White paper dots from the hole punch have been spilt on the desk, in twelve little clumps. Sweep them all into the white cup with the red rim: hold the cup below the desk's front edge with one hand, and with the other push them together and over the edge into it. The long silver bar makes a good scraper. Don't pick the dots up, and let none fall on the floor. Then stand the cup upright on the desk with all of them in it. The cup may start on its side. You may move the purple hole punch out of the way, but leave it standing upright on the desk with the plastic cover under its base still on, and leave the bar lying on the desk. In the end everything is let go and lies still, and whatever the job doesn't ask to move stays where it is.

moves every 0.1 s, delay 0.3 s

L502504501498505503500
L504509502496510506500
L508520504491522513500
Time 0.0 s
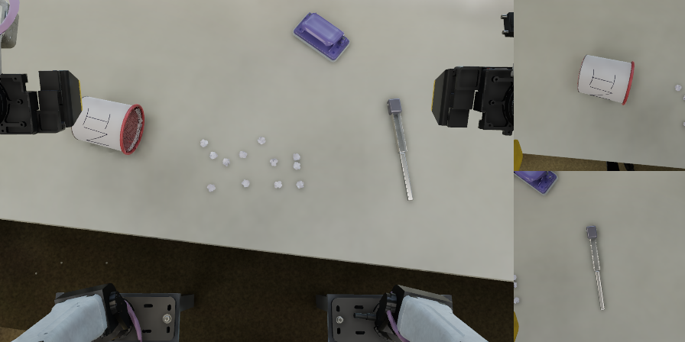C576 R569626303505588548600495497094 L431625305500588547600500500095

L512531506486532519500
L513539507481540524500
L513542507480545528500
L511542505479547529500
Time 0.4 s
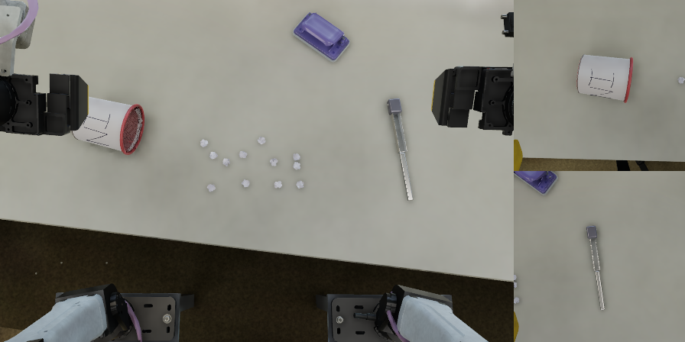C576 R569626303505588548600495497094 L434629306501591542598507483095

L510542503479548530500
L508541504479549531500
L507540505479549531500
L507539506480549531500
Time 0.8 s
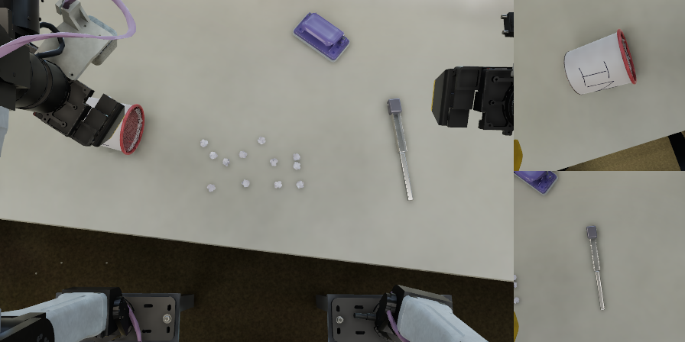C576 R569626303505588548600495497094 L441642309493597525576522438095

L506538507480549531500
L505538507480548530500
L504538508480548530500
L496539508483539526500
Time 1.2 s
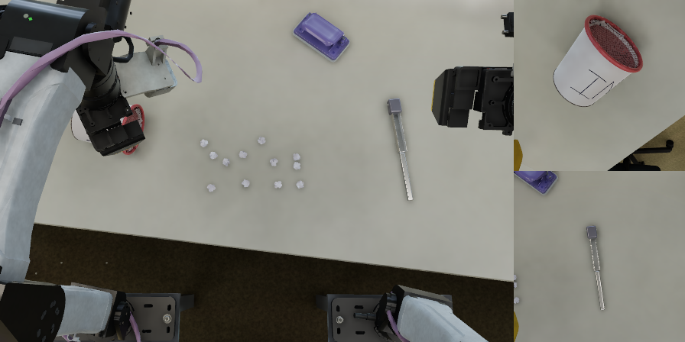C576 R569626303505588548600495497094 L446655312475596515529522407095

L489539507486532521500
L484531506491520514500
L484523505495512509500
L488512504497506506500
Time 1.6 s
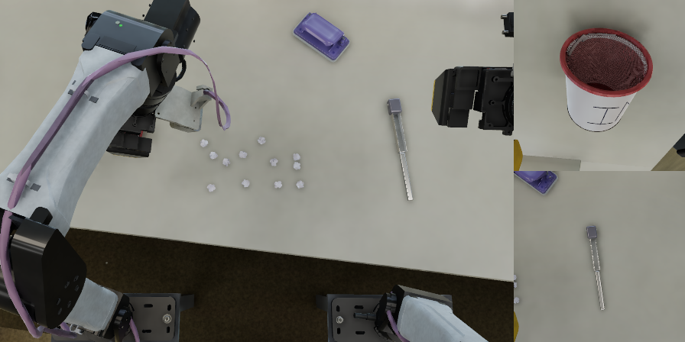C576 R569626303505588548600495497094 L448668314459590513484507402095

L490506501498503505500
L492503498497501504500
L492503495496501504500
L492503493495500504500
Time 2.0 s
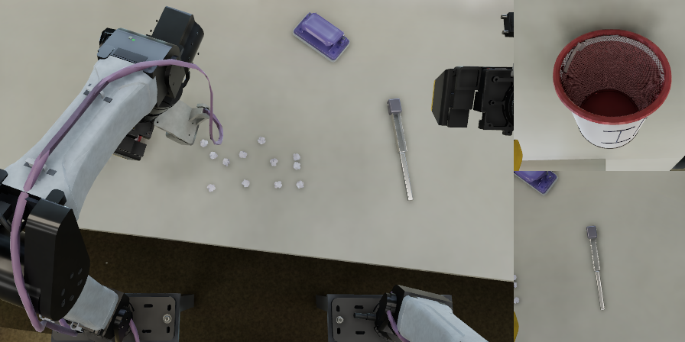C576 R569626303505588548600495497094 L446673317456588517474505404095

L492503493495500504500
L493503493495500503500
L494502493496500503500
L496501494497500502500
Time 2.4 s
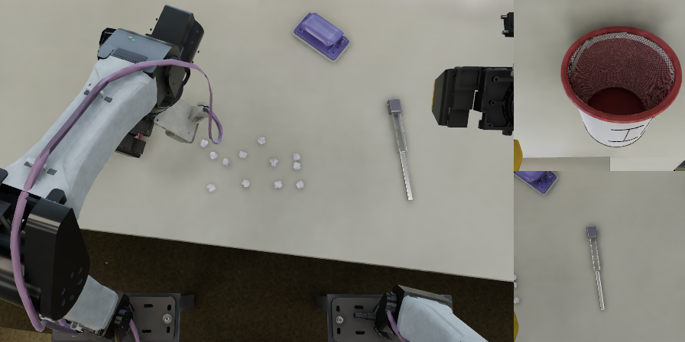C576 R569626303505588548600495497094 L446673318455588517473505404095

L498500496
hold
hold
hold
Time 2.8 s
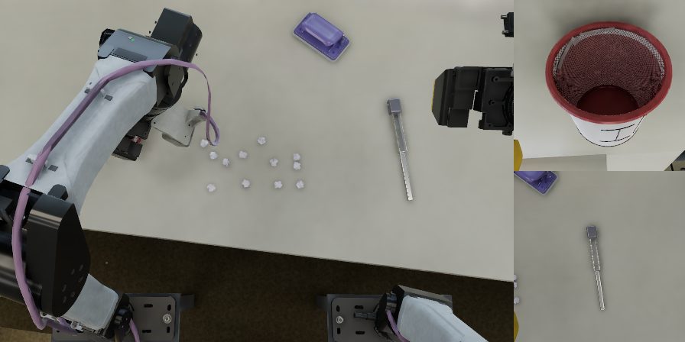C576 R569626303505588548600495497094 L444674316453587514473501404095

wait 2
L498505501
L496511502
L492518503
L490523506501501499500
L489525510502502499500
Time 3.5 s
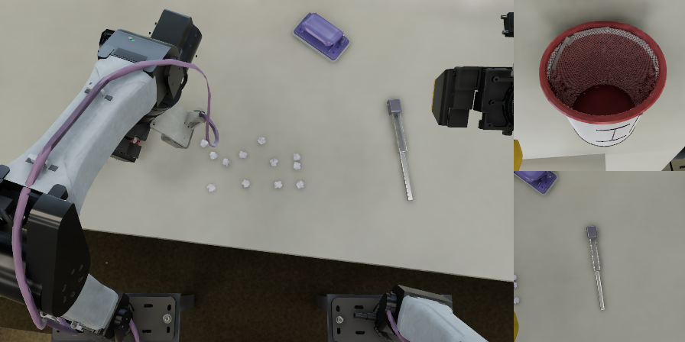C576 R569626303505588548600495497094 L443675315452587513473500404095

L489526512503502499500
L489526514504502498500
L489527513504501498500
L490524513504501498500
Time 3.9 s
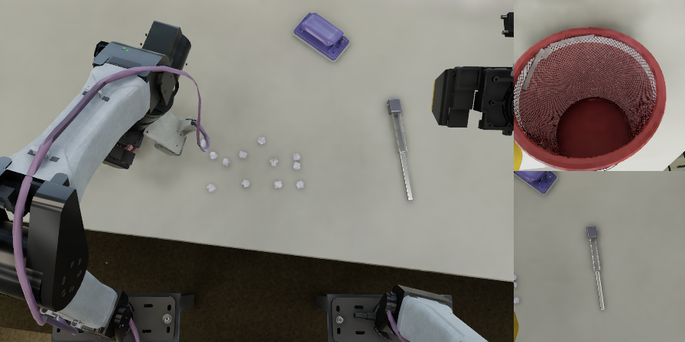C576 R569626303505588548600495497094 L439683315452587511473497404095

L493520514505502498500
L497512513505502498500
L501506511505502498500
L503502509504501499500
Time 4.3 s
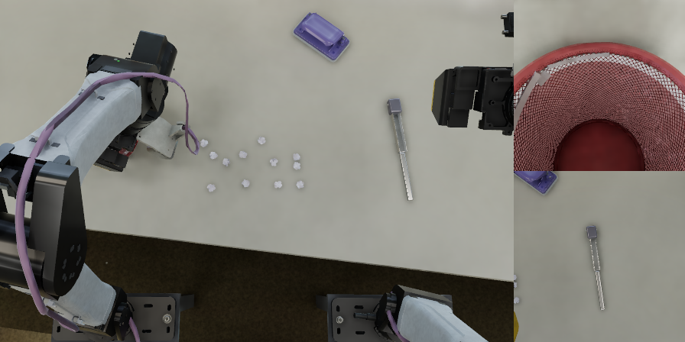C576 R569626303505588548600495497094 L434691316452587510473497404095

L503501507503501499500
L502501505502500499479
L502501505502500499479
L502500504502500499488
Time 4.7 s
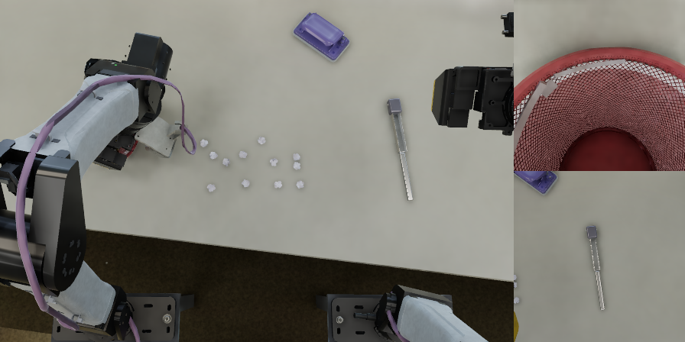C576 R569626303505588548600495497094 L434692317452587513472499404095

L502500504502500499489
L502500503502500499489
L502500502
hold
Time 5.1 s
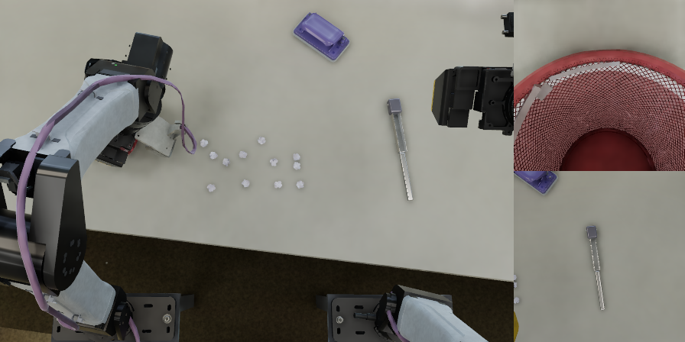C576 R569626303505588548600495497094 L434692318452587514472500404086

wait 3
L501495500
L501490500
L501477501
L502464501
L504455502500499496490
L507452501500498492490
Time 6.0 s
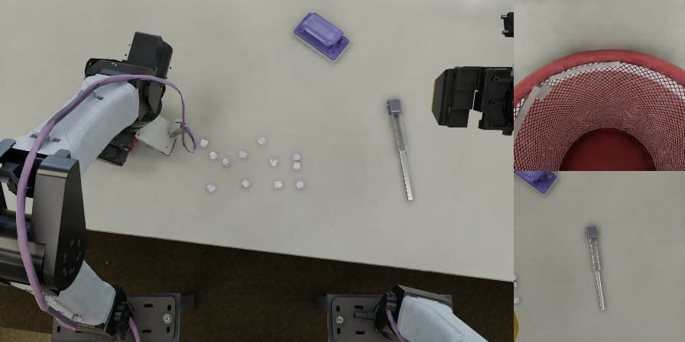C576 R569626303505588548600495497094 L434692318453587514472500404086

L514462500499495481490
L519473498498492471490
L524483498497489462490
L531487499497488457490
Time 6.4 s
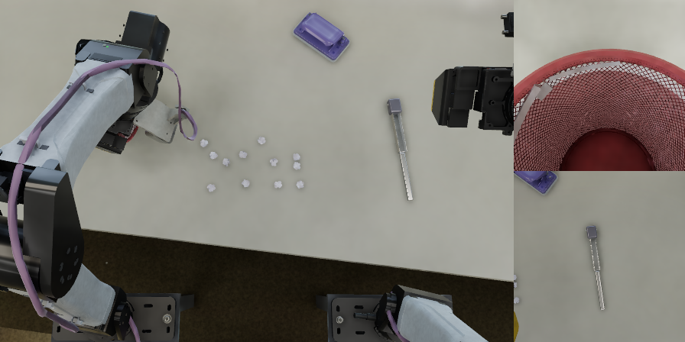C576 R569626303505588548600495497094 L437681322460590516473505404086

L538488502498487454490
L543489505498488452490
L545490506498488450490
L546491509498488449490
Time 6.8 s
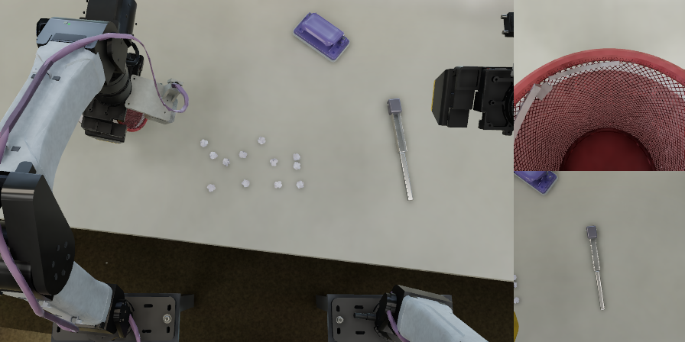C576 R569626303505588548600495497094 L442679324493599512487511401086

L546490511498487449490
L547489512499487448490
L545490511498488448490
L543489512499488449490
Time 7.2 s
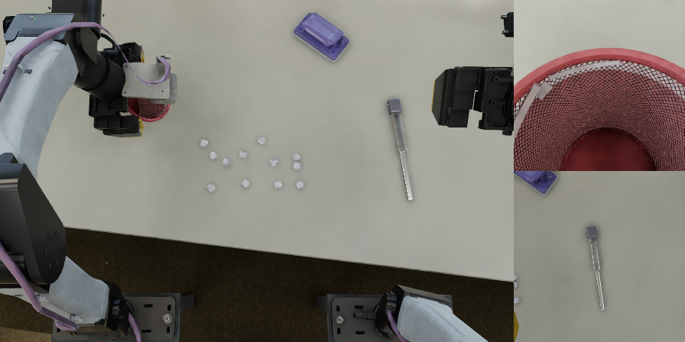C576 R569626303505588548600495497094 L452679326535593513505512401086

L535490513500490457490
L528492512501492465490
L519495511503496476490
L512501509503498484490
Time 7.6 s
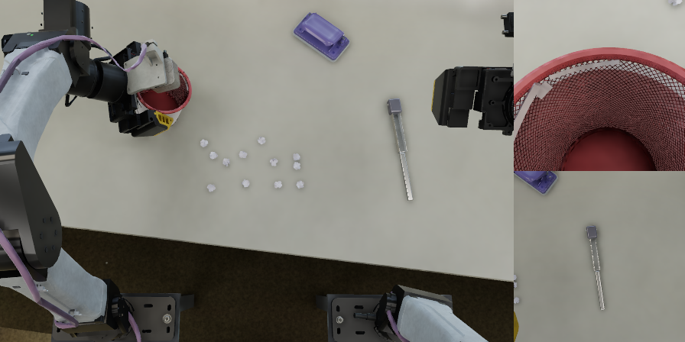C576 R569626303505588548600495497094 L462682327569571517521502402086

L507505507502499489490
L505508505501499492490
L503506503501499493490
L503503502501499494490
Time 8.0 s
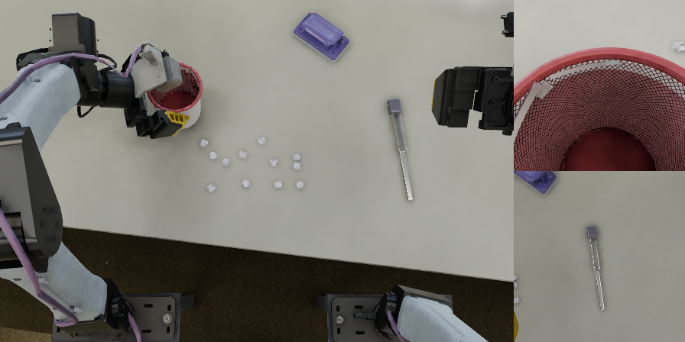C576 R569626303505588548600495497094 L466685329578560520525500403086

L501503500499499496490
L500502499498499497490
L500502499498500498490
L500502498498500498490
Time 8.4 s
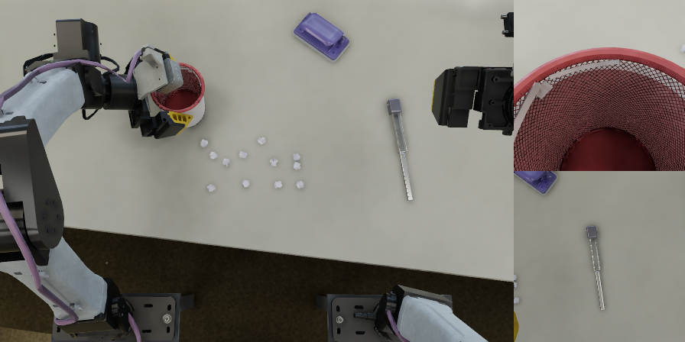C576 R569626303505588548600495497094 L467686330580556522525501403086

L500502498498500498490
L499502498497499498490
L499502498
L500502498
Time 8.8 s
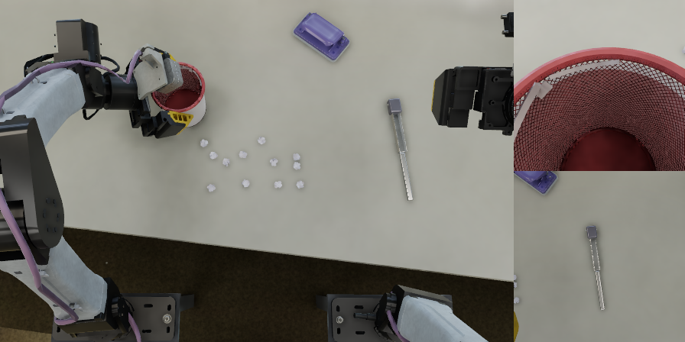C576 R569626303505588548600495497094 L467686330581555522525501403086

L500501498
L500501499
hold
hold
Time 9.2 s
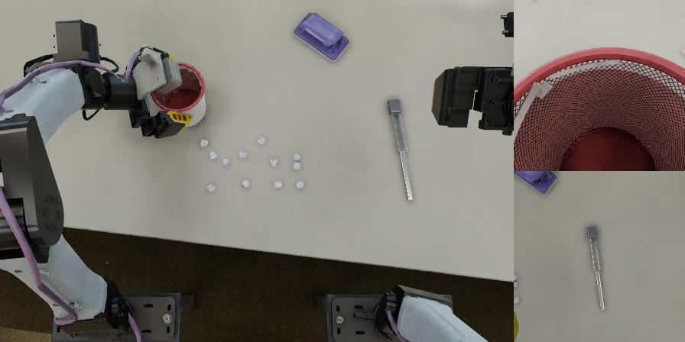C576 R569626303505588548600495497094 L467687330581554522526500403086

L500501499
hold
L500501499
hold
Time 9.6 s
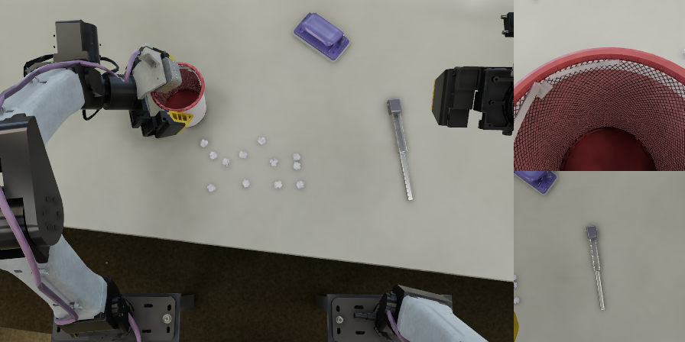C576 R569626303505588548600495497094 L467687330581554522526500403086

L500501499
L500501499
hold
hold
L500501499
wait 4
R500510498499499500500 L500501499500500501509
R500519495
R500543489496497500483 L500501499500500501514
R500556486497496500483 L500501499500500501508
R500568484497494500476 L497498499501501500506
R500572487498493500485 L496491502504501500500
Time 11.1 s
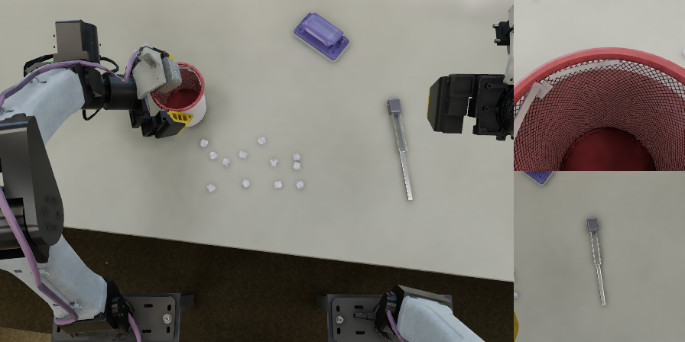C576 R569634301504590543600496497087 L467687330581555521526499404089

R501572491500492499478 L489484502505501499500
R502572494501492499486 L483479503506501499500
R502565499503493499488 L478472503508502499500
R503559503504494499494 L477468503509502499500
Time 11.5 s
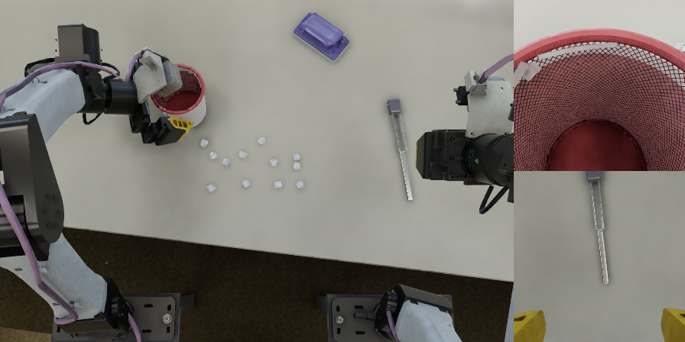C576 R568661291501595531600499502057 L466689327580556518527493404094

R503540510506495498500 L479466501510503499500
R503525513508497498500 L480464499509504499500
R503509515508498499500 L482459499510504499500
R502502511506498499500 L483455500510504499500
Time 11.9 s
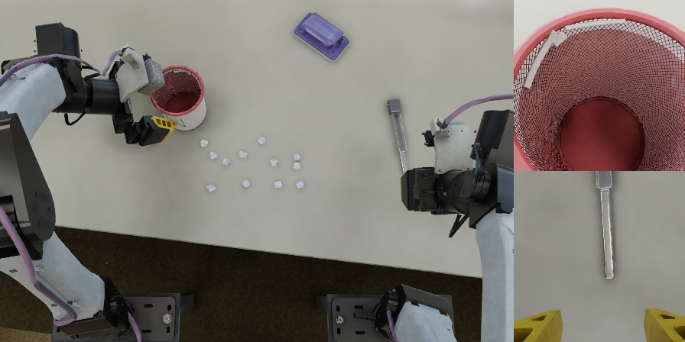C576 R568683286499596526600500506044 L458685327580557519529491405094

R501499508504498500500 L493451500507499502500
R500500504 L502446500505495506500
R499501502 L516448501498484515479
R499501501 L526454504492475523479
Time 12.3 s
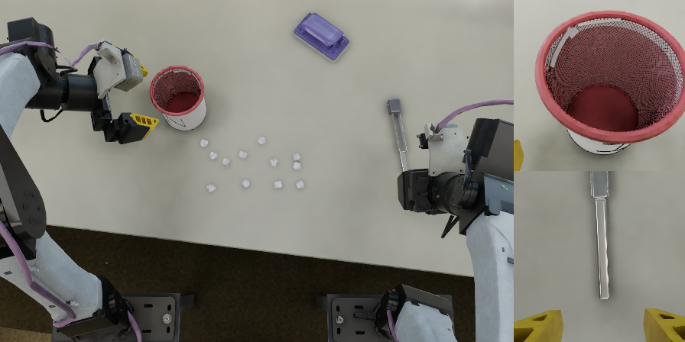C576 R569685289500595532600497507044 L452679326580557518529491405094

L533465506486466528472
L531474509483459531483
L523481513482454533474
L519478516484452534482
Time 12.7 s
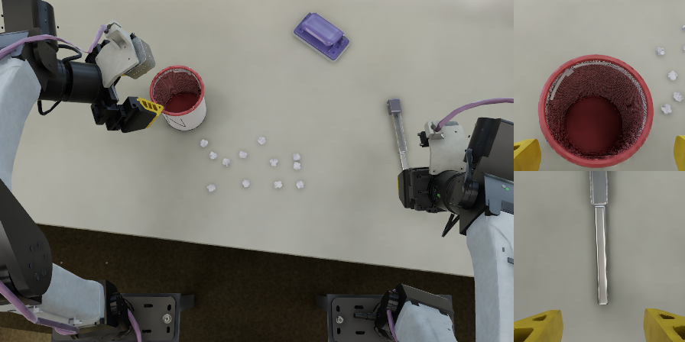C576 R569685290500594533600497508044 L462665323564573522543490410066

L510491514488457529485
L503508509490464523494
L493517503494475515500
L491513505499484509500
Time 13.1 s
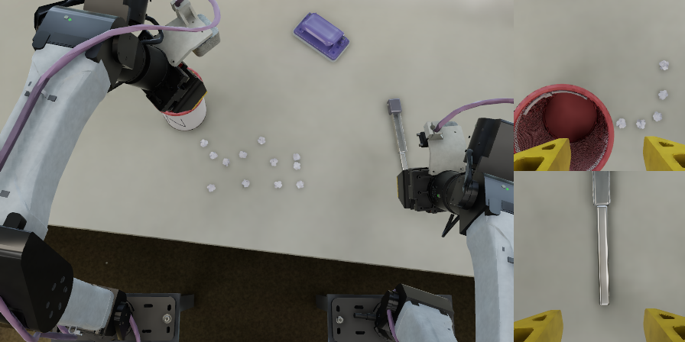C576 R568685289499594533600498509044 L476661325528594521573493432037

L495501509505491503500
L499496509506496501500
L501493511507498500500
L503491512508499499500
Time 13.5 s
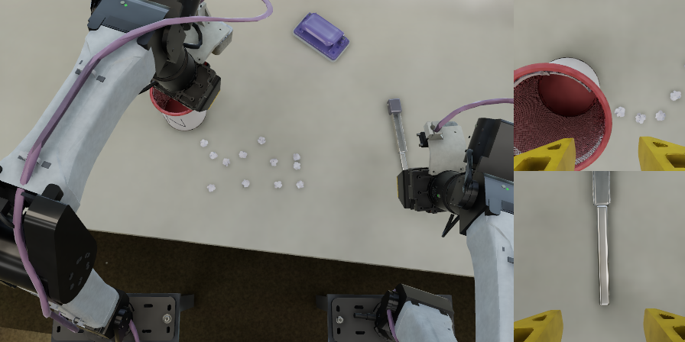C576 R568685289499594533600498509044 L474668323510598514586498449035

L503491512508500498500
L503491512508500498500
L503491510507501498500
L502491507505501499500
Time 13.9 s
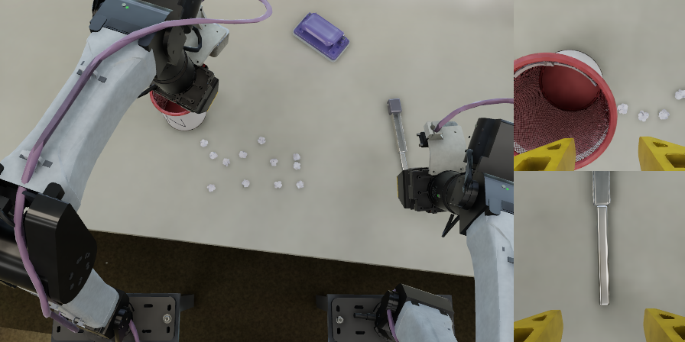C576 R568685289499594533600498509044 L474669323509599514587499451035

L501492504504501499500
L501492502503501499500
L501493501
L500495500
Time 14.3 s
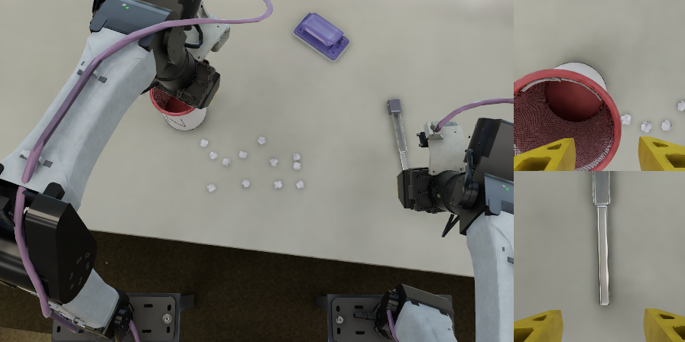C576 R568685289499594533600498509044 L474668326510598518587500451035

hold
hold
hold
hold
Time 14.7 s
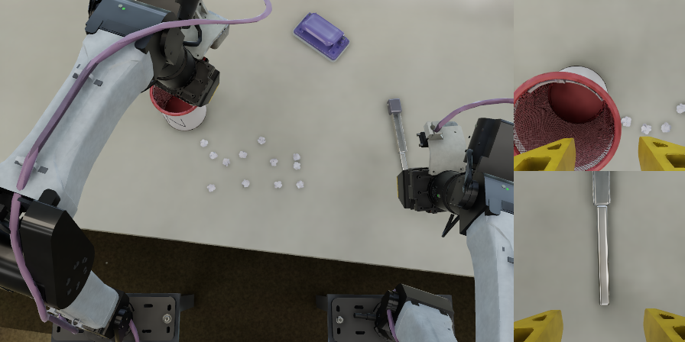C576 R568685289499594533600498509044 L474666326511597521587501451035

R500506500 L501507499
R500513501 L501513498
R501523501 L501526497
R501529504501499499500 L502534496
R502528506 L503534499
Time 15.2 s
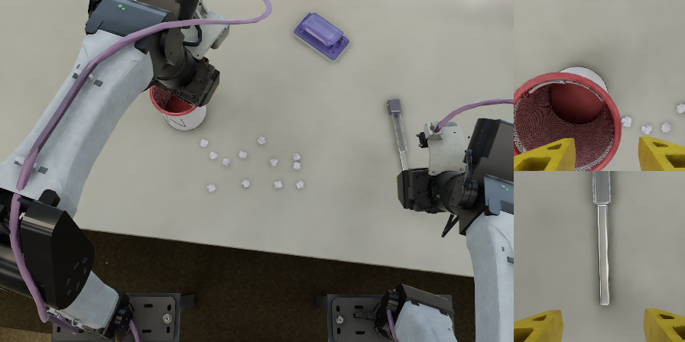C576 R568687289499595532600498509044 L474667326511597521587501451035

R503525509504499499500 L504530503
R504516511505499498500 L504522506
R504511511505499498500 L503520505
R503504510505499498500 L503514504
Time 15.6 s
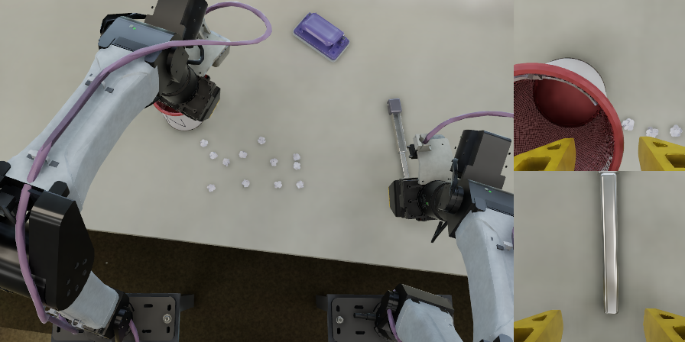C576 R568698287497596528600500509044 L474678323510598518587501450035

R502500508504499498500 L502511502
R502499506503499499500 L502509501
R501499505 L501509500
R501499503501499499492 L501509498498500501493
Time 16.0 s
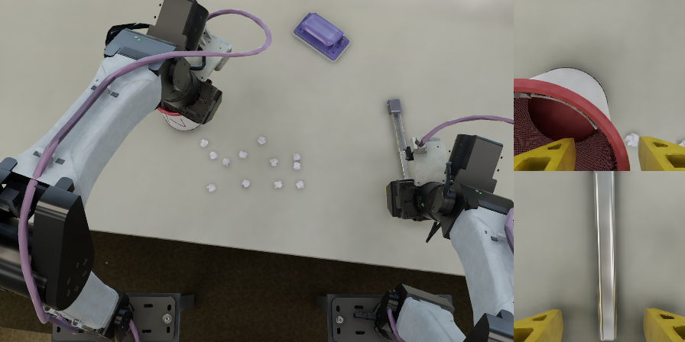C576 R568701288498595531600499509044 L474680325511597522587501450035

R500499502501499500492 L500510498498500501493
R500499502501499500490 L500510497497500501492
R500499501501499500494 L500509498497500501495
R500500501500500500466 L500506499498500501474
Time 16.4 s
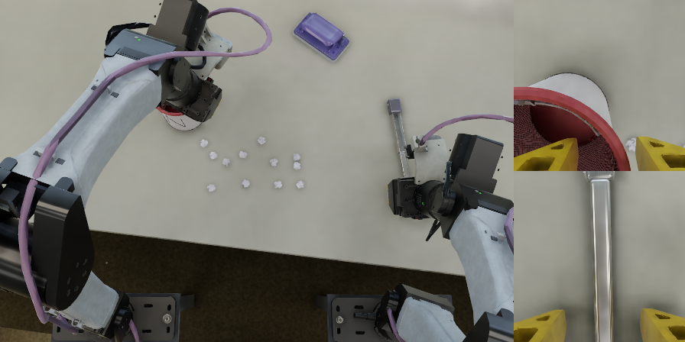C576 R569701289499595532600498509036 L475680325511597522587501450028

R500500501500500500469 L500503499499500500476
R500500501500500500482 L500500500500500500491
R500500500500500500482 L500500500500500500492
R500500500500500500482 L500499500500500500492
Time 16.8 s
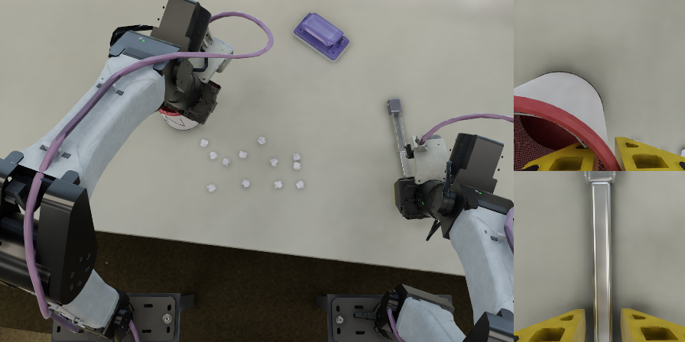C576 R569701289499595533600498510019 L475683325510597520587501450009

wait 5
R500496500 L500495500
R499492500 L500490500
R492486498 L499480498
R485480496 L498470497
R469481491 L494468490
R458486487 L490469482
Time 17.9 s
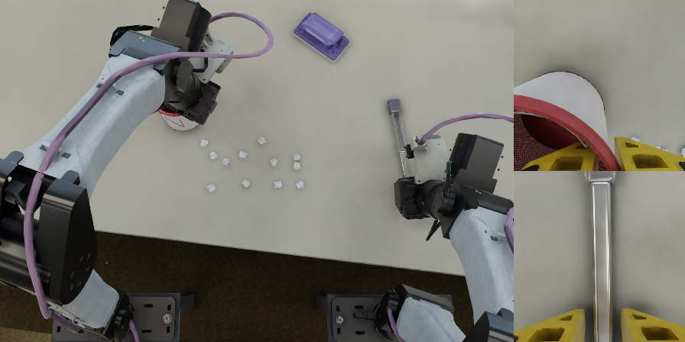C576 R568701289499595532600498510019 L474682324510598519587501450009

R449495481499505499490 L483474469
R448504474497508500490 L478482460501501500492
R453508474496511499490 L474490454
R460506480497513498490 L472493455500502500492
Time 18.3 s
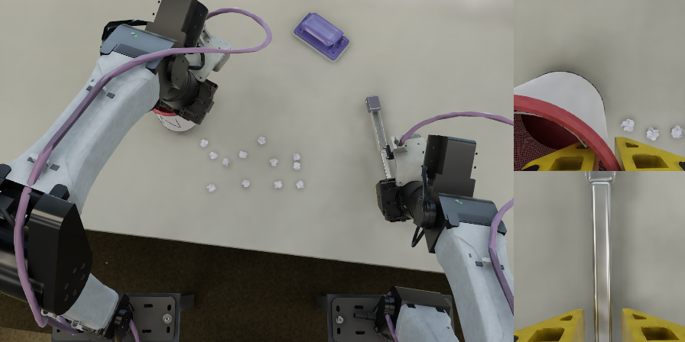C576 R554695288495593536598498518019 L473675320510598520586501450009

R469503489498515498490 L472494456
R475502495499515497490 L473493457502502499492
R484497502501513498490 L475494457502503499492
R488495504502510498490 L476495457501503499492
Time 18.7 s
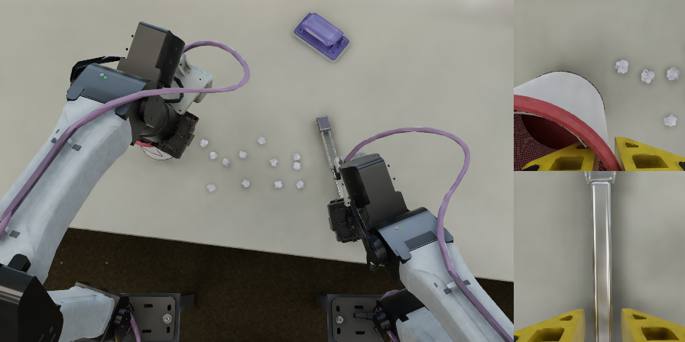C576 R536699279495596529598499520019 L465674305509598518586502449009

R496495504502508499490 L481496464500503499492
R499495505502506498490 L486497472
R502495504502505498490 L493497483
R502495504502504498490 L497498491
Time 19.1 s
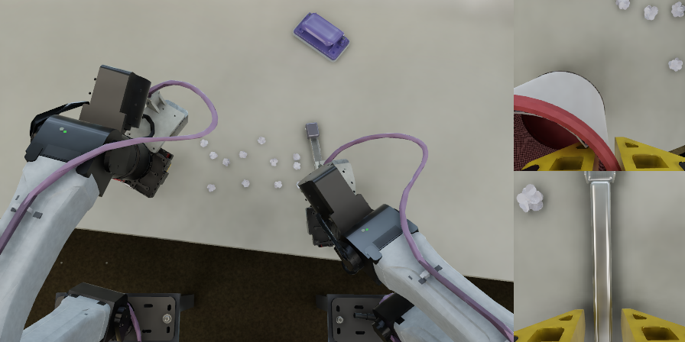C576 R531699278498596528599498513019 L456673292509598519586503449009

R503496504502503498490 L499498495
R503495504502502498490 L500498497
R500498503502502498490 L500498497
R497500503 L500497498
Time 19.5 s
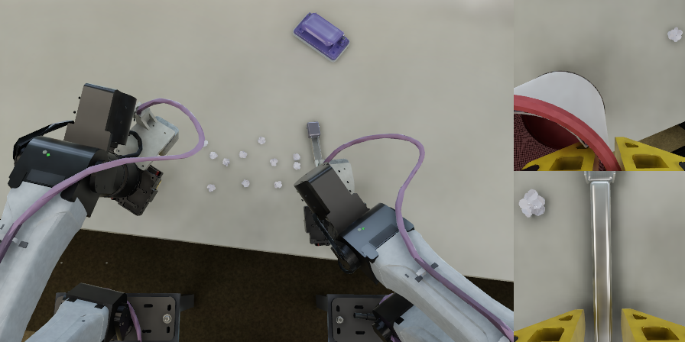C576 R531699278499596528599499510020 L455673288509598518585502447009

R491506502 L500497498
R487509503 L500498499
R478509501
R471507498
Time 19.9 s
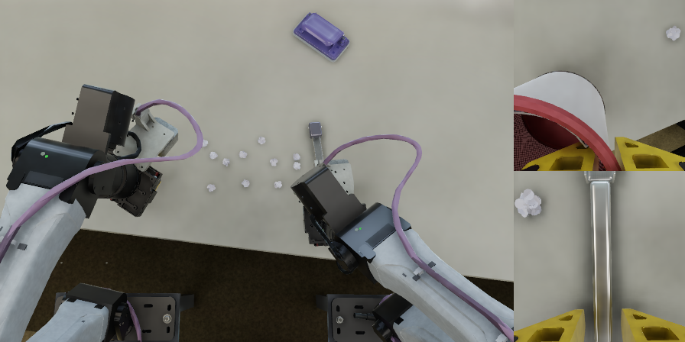C576 R530700278501596529600496509020 L455673288510598518585502447009

R465504495
R462504494
R462504495499502502490
R462503495499503501490
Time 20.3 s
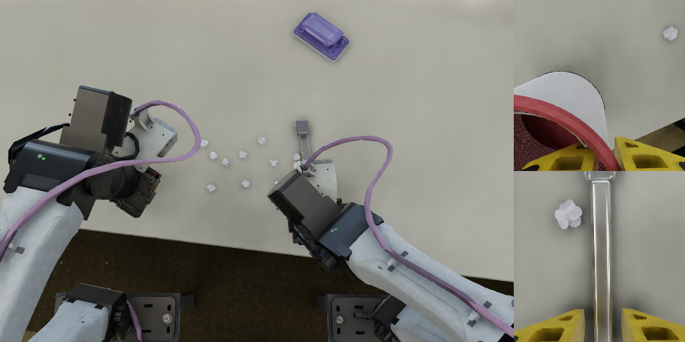C576 R522701279502595531599495510020 L455673288510598519585501447009

R463503495499503501490
R463503495499503501490
R465503495499503501490
R465503495499503500490
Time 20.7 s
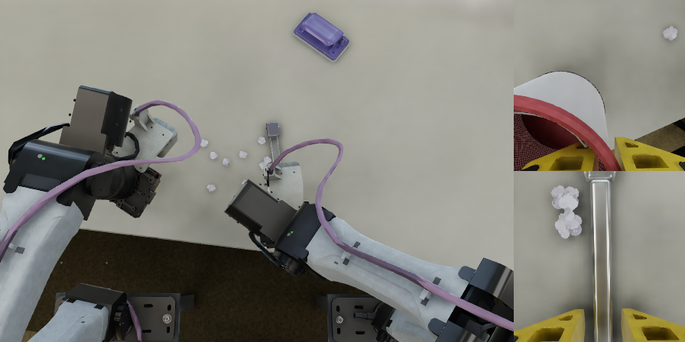C576 R508701278501595531599495511020 L455673288510598519585501447009

R472503496499503499490
R479503496
R492504497
R500504497
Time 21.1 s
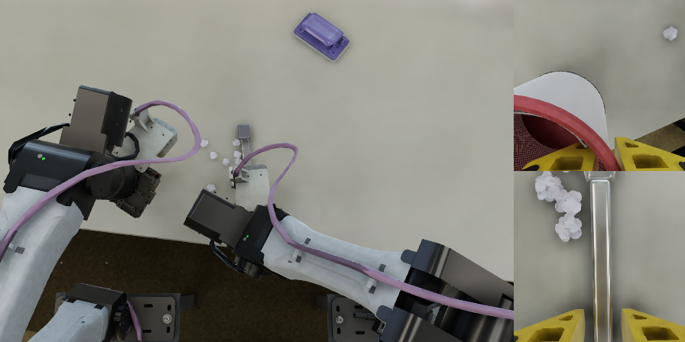C576 R495701277500595531599497510020 L455673288510598519585501447009

R505498499
R507492500500500498490
R509480506501497498490
R511469513502493499490
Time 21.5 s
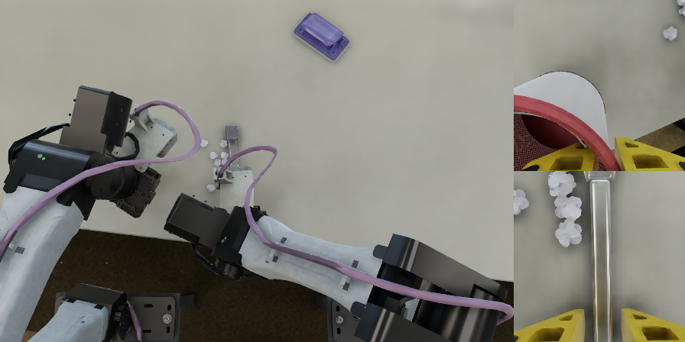C576 R492701277500595531600497508020 L455673288510598519585501447009

R510468532503477500490
R508473548503463501490
R506486561501446500490
R498493566501433500490
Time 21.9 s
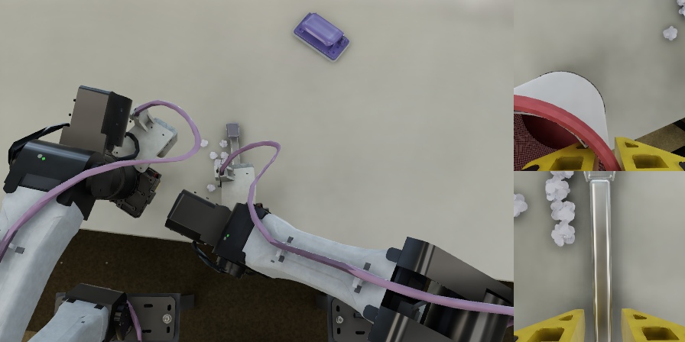C576 R494695280499595532599496513019 L455673288510598519585501447009

R489496570501424502490
R486499571501418503490
R487500572501414504490
R491500573501412505490
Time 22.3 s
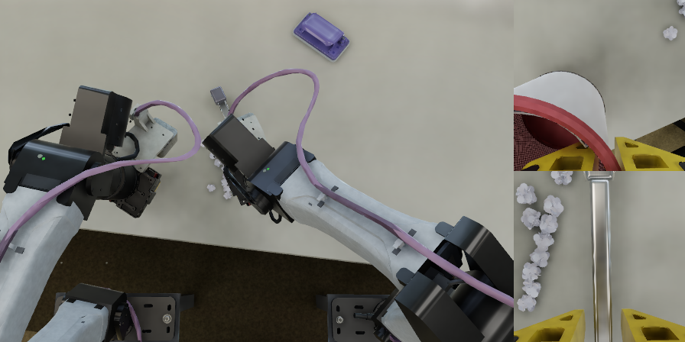C576 R499692302488596527584496554019 L455673288510598519585501447009

R494501568499412504490
R497502563498412504490
R500504543496424504490
R503505521493438503490
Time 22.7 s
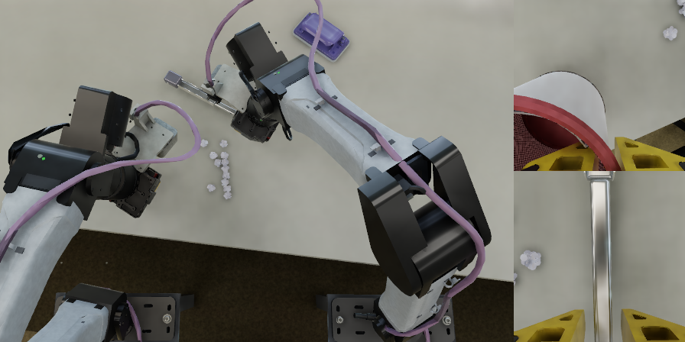C576 R496692329474595515534495594019 L455673288510598519585501447009

R505504493491457502490
R505503474489474502490
R502501470489485503490
R498500479492492504490
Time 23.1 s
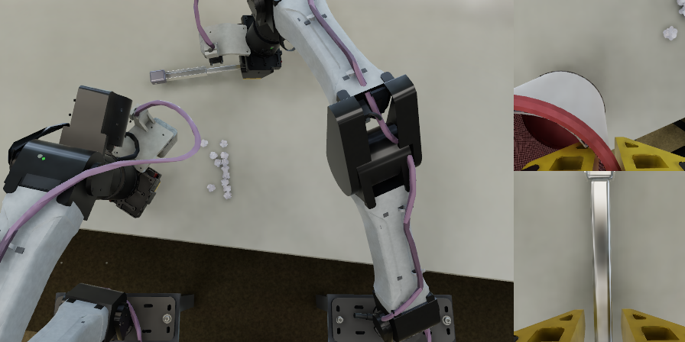C576 R496693350470595502477491597019 L455673288510598519585501447009

R496500485493495504490
R496500487494497504490
R497500490495498504490
R497500494497499503490
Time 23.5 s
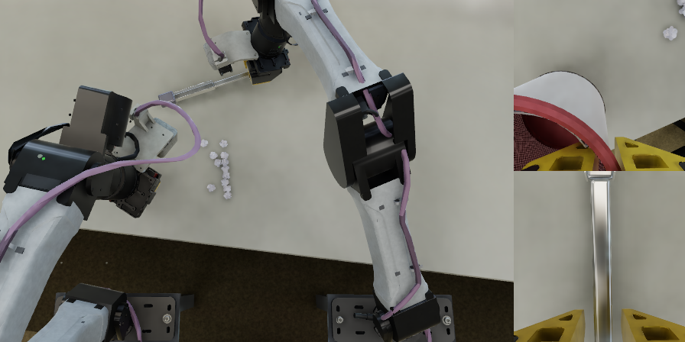C576 R497693346471595494467496594019 L455673288510598519585501447009

R499501496
R500502498
R501502499
hold
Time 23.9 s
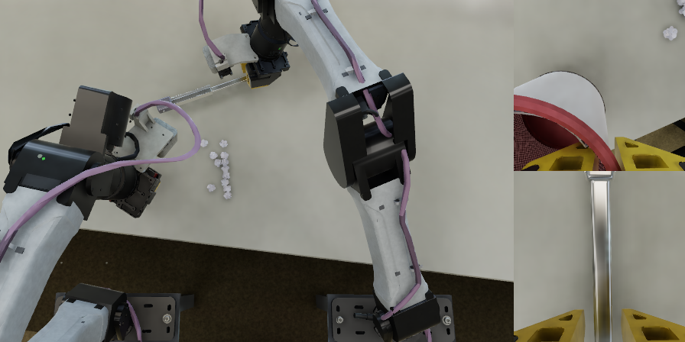C576 R495693343467594490464498593019 L455673288510598519585501447009

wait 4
R502503496 L505500493500505500492
R503506491501500498490 L511501486500509500492
R504508484502500497490 L525501468500521500492
R502500485507500498490 L536501453500531500492
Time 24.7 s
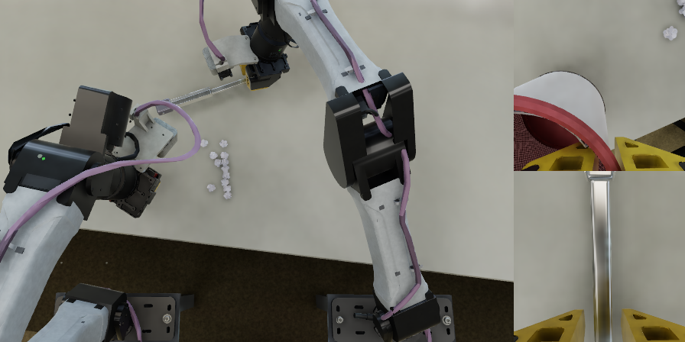C576 R496694342468594488464500593020 L455673288510598518585501447009

R499492491510500498490 L543501440500538500492
R497493495510500498490 L544502435499540501492
R496494505510500499490 L544503433498540501492
R498493508509500499490 L542503435498538502492
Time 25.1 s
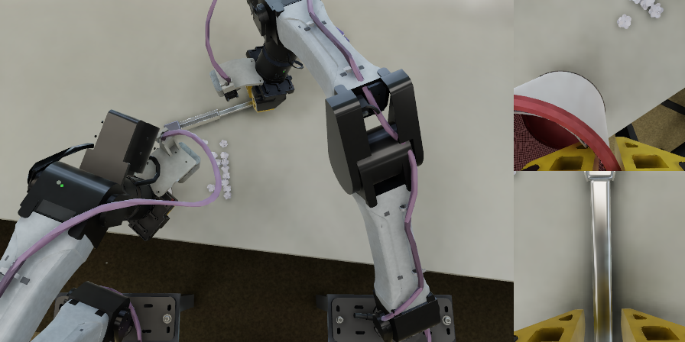C576 R499701332471594482465507593020 L465673276516597517566502425009

R498491510508500499490 L540505438498535502492
R498491509507500499490 L539506441499534502492
R499491508506500499490 L536514452501528501492
R499491508506500499490 L535520462503524498492
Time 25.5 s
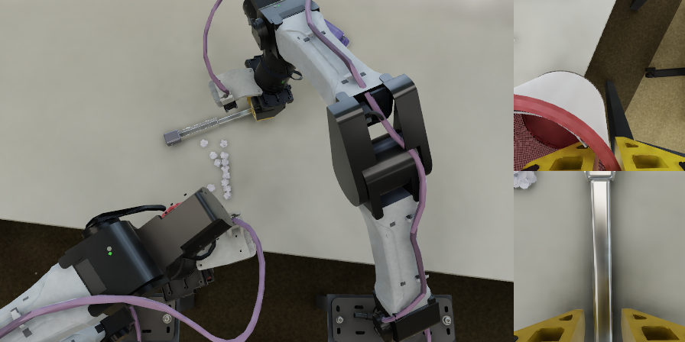C576 R498701331471595485464504593020 L480674253522597505520501402009

R500494504505500499490 L529533477505513496492
R501498500504500500490 L523546488506506495492
R503503492 L518556496506501495492
R505508488 L519559501507499493492
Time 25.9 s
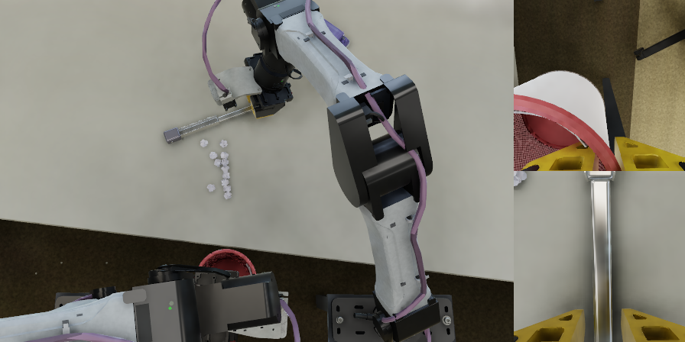C576 R498700333472595489464501593020 L488681238519598499488501401009

R509507481 L522559502507498491492
R513507475 L525558502508498489492
R516506471 L528551505508499487492
R517504470 L530545508508499486492
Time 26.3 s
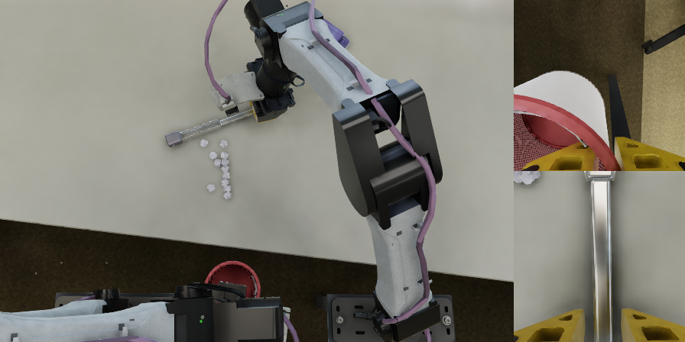C576 R499701329471595491465498594020 L487702237515599503486506401009

R517504471 L532528517509499484492
R517504470 L532515524511499484492
R517504470 L530502531512500485492
R517504470 L525498535513501488492
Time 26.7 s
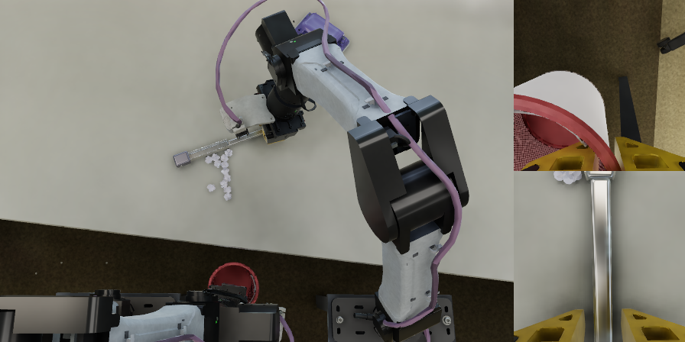C576 R504701318471595490465499594020 L487720238517598510486512402009

R517504470 L517497530511502492492
R517504471 L511498522509503495492
R518503470 L506499513507503498492
R518503470 L504500507505503499492
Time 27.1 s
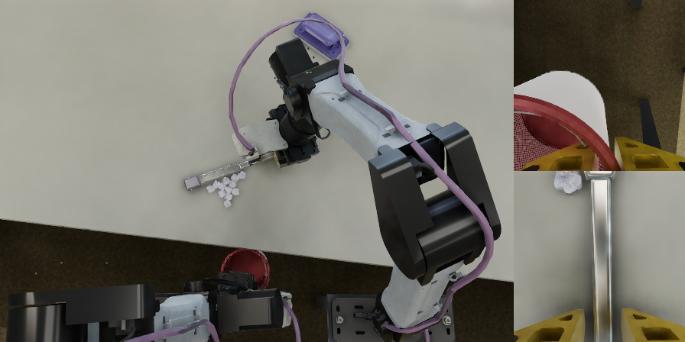C576 R509701307471595491465498594020 L494721247529594519491523403009

R515503474 L502501504503502500492
R512503480 L501501503503501500492
R507503490 L500502503
R505503496 L500502503
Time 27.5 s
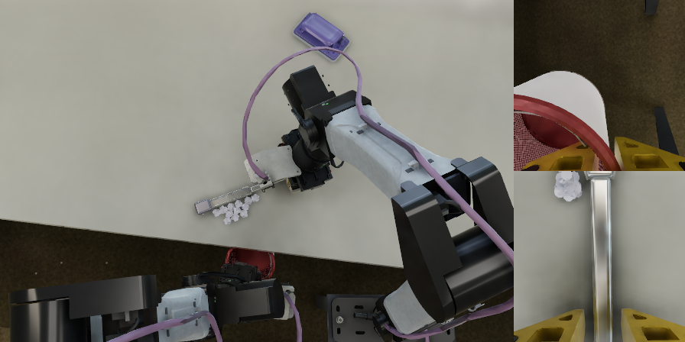C576 R514701296471595491465498594020 L496721250531592522490526404009

R503495503 L500501502
R503488506498499501490
R503481509
R502475511498500503490
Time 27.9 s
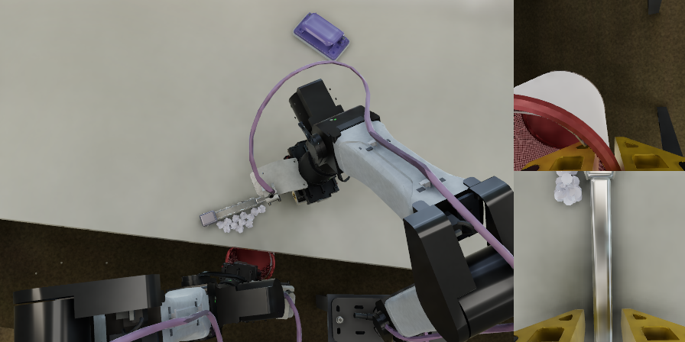C576 R515701293471595492464498593020 L495721250531592523489528405009

R501481506498499502490
R501489500497499502490
R500495496496499502490
R500496497497499502490
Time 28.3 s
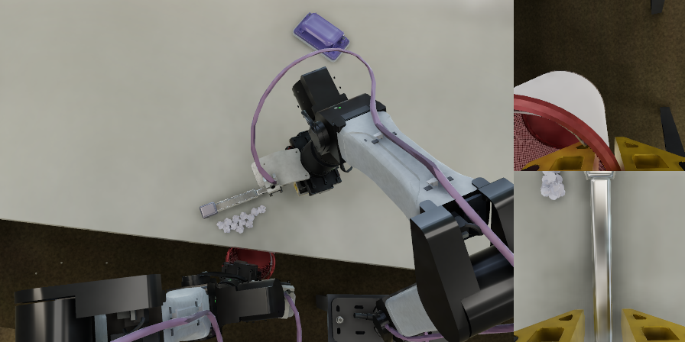C576 R516696297471595493465496594020 L496721251531592524489529405009

R499496499497499502490
R499496500498499502490
R499496500498500502490
R498498500
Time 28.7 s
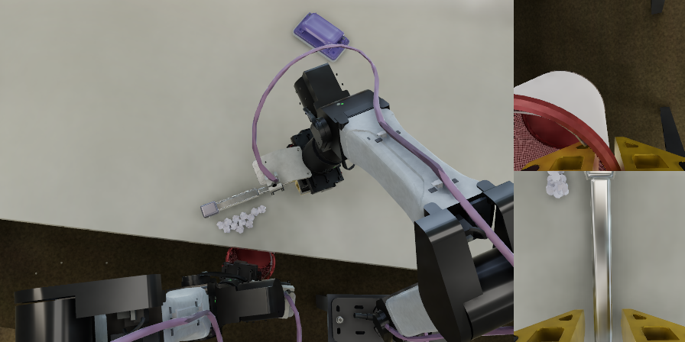C576 R516695296471595491464498593020 L496721251531592524489529405009

hold
hold
hold
R500502500
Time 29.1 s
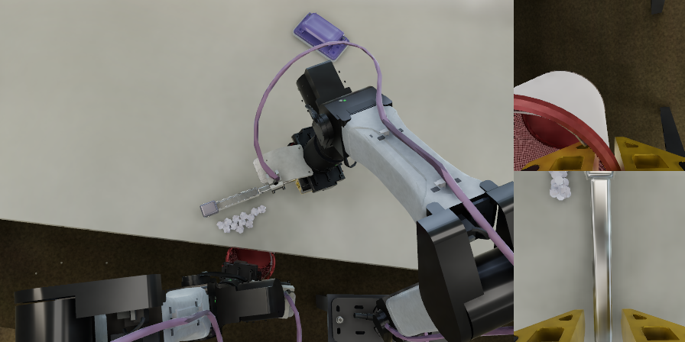C576 R516694296470595490464498593020 L496721251531592524489529405009

R500502500
R500502500
R500502500
R500502500
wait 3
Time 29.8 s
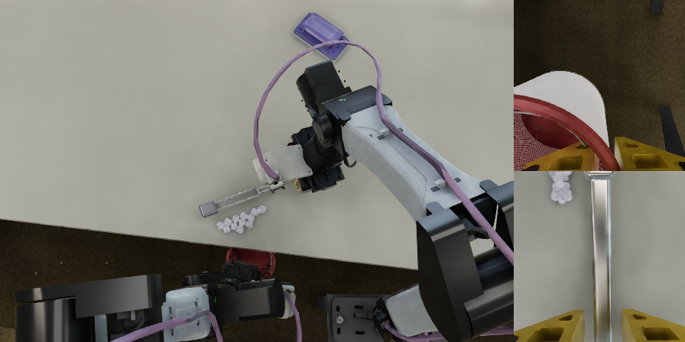C576 R516694296469595490464499593020 L496721251531592524489529405009

hold
R508501502500504500490 L495501500500500502492
R516502502500508500490 L489501501500499503492
R536503504500518499490 L490501501500499503492
R551505503501526499490 L492500501
R554505498501528498490 L498498501
R549505496503527497490 L500497502
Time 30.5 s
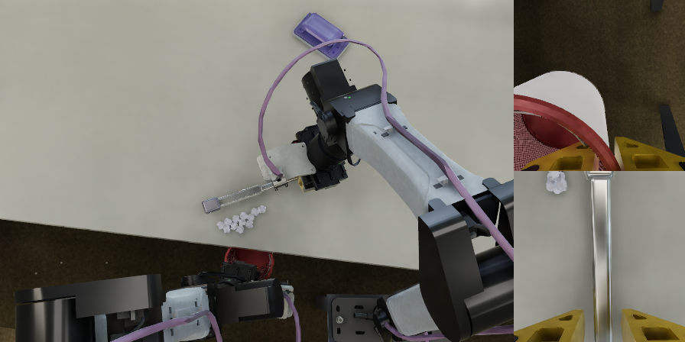C576 R520695298469595491471500596020 L493722250529593524489528405009

R529507487503517496490 L500497502
R515511479503510495490 L500497502
R505509479502505495490 L500498502
R503507484503503496490
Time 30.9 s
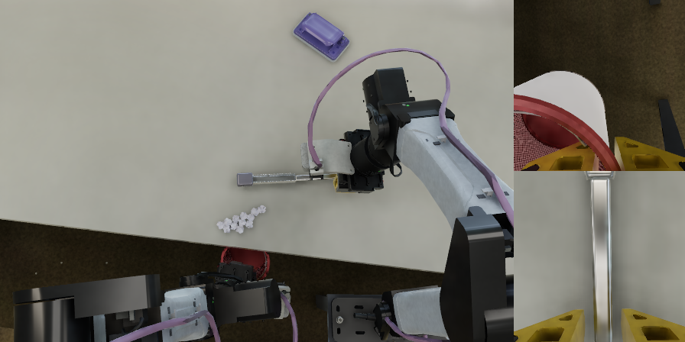C576 R537697296468595499500501600020 L493722250528593524488528405009

R502504494503502497490
R503503498503501497490
R503502500503500497490
R503502499502500497490
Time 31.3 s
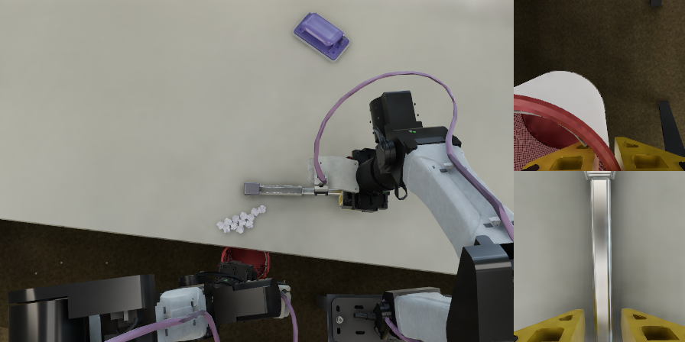C576 R537699290470595500503501600020 L493721251529593524489528405009

R503501498502500497490
R503501497502500497490
R502504495
R501506494
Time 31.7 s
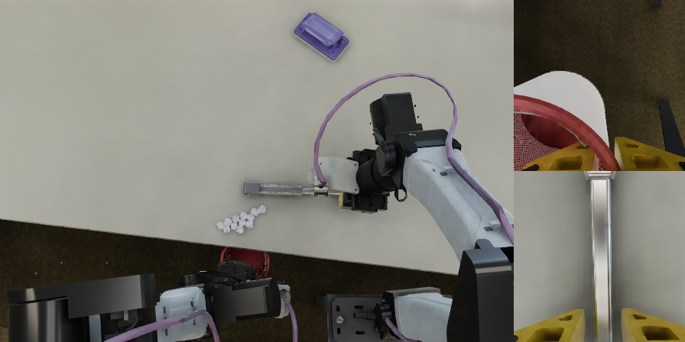C576 R537699290471596501504500600020 L493721251528593524489528405009

R499507487
R498506480
R497505471
R498504467
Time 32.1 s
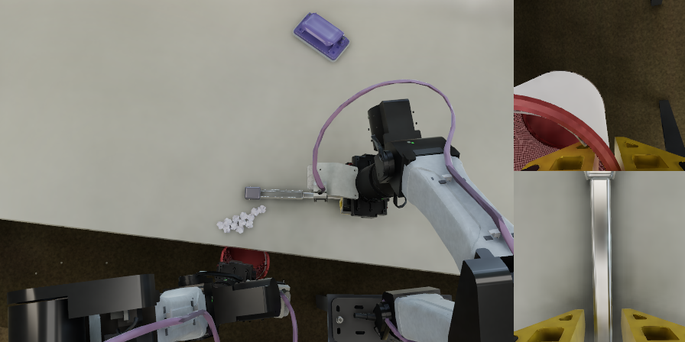C576 R537701288472596503504498600020 L493721251528593524489528405009

R498503467
R499503466497501498490
R498503464496501498490
R499503462496502499490
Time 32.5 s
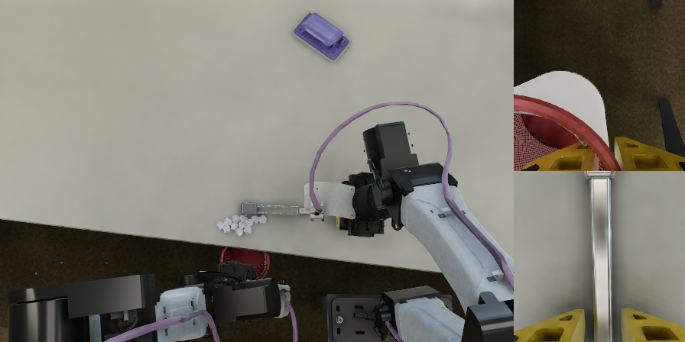C576 R535701280471596505503495600019 L493721251528593524489528405009

R499503465496502499490
R500503468495502498490
R501503478494502498490
R503503486495502498490
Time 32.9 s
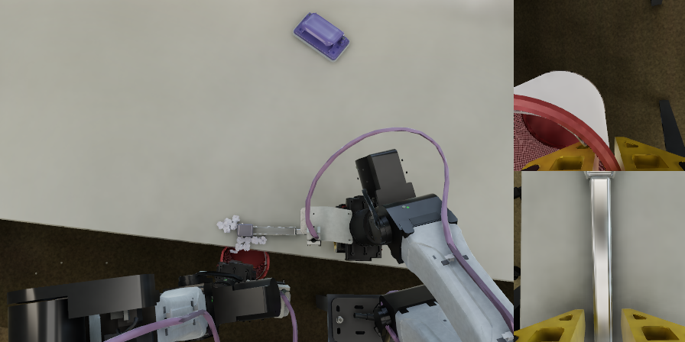C576 R534701270471595507502493600020 L493721251528593524489528405009

R504494495496502499490
R504486499497502500490
R503478502497501501490
R502471507499501503490
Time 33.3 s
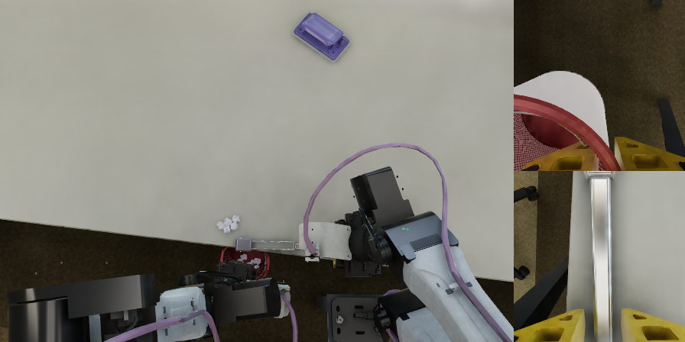C576 R533701266472596505502496600020 L493721251528593524489528405009

R500478505
R499487500499499503490
R498494496498498502490
R497495498498498502490
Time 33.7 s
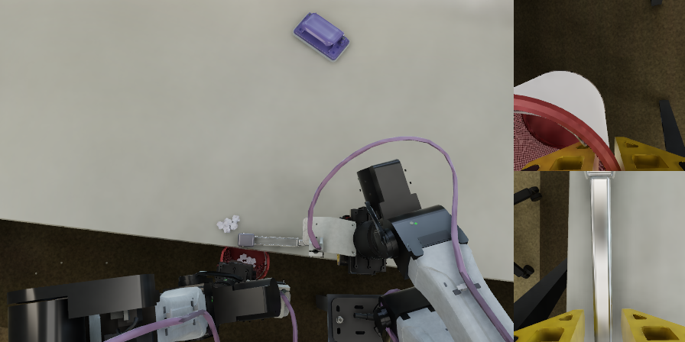C576 R535695268472596505506496600020 L493721251528593524489528405009

R497495500499498502490
R497495501499499503490
R497495502
R497497501
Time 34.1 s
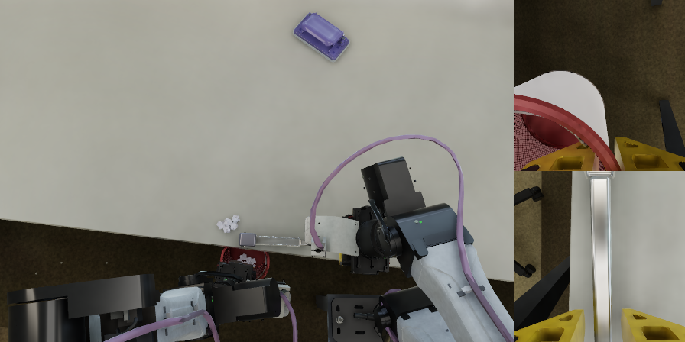C576 R535695267472596503504498600020 L493721251528593524489528405009

R498498501
hold
hold
hold
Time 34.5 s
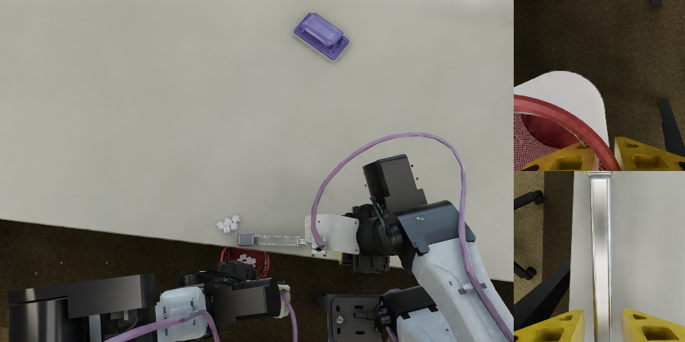C576 R534694267470595503504498600020 L493721251528593524489528405009

hold
R498501507 L495500500
R495501513 L490500501
R489502531501500499490 L482500502
R483504546 L478500503
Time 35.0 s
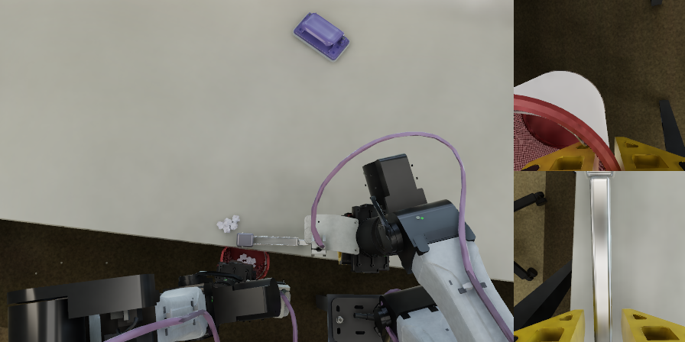C576 R534693267470595502504499600020 L493721251528593524489528405009

R478505559504500499490 L480500502
R476505565505501499490 L484500501
R478505553507502498490 L493500499
R482507539506502497490 L499500498
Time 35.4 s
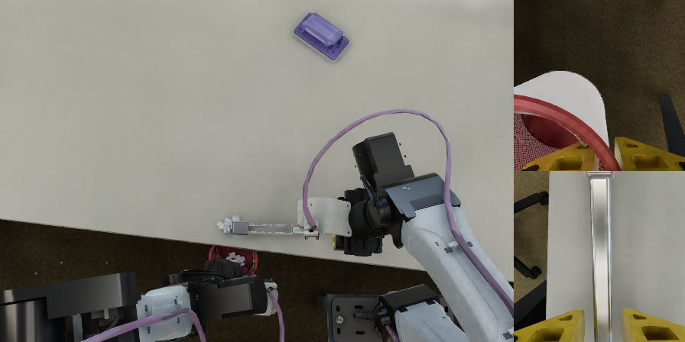C576 R530695277471596496502505600020 L485721252527593526490529405009

R489511511504502496490 L503500497
R494513493503502495490 L503500497
R498512487502502495490 L502501497
R501511485502502495490 L502501497
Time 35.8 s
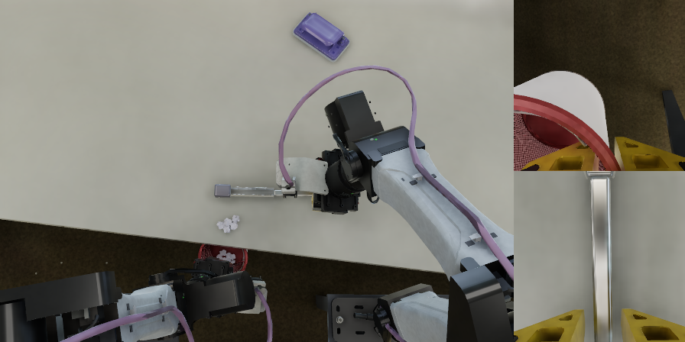C576 R524696289471596500502501600020 L483721253528592526490530405009

R503506493503503496490 L501501498
R503504498503503497490
R503503501503502497490
R503504501503502498490 L498501500
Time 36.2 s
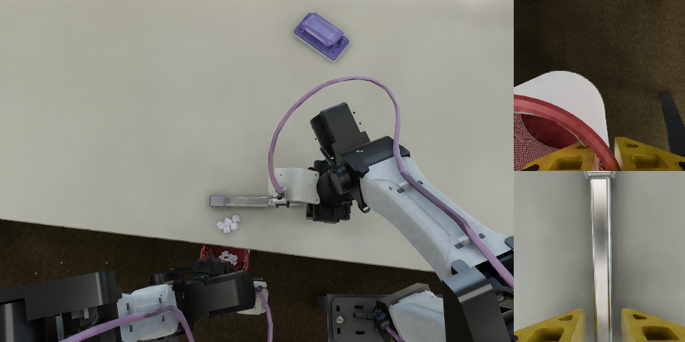C576 R522699285473596499502502600020 L484721252529592525489529405009

R503504500503501498490 L498501500
R503504500502501498490 L498501500
R503506496502501498490 L498501500
R501507495 L498501500
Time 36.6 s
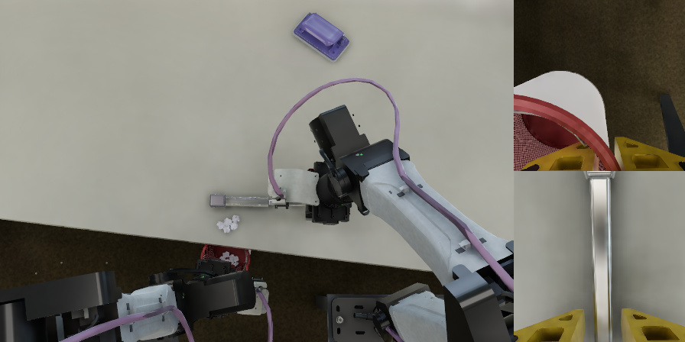C576 R522699285473596500503501600020 L484721252529592524489528405009

R499507486
R499507479
R499506471
R500505467498501497490
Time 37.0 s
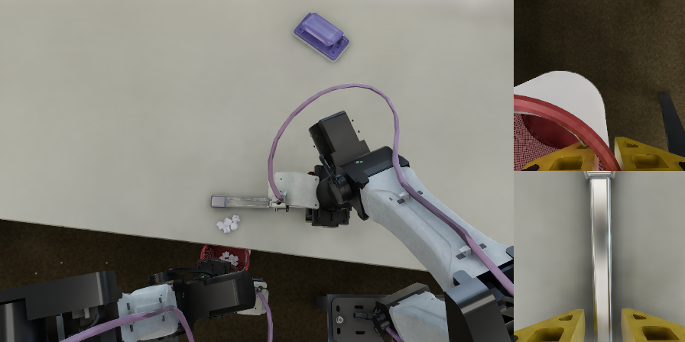C576 R522700284473596503504498600020 L484721252529593524489528405009

R500504466498501497490
R501504465498502497490
R502504469498503497490
R503504473497503497490
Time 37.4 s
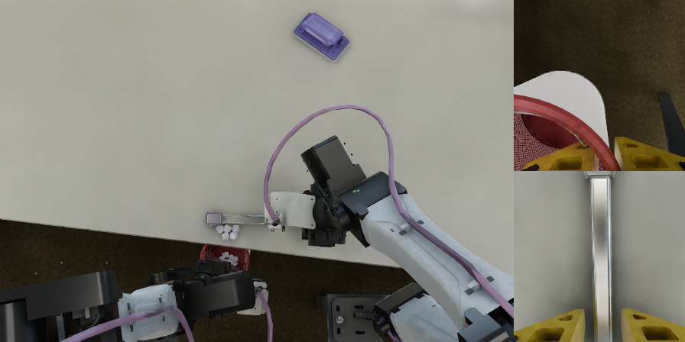C576 R520701275473596504502497600019 L484721252529593524489528405009

R504504483497503497490
R505504491497503497490
R506497497497503498490
R507491499498502498490
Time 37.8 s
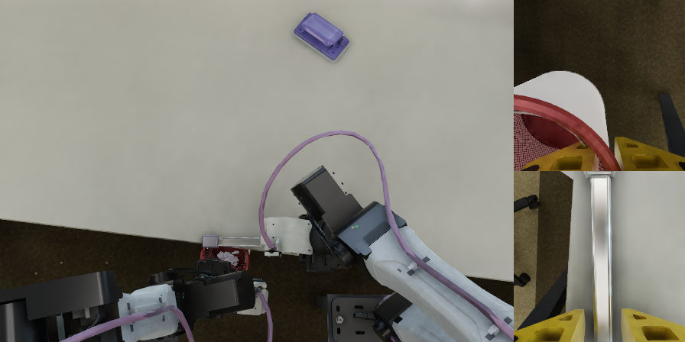C576 R519701267473596504502496600020 L484721252529593524489528405009

R508482510498503499490
R506474522499504501490
R505481535500505502490
R504493537499505502490
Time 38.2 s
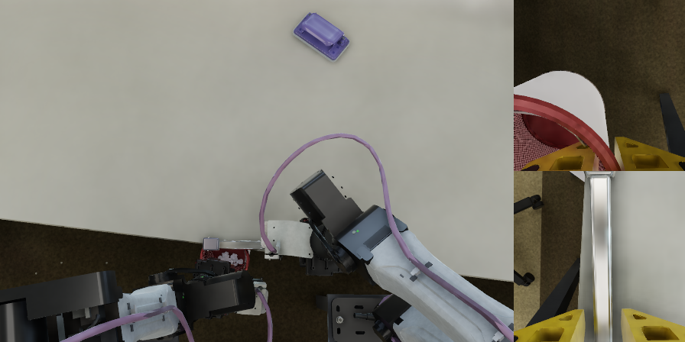C576 R520700267474597502504499600020 L484721252529593524489528405009

R503509525497502501490
R499515517
R495512512501498503490
R494510509502498504490
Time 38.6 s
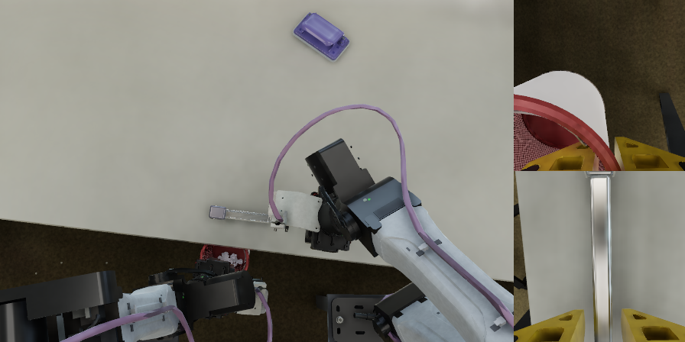C576 R524697277476597504514499599020 L483721252529593524489528405009

R496507505501499503490
R497505502
R498503501
R498503500
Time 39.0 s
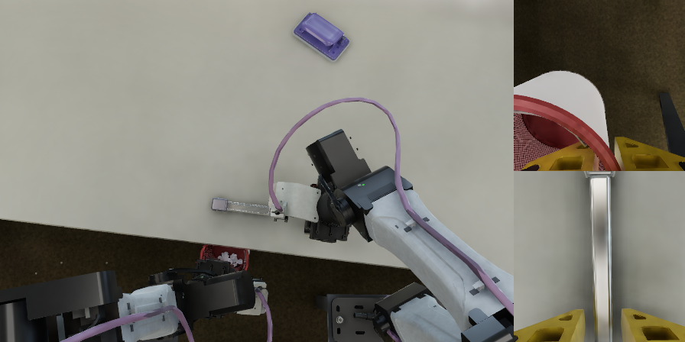C576 R523700280475597505513498599020 L483721252529593524489528405009

R498503499
R498503499
R499502499
R499502499
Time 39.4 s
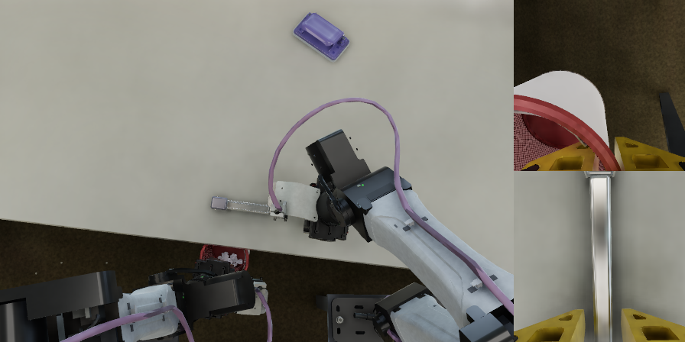C576 R522700280475597506513497599020 L483721252529593524489528405009

R500501499
hold
hold
hold
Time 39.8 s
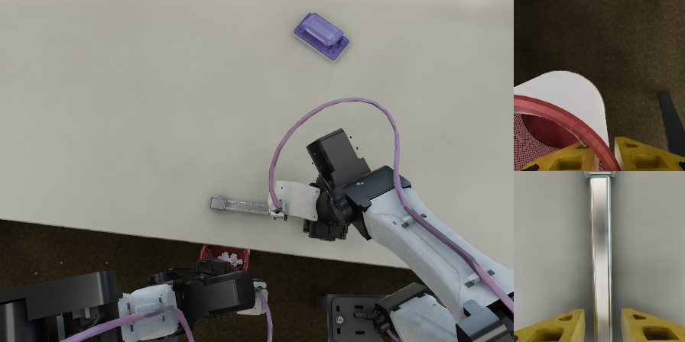C576 R522701280473596505512499599020 L483721252529593524489528405009

hold
R500500500500500500514 L501500495499500501492
L502499490498500501492
R500499500500500500524 L504498478494500503492
R501500500500500500512 L508496468492499503492
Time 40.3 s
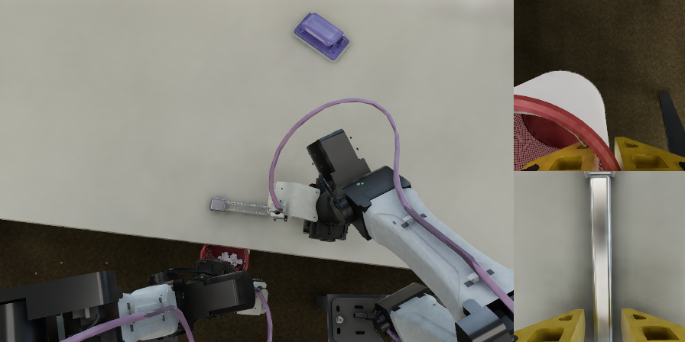C576 R522701280473596504512499599020 L483721252528593524489528405009

R501495500500500500506 L511485467490498502492
R501490500 L508476468489496502492
R501478500 L502458477489495503492
R501465501 L496446483489496505492
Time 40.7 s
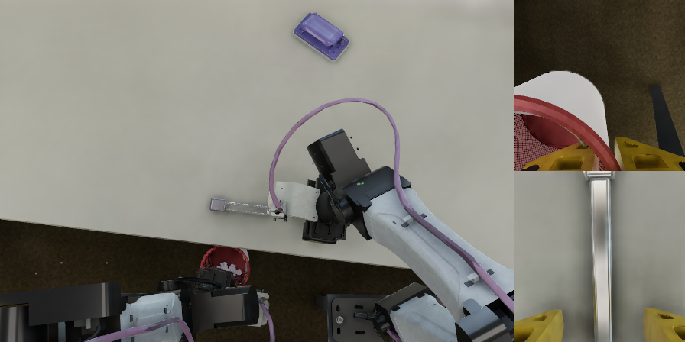C576 R522701280473596504512499599043 L484721244525595519484523404009

R508454506 L489437489489497507492
R516451506 L483435491490498510492
R529452506 L477436493490499512492
R536453504497498498500 L475437493490501513492
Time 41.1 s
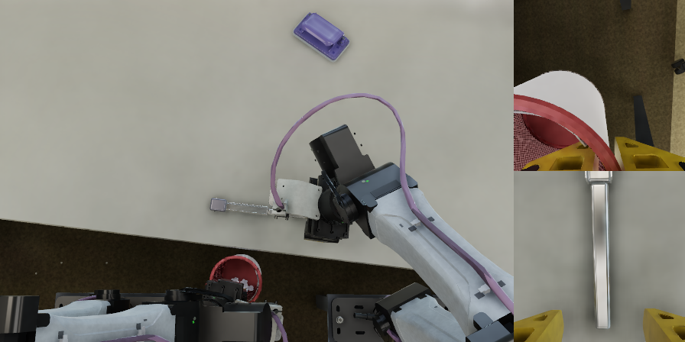C576 R522693282472596506512497599043 L490704240530595512487516402009

R539454503496497498500 L473443500490499511492
R537455501496495498500 L472449506490497510492
R528465496496494499500 L466465521492489508492
R519475492495494499500 L463477532493484506492
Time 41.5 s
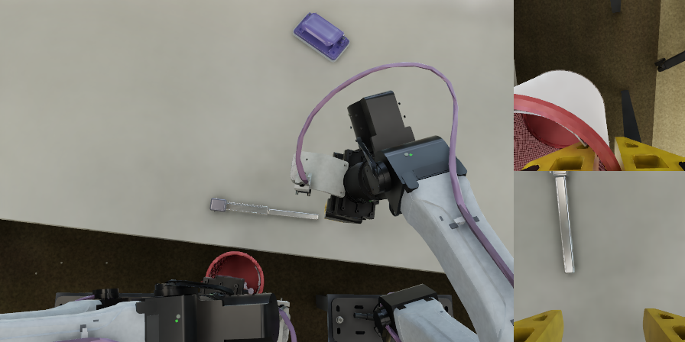C576 R533678289472595510517495598043 L489683241524597507490509401009

R509487489494494500500 L460490544495479503492
R503493490495495500500 L463495549496478501492
R500496492496497500500 L468496553497478499492
R499496494497498500500 L471498554498479497492
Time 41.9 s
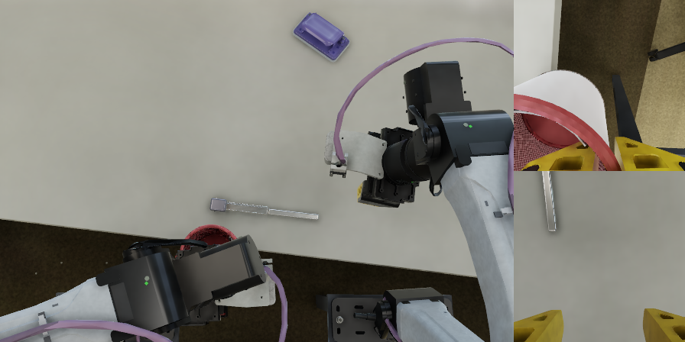C576 R541669290473596509515495599043 L479675254516599506513504401009

R499496496 L477498552499481496492
R499495497 L483498551501483495492
R499496498 L494501539503490494492
R499497498 L501505528503495494492
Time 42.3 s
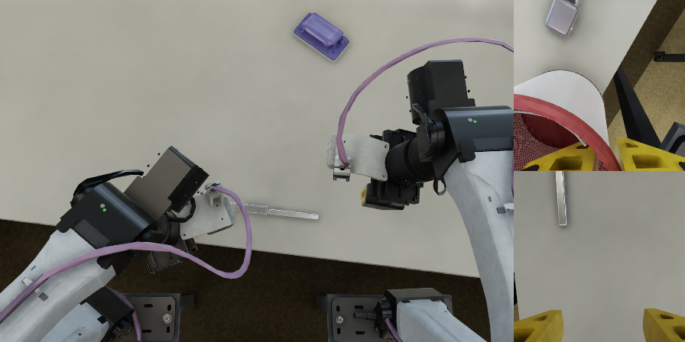C576 R541669289472596506513498599043 L465677272510599507545501411009

R500499498 L507508515503500494492
L508512507502501495492
L508512502501502495492
L508509501501501496492
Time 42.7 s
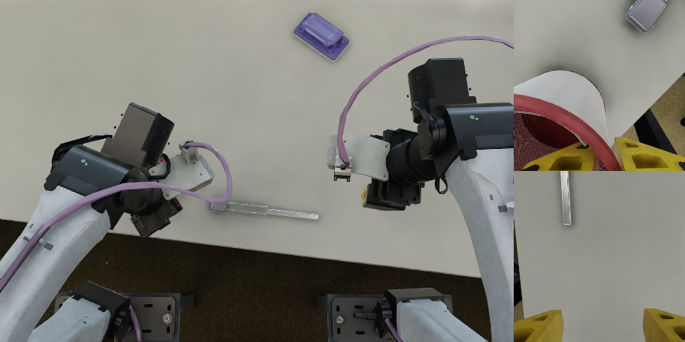C576 R541668288472596504512499599043 L461679282510599510555502417009

L508503502501501496492
L507502500500501496492
L506502498499501496492
L506502497499501497492
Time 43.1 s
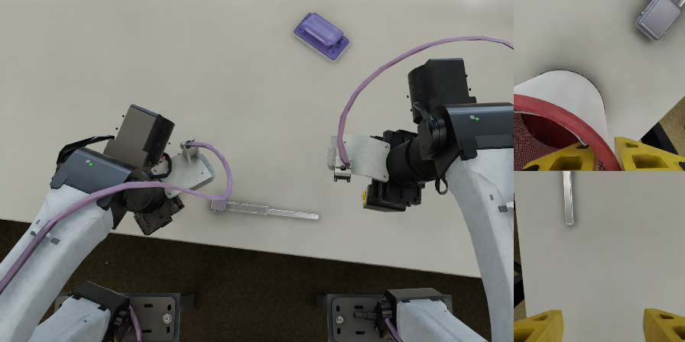C576 R541668288472596504512499599043 L462682283511599511555503416009

L506502497498501497492
L506502497498501497492
L505502497498501497492
L505502496498501497492
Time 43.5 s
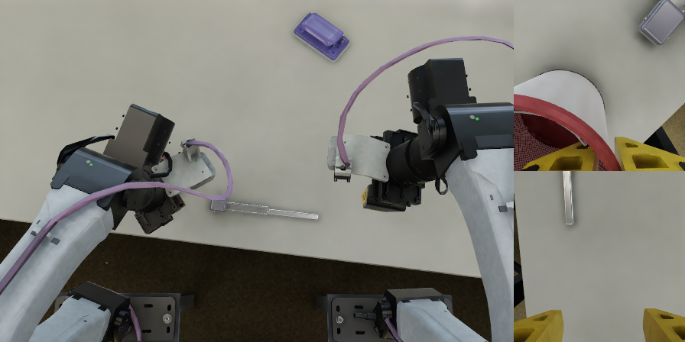C576 R541668288472596504512499599043 L462682283512599512555504416009

L503502496
L502501496
L501501496
L500501496
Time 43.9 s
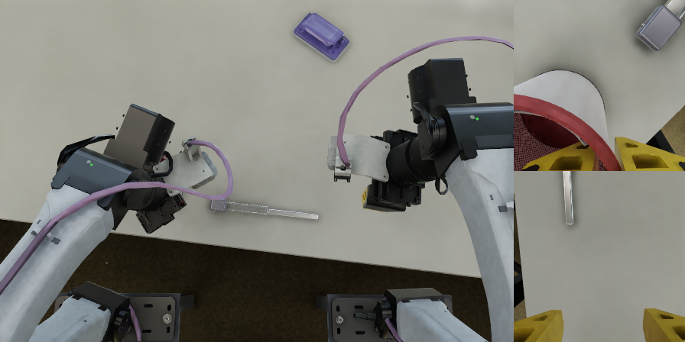C576 R541668288472596504512499599043 L463683283514598512555503416009

L500501496
L500501497499500500514
L500501497499500500509
L499501497499500501524
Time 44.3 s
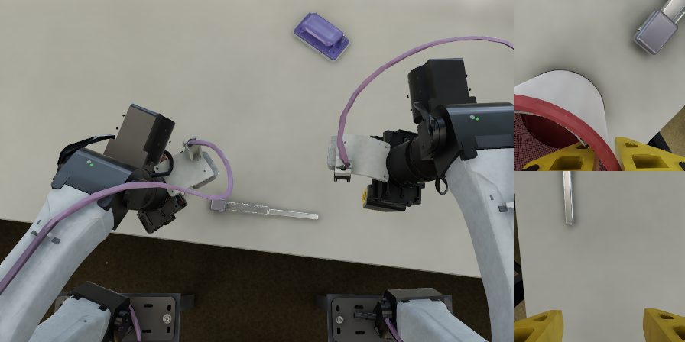C576 R541668288472596504512499599043 L463683283515598512554502416009

L499497502501500501515
L499491504502500501509
L499486505
L499473505
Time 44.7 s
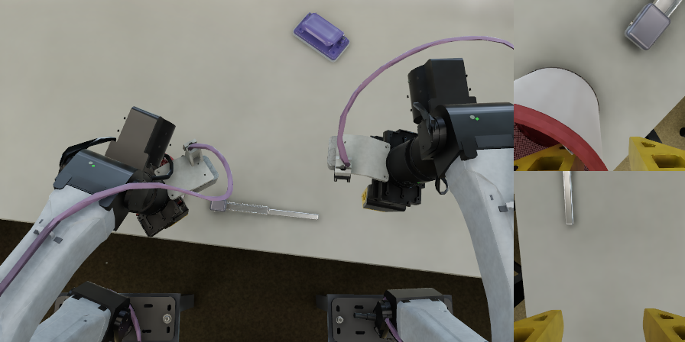C576 R541668288472596504512499599043 L463684281515598509554499416033

L498462506503500500500
L491452504503500500500
L483448500
L473447495
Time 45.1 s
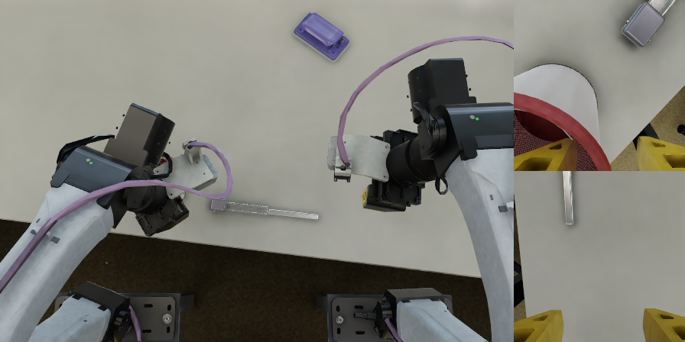C576 R541668288472596504512499599043 L464679282515599508554499416033

L468448491
L472459489
L479469489499503502500
L489483489499504501500
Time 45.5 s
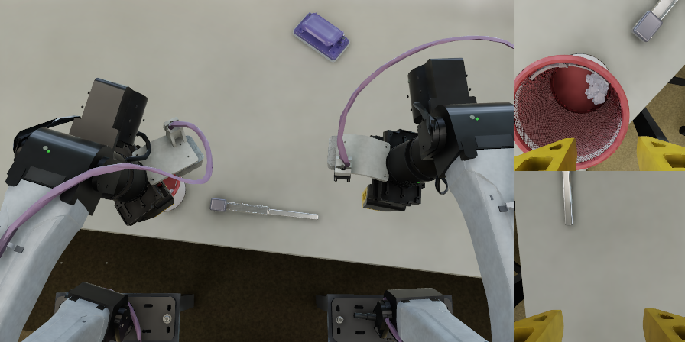C576 R541668288472596504512499599043 L457663284516598512556501417033

L494490492
L497493496
L498493499
L499492501
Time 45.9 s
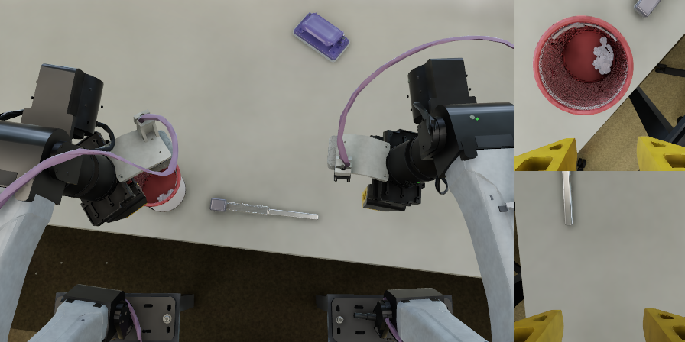C576 R541668288472596504512499599043 L453657282515598509555499416033

L499492502503500500500
L499493502503499500500
L499495502
L499498501
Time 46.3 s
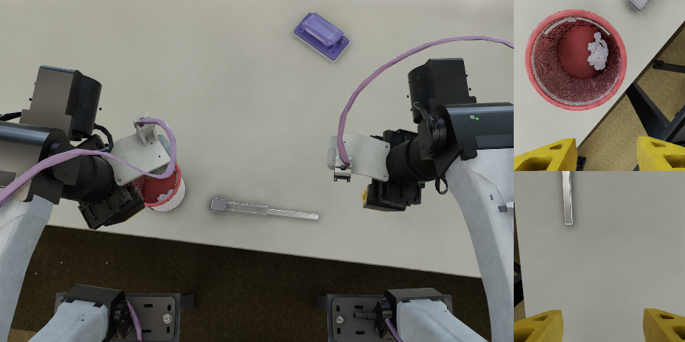C576 R541668288472596504512499599043 L452657281515598509554499416033

hold
hold
hold
hold
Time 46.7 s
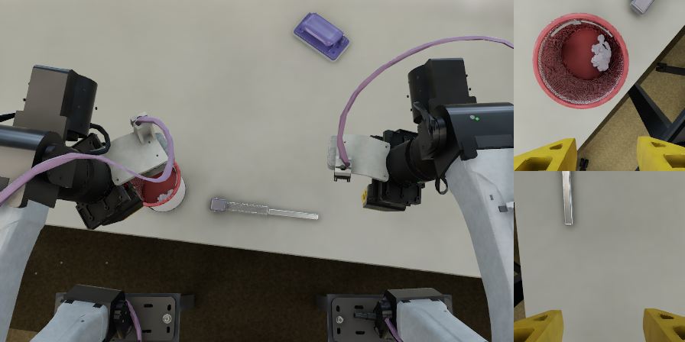C576 R541668288472596504512499599043 L452655281515598511554501416033

hold
hold
hold
hold
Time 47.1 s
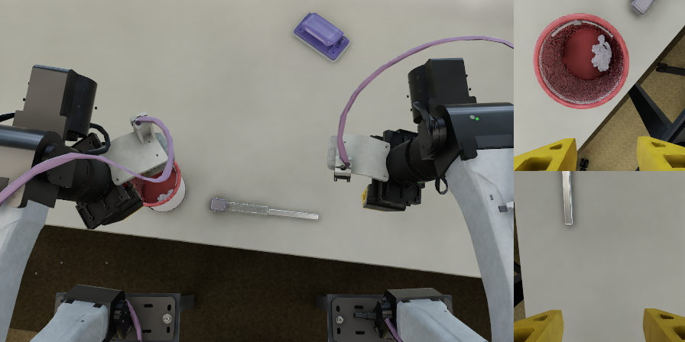C576 R541668288472596504512499599043 L452655281515598511554501416033

hold
hold
hold
hold
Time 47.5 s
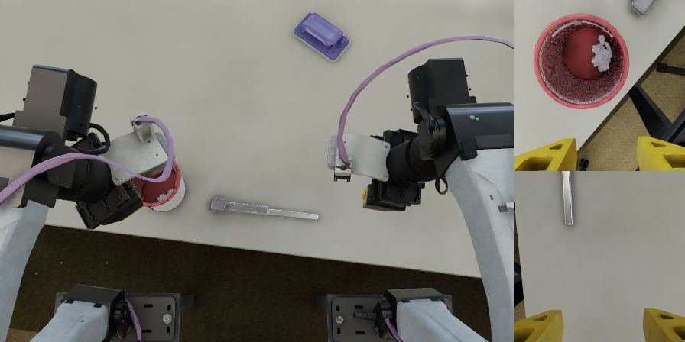C576 R541668288472596504512499599043 L452655281515598511554501416033

hold
hold
hold
hold
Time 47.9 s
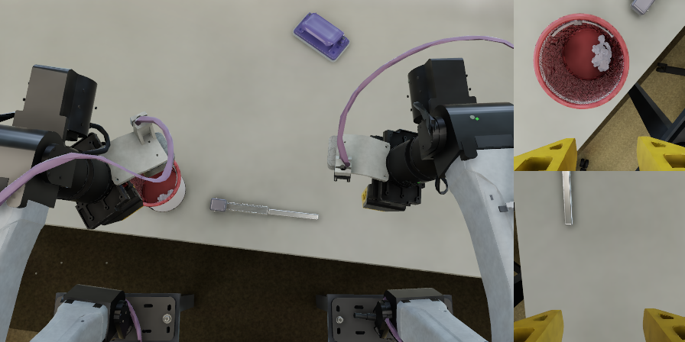C576 R541668288472596504512499599043 L452655281515598511554501416033

done
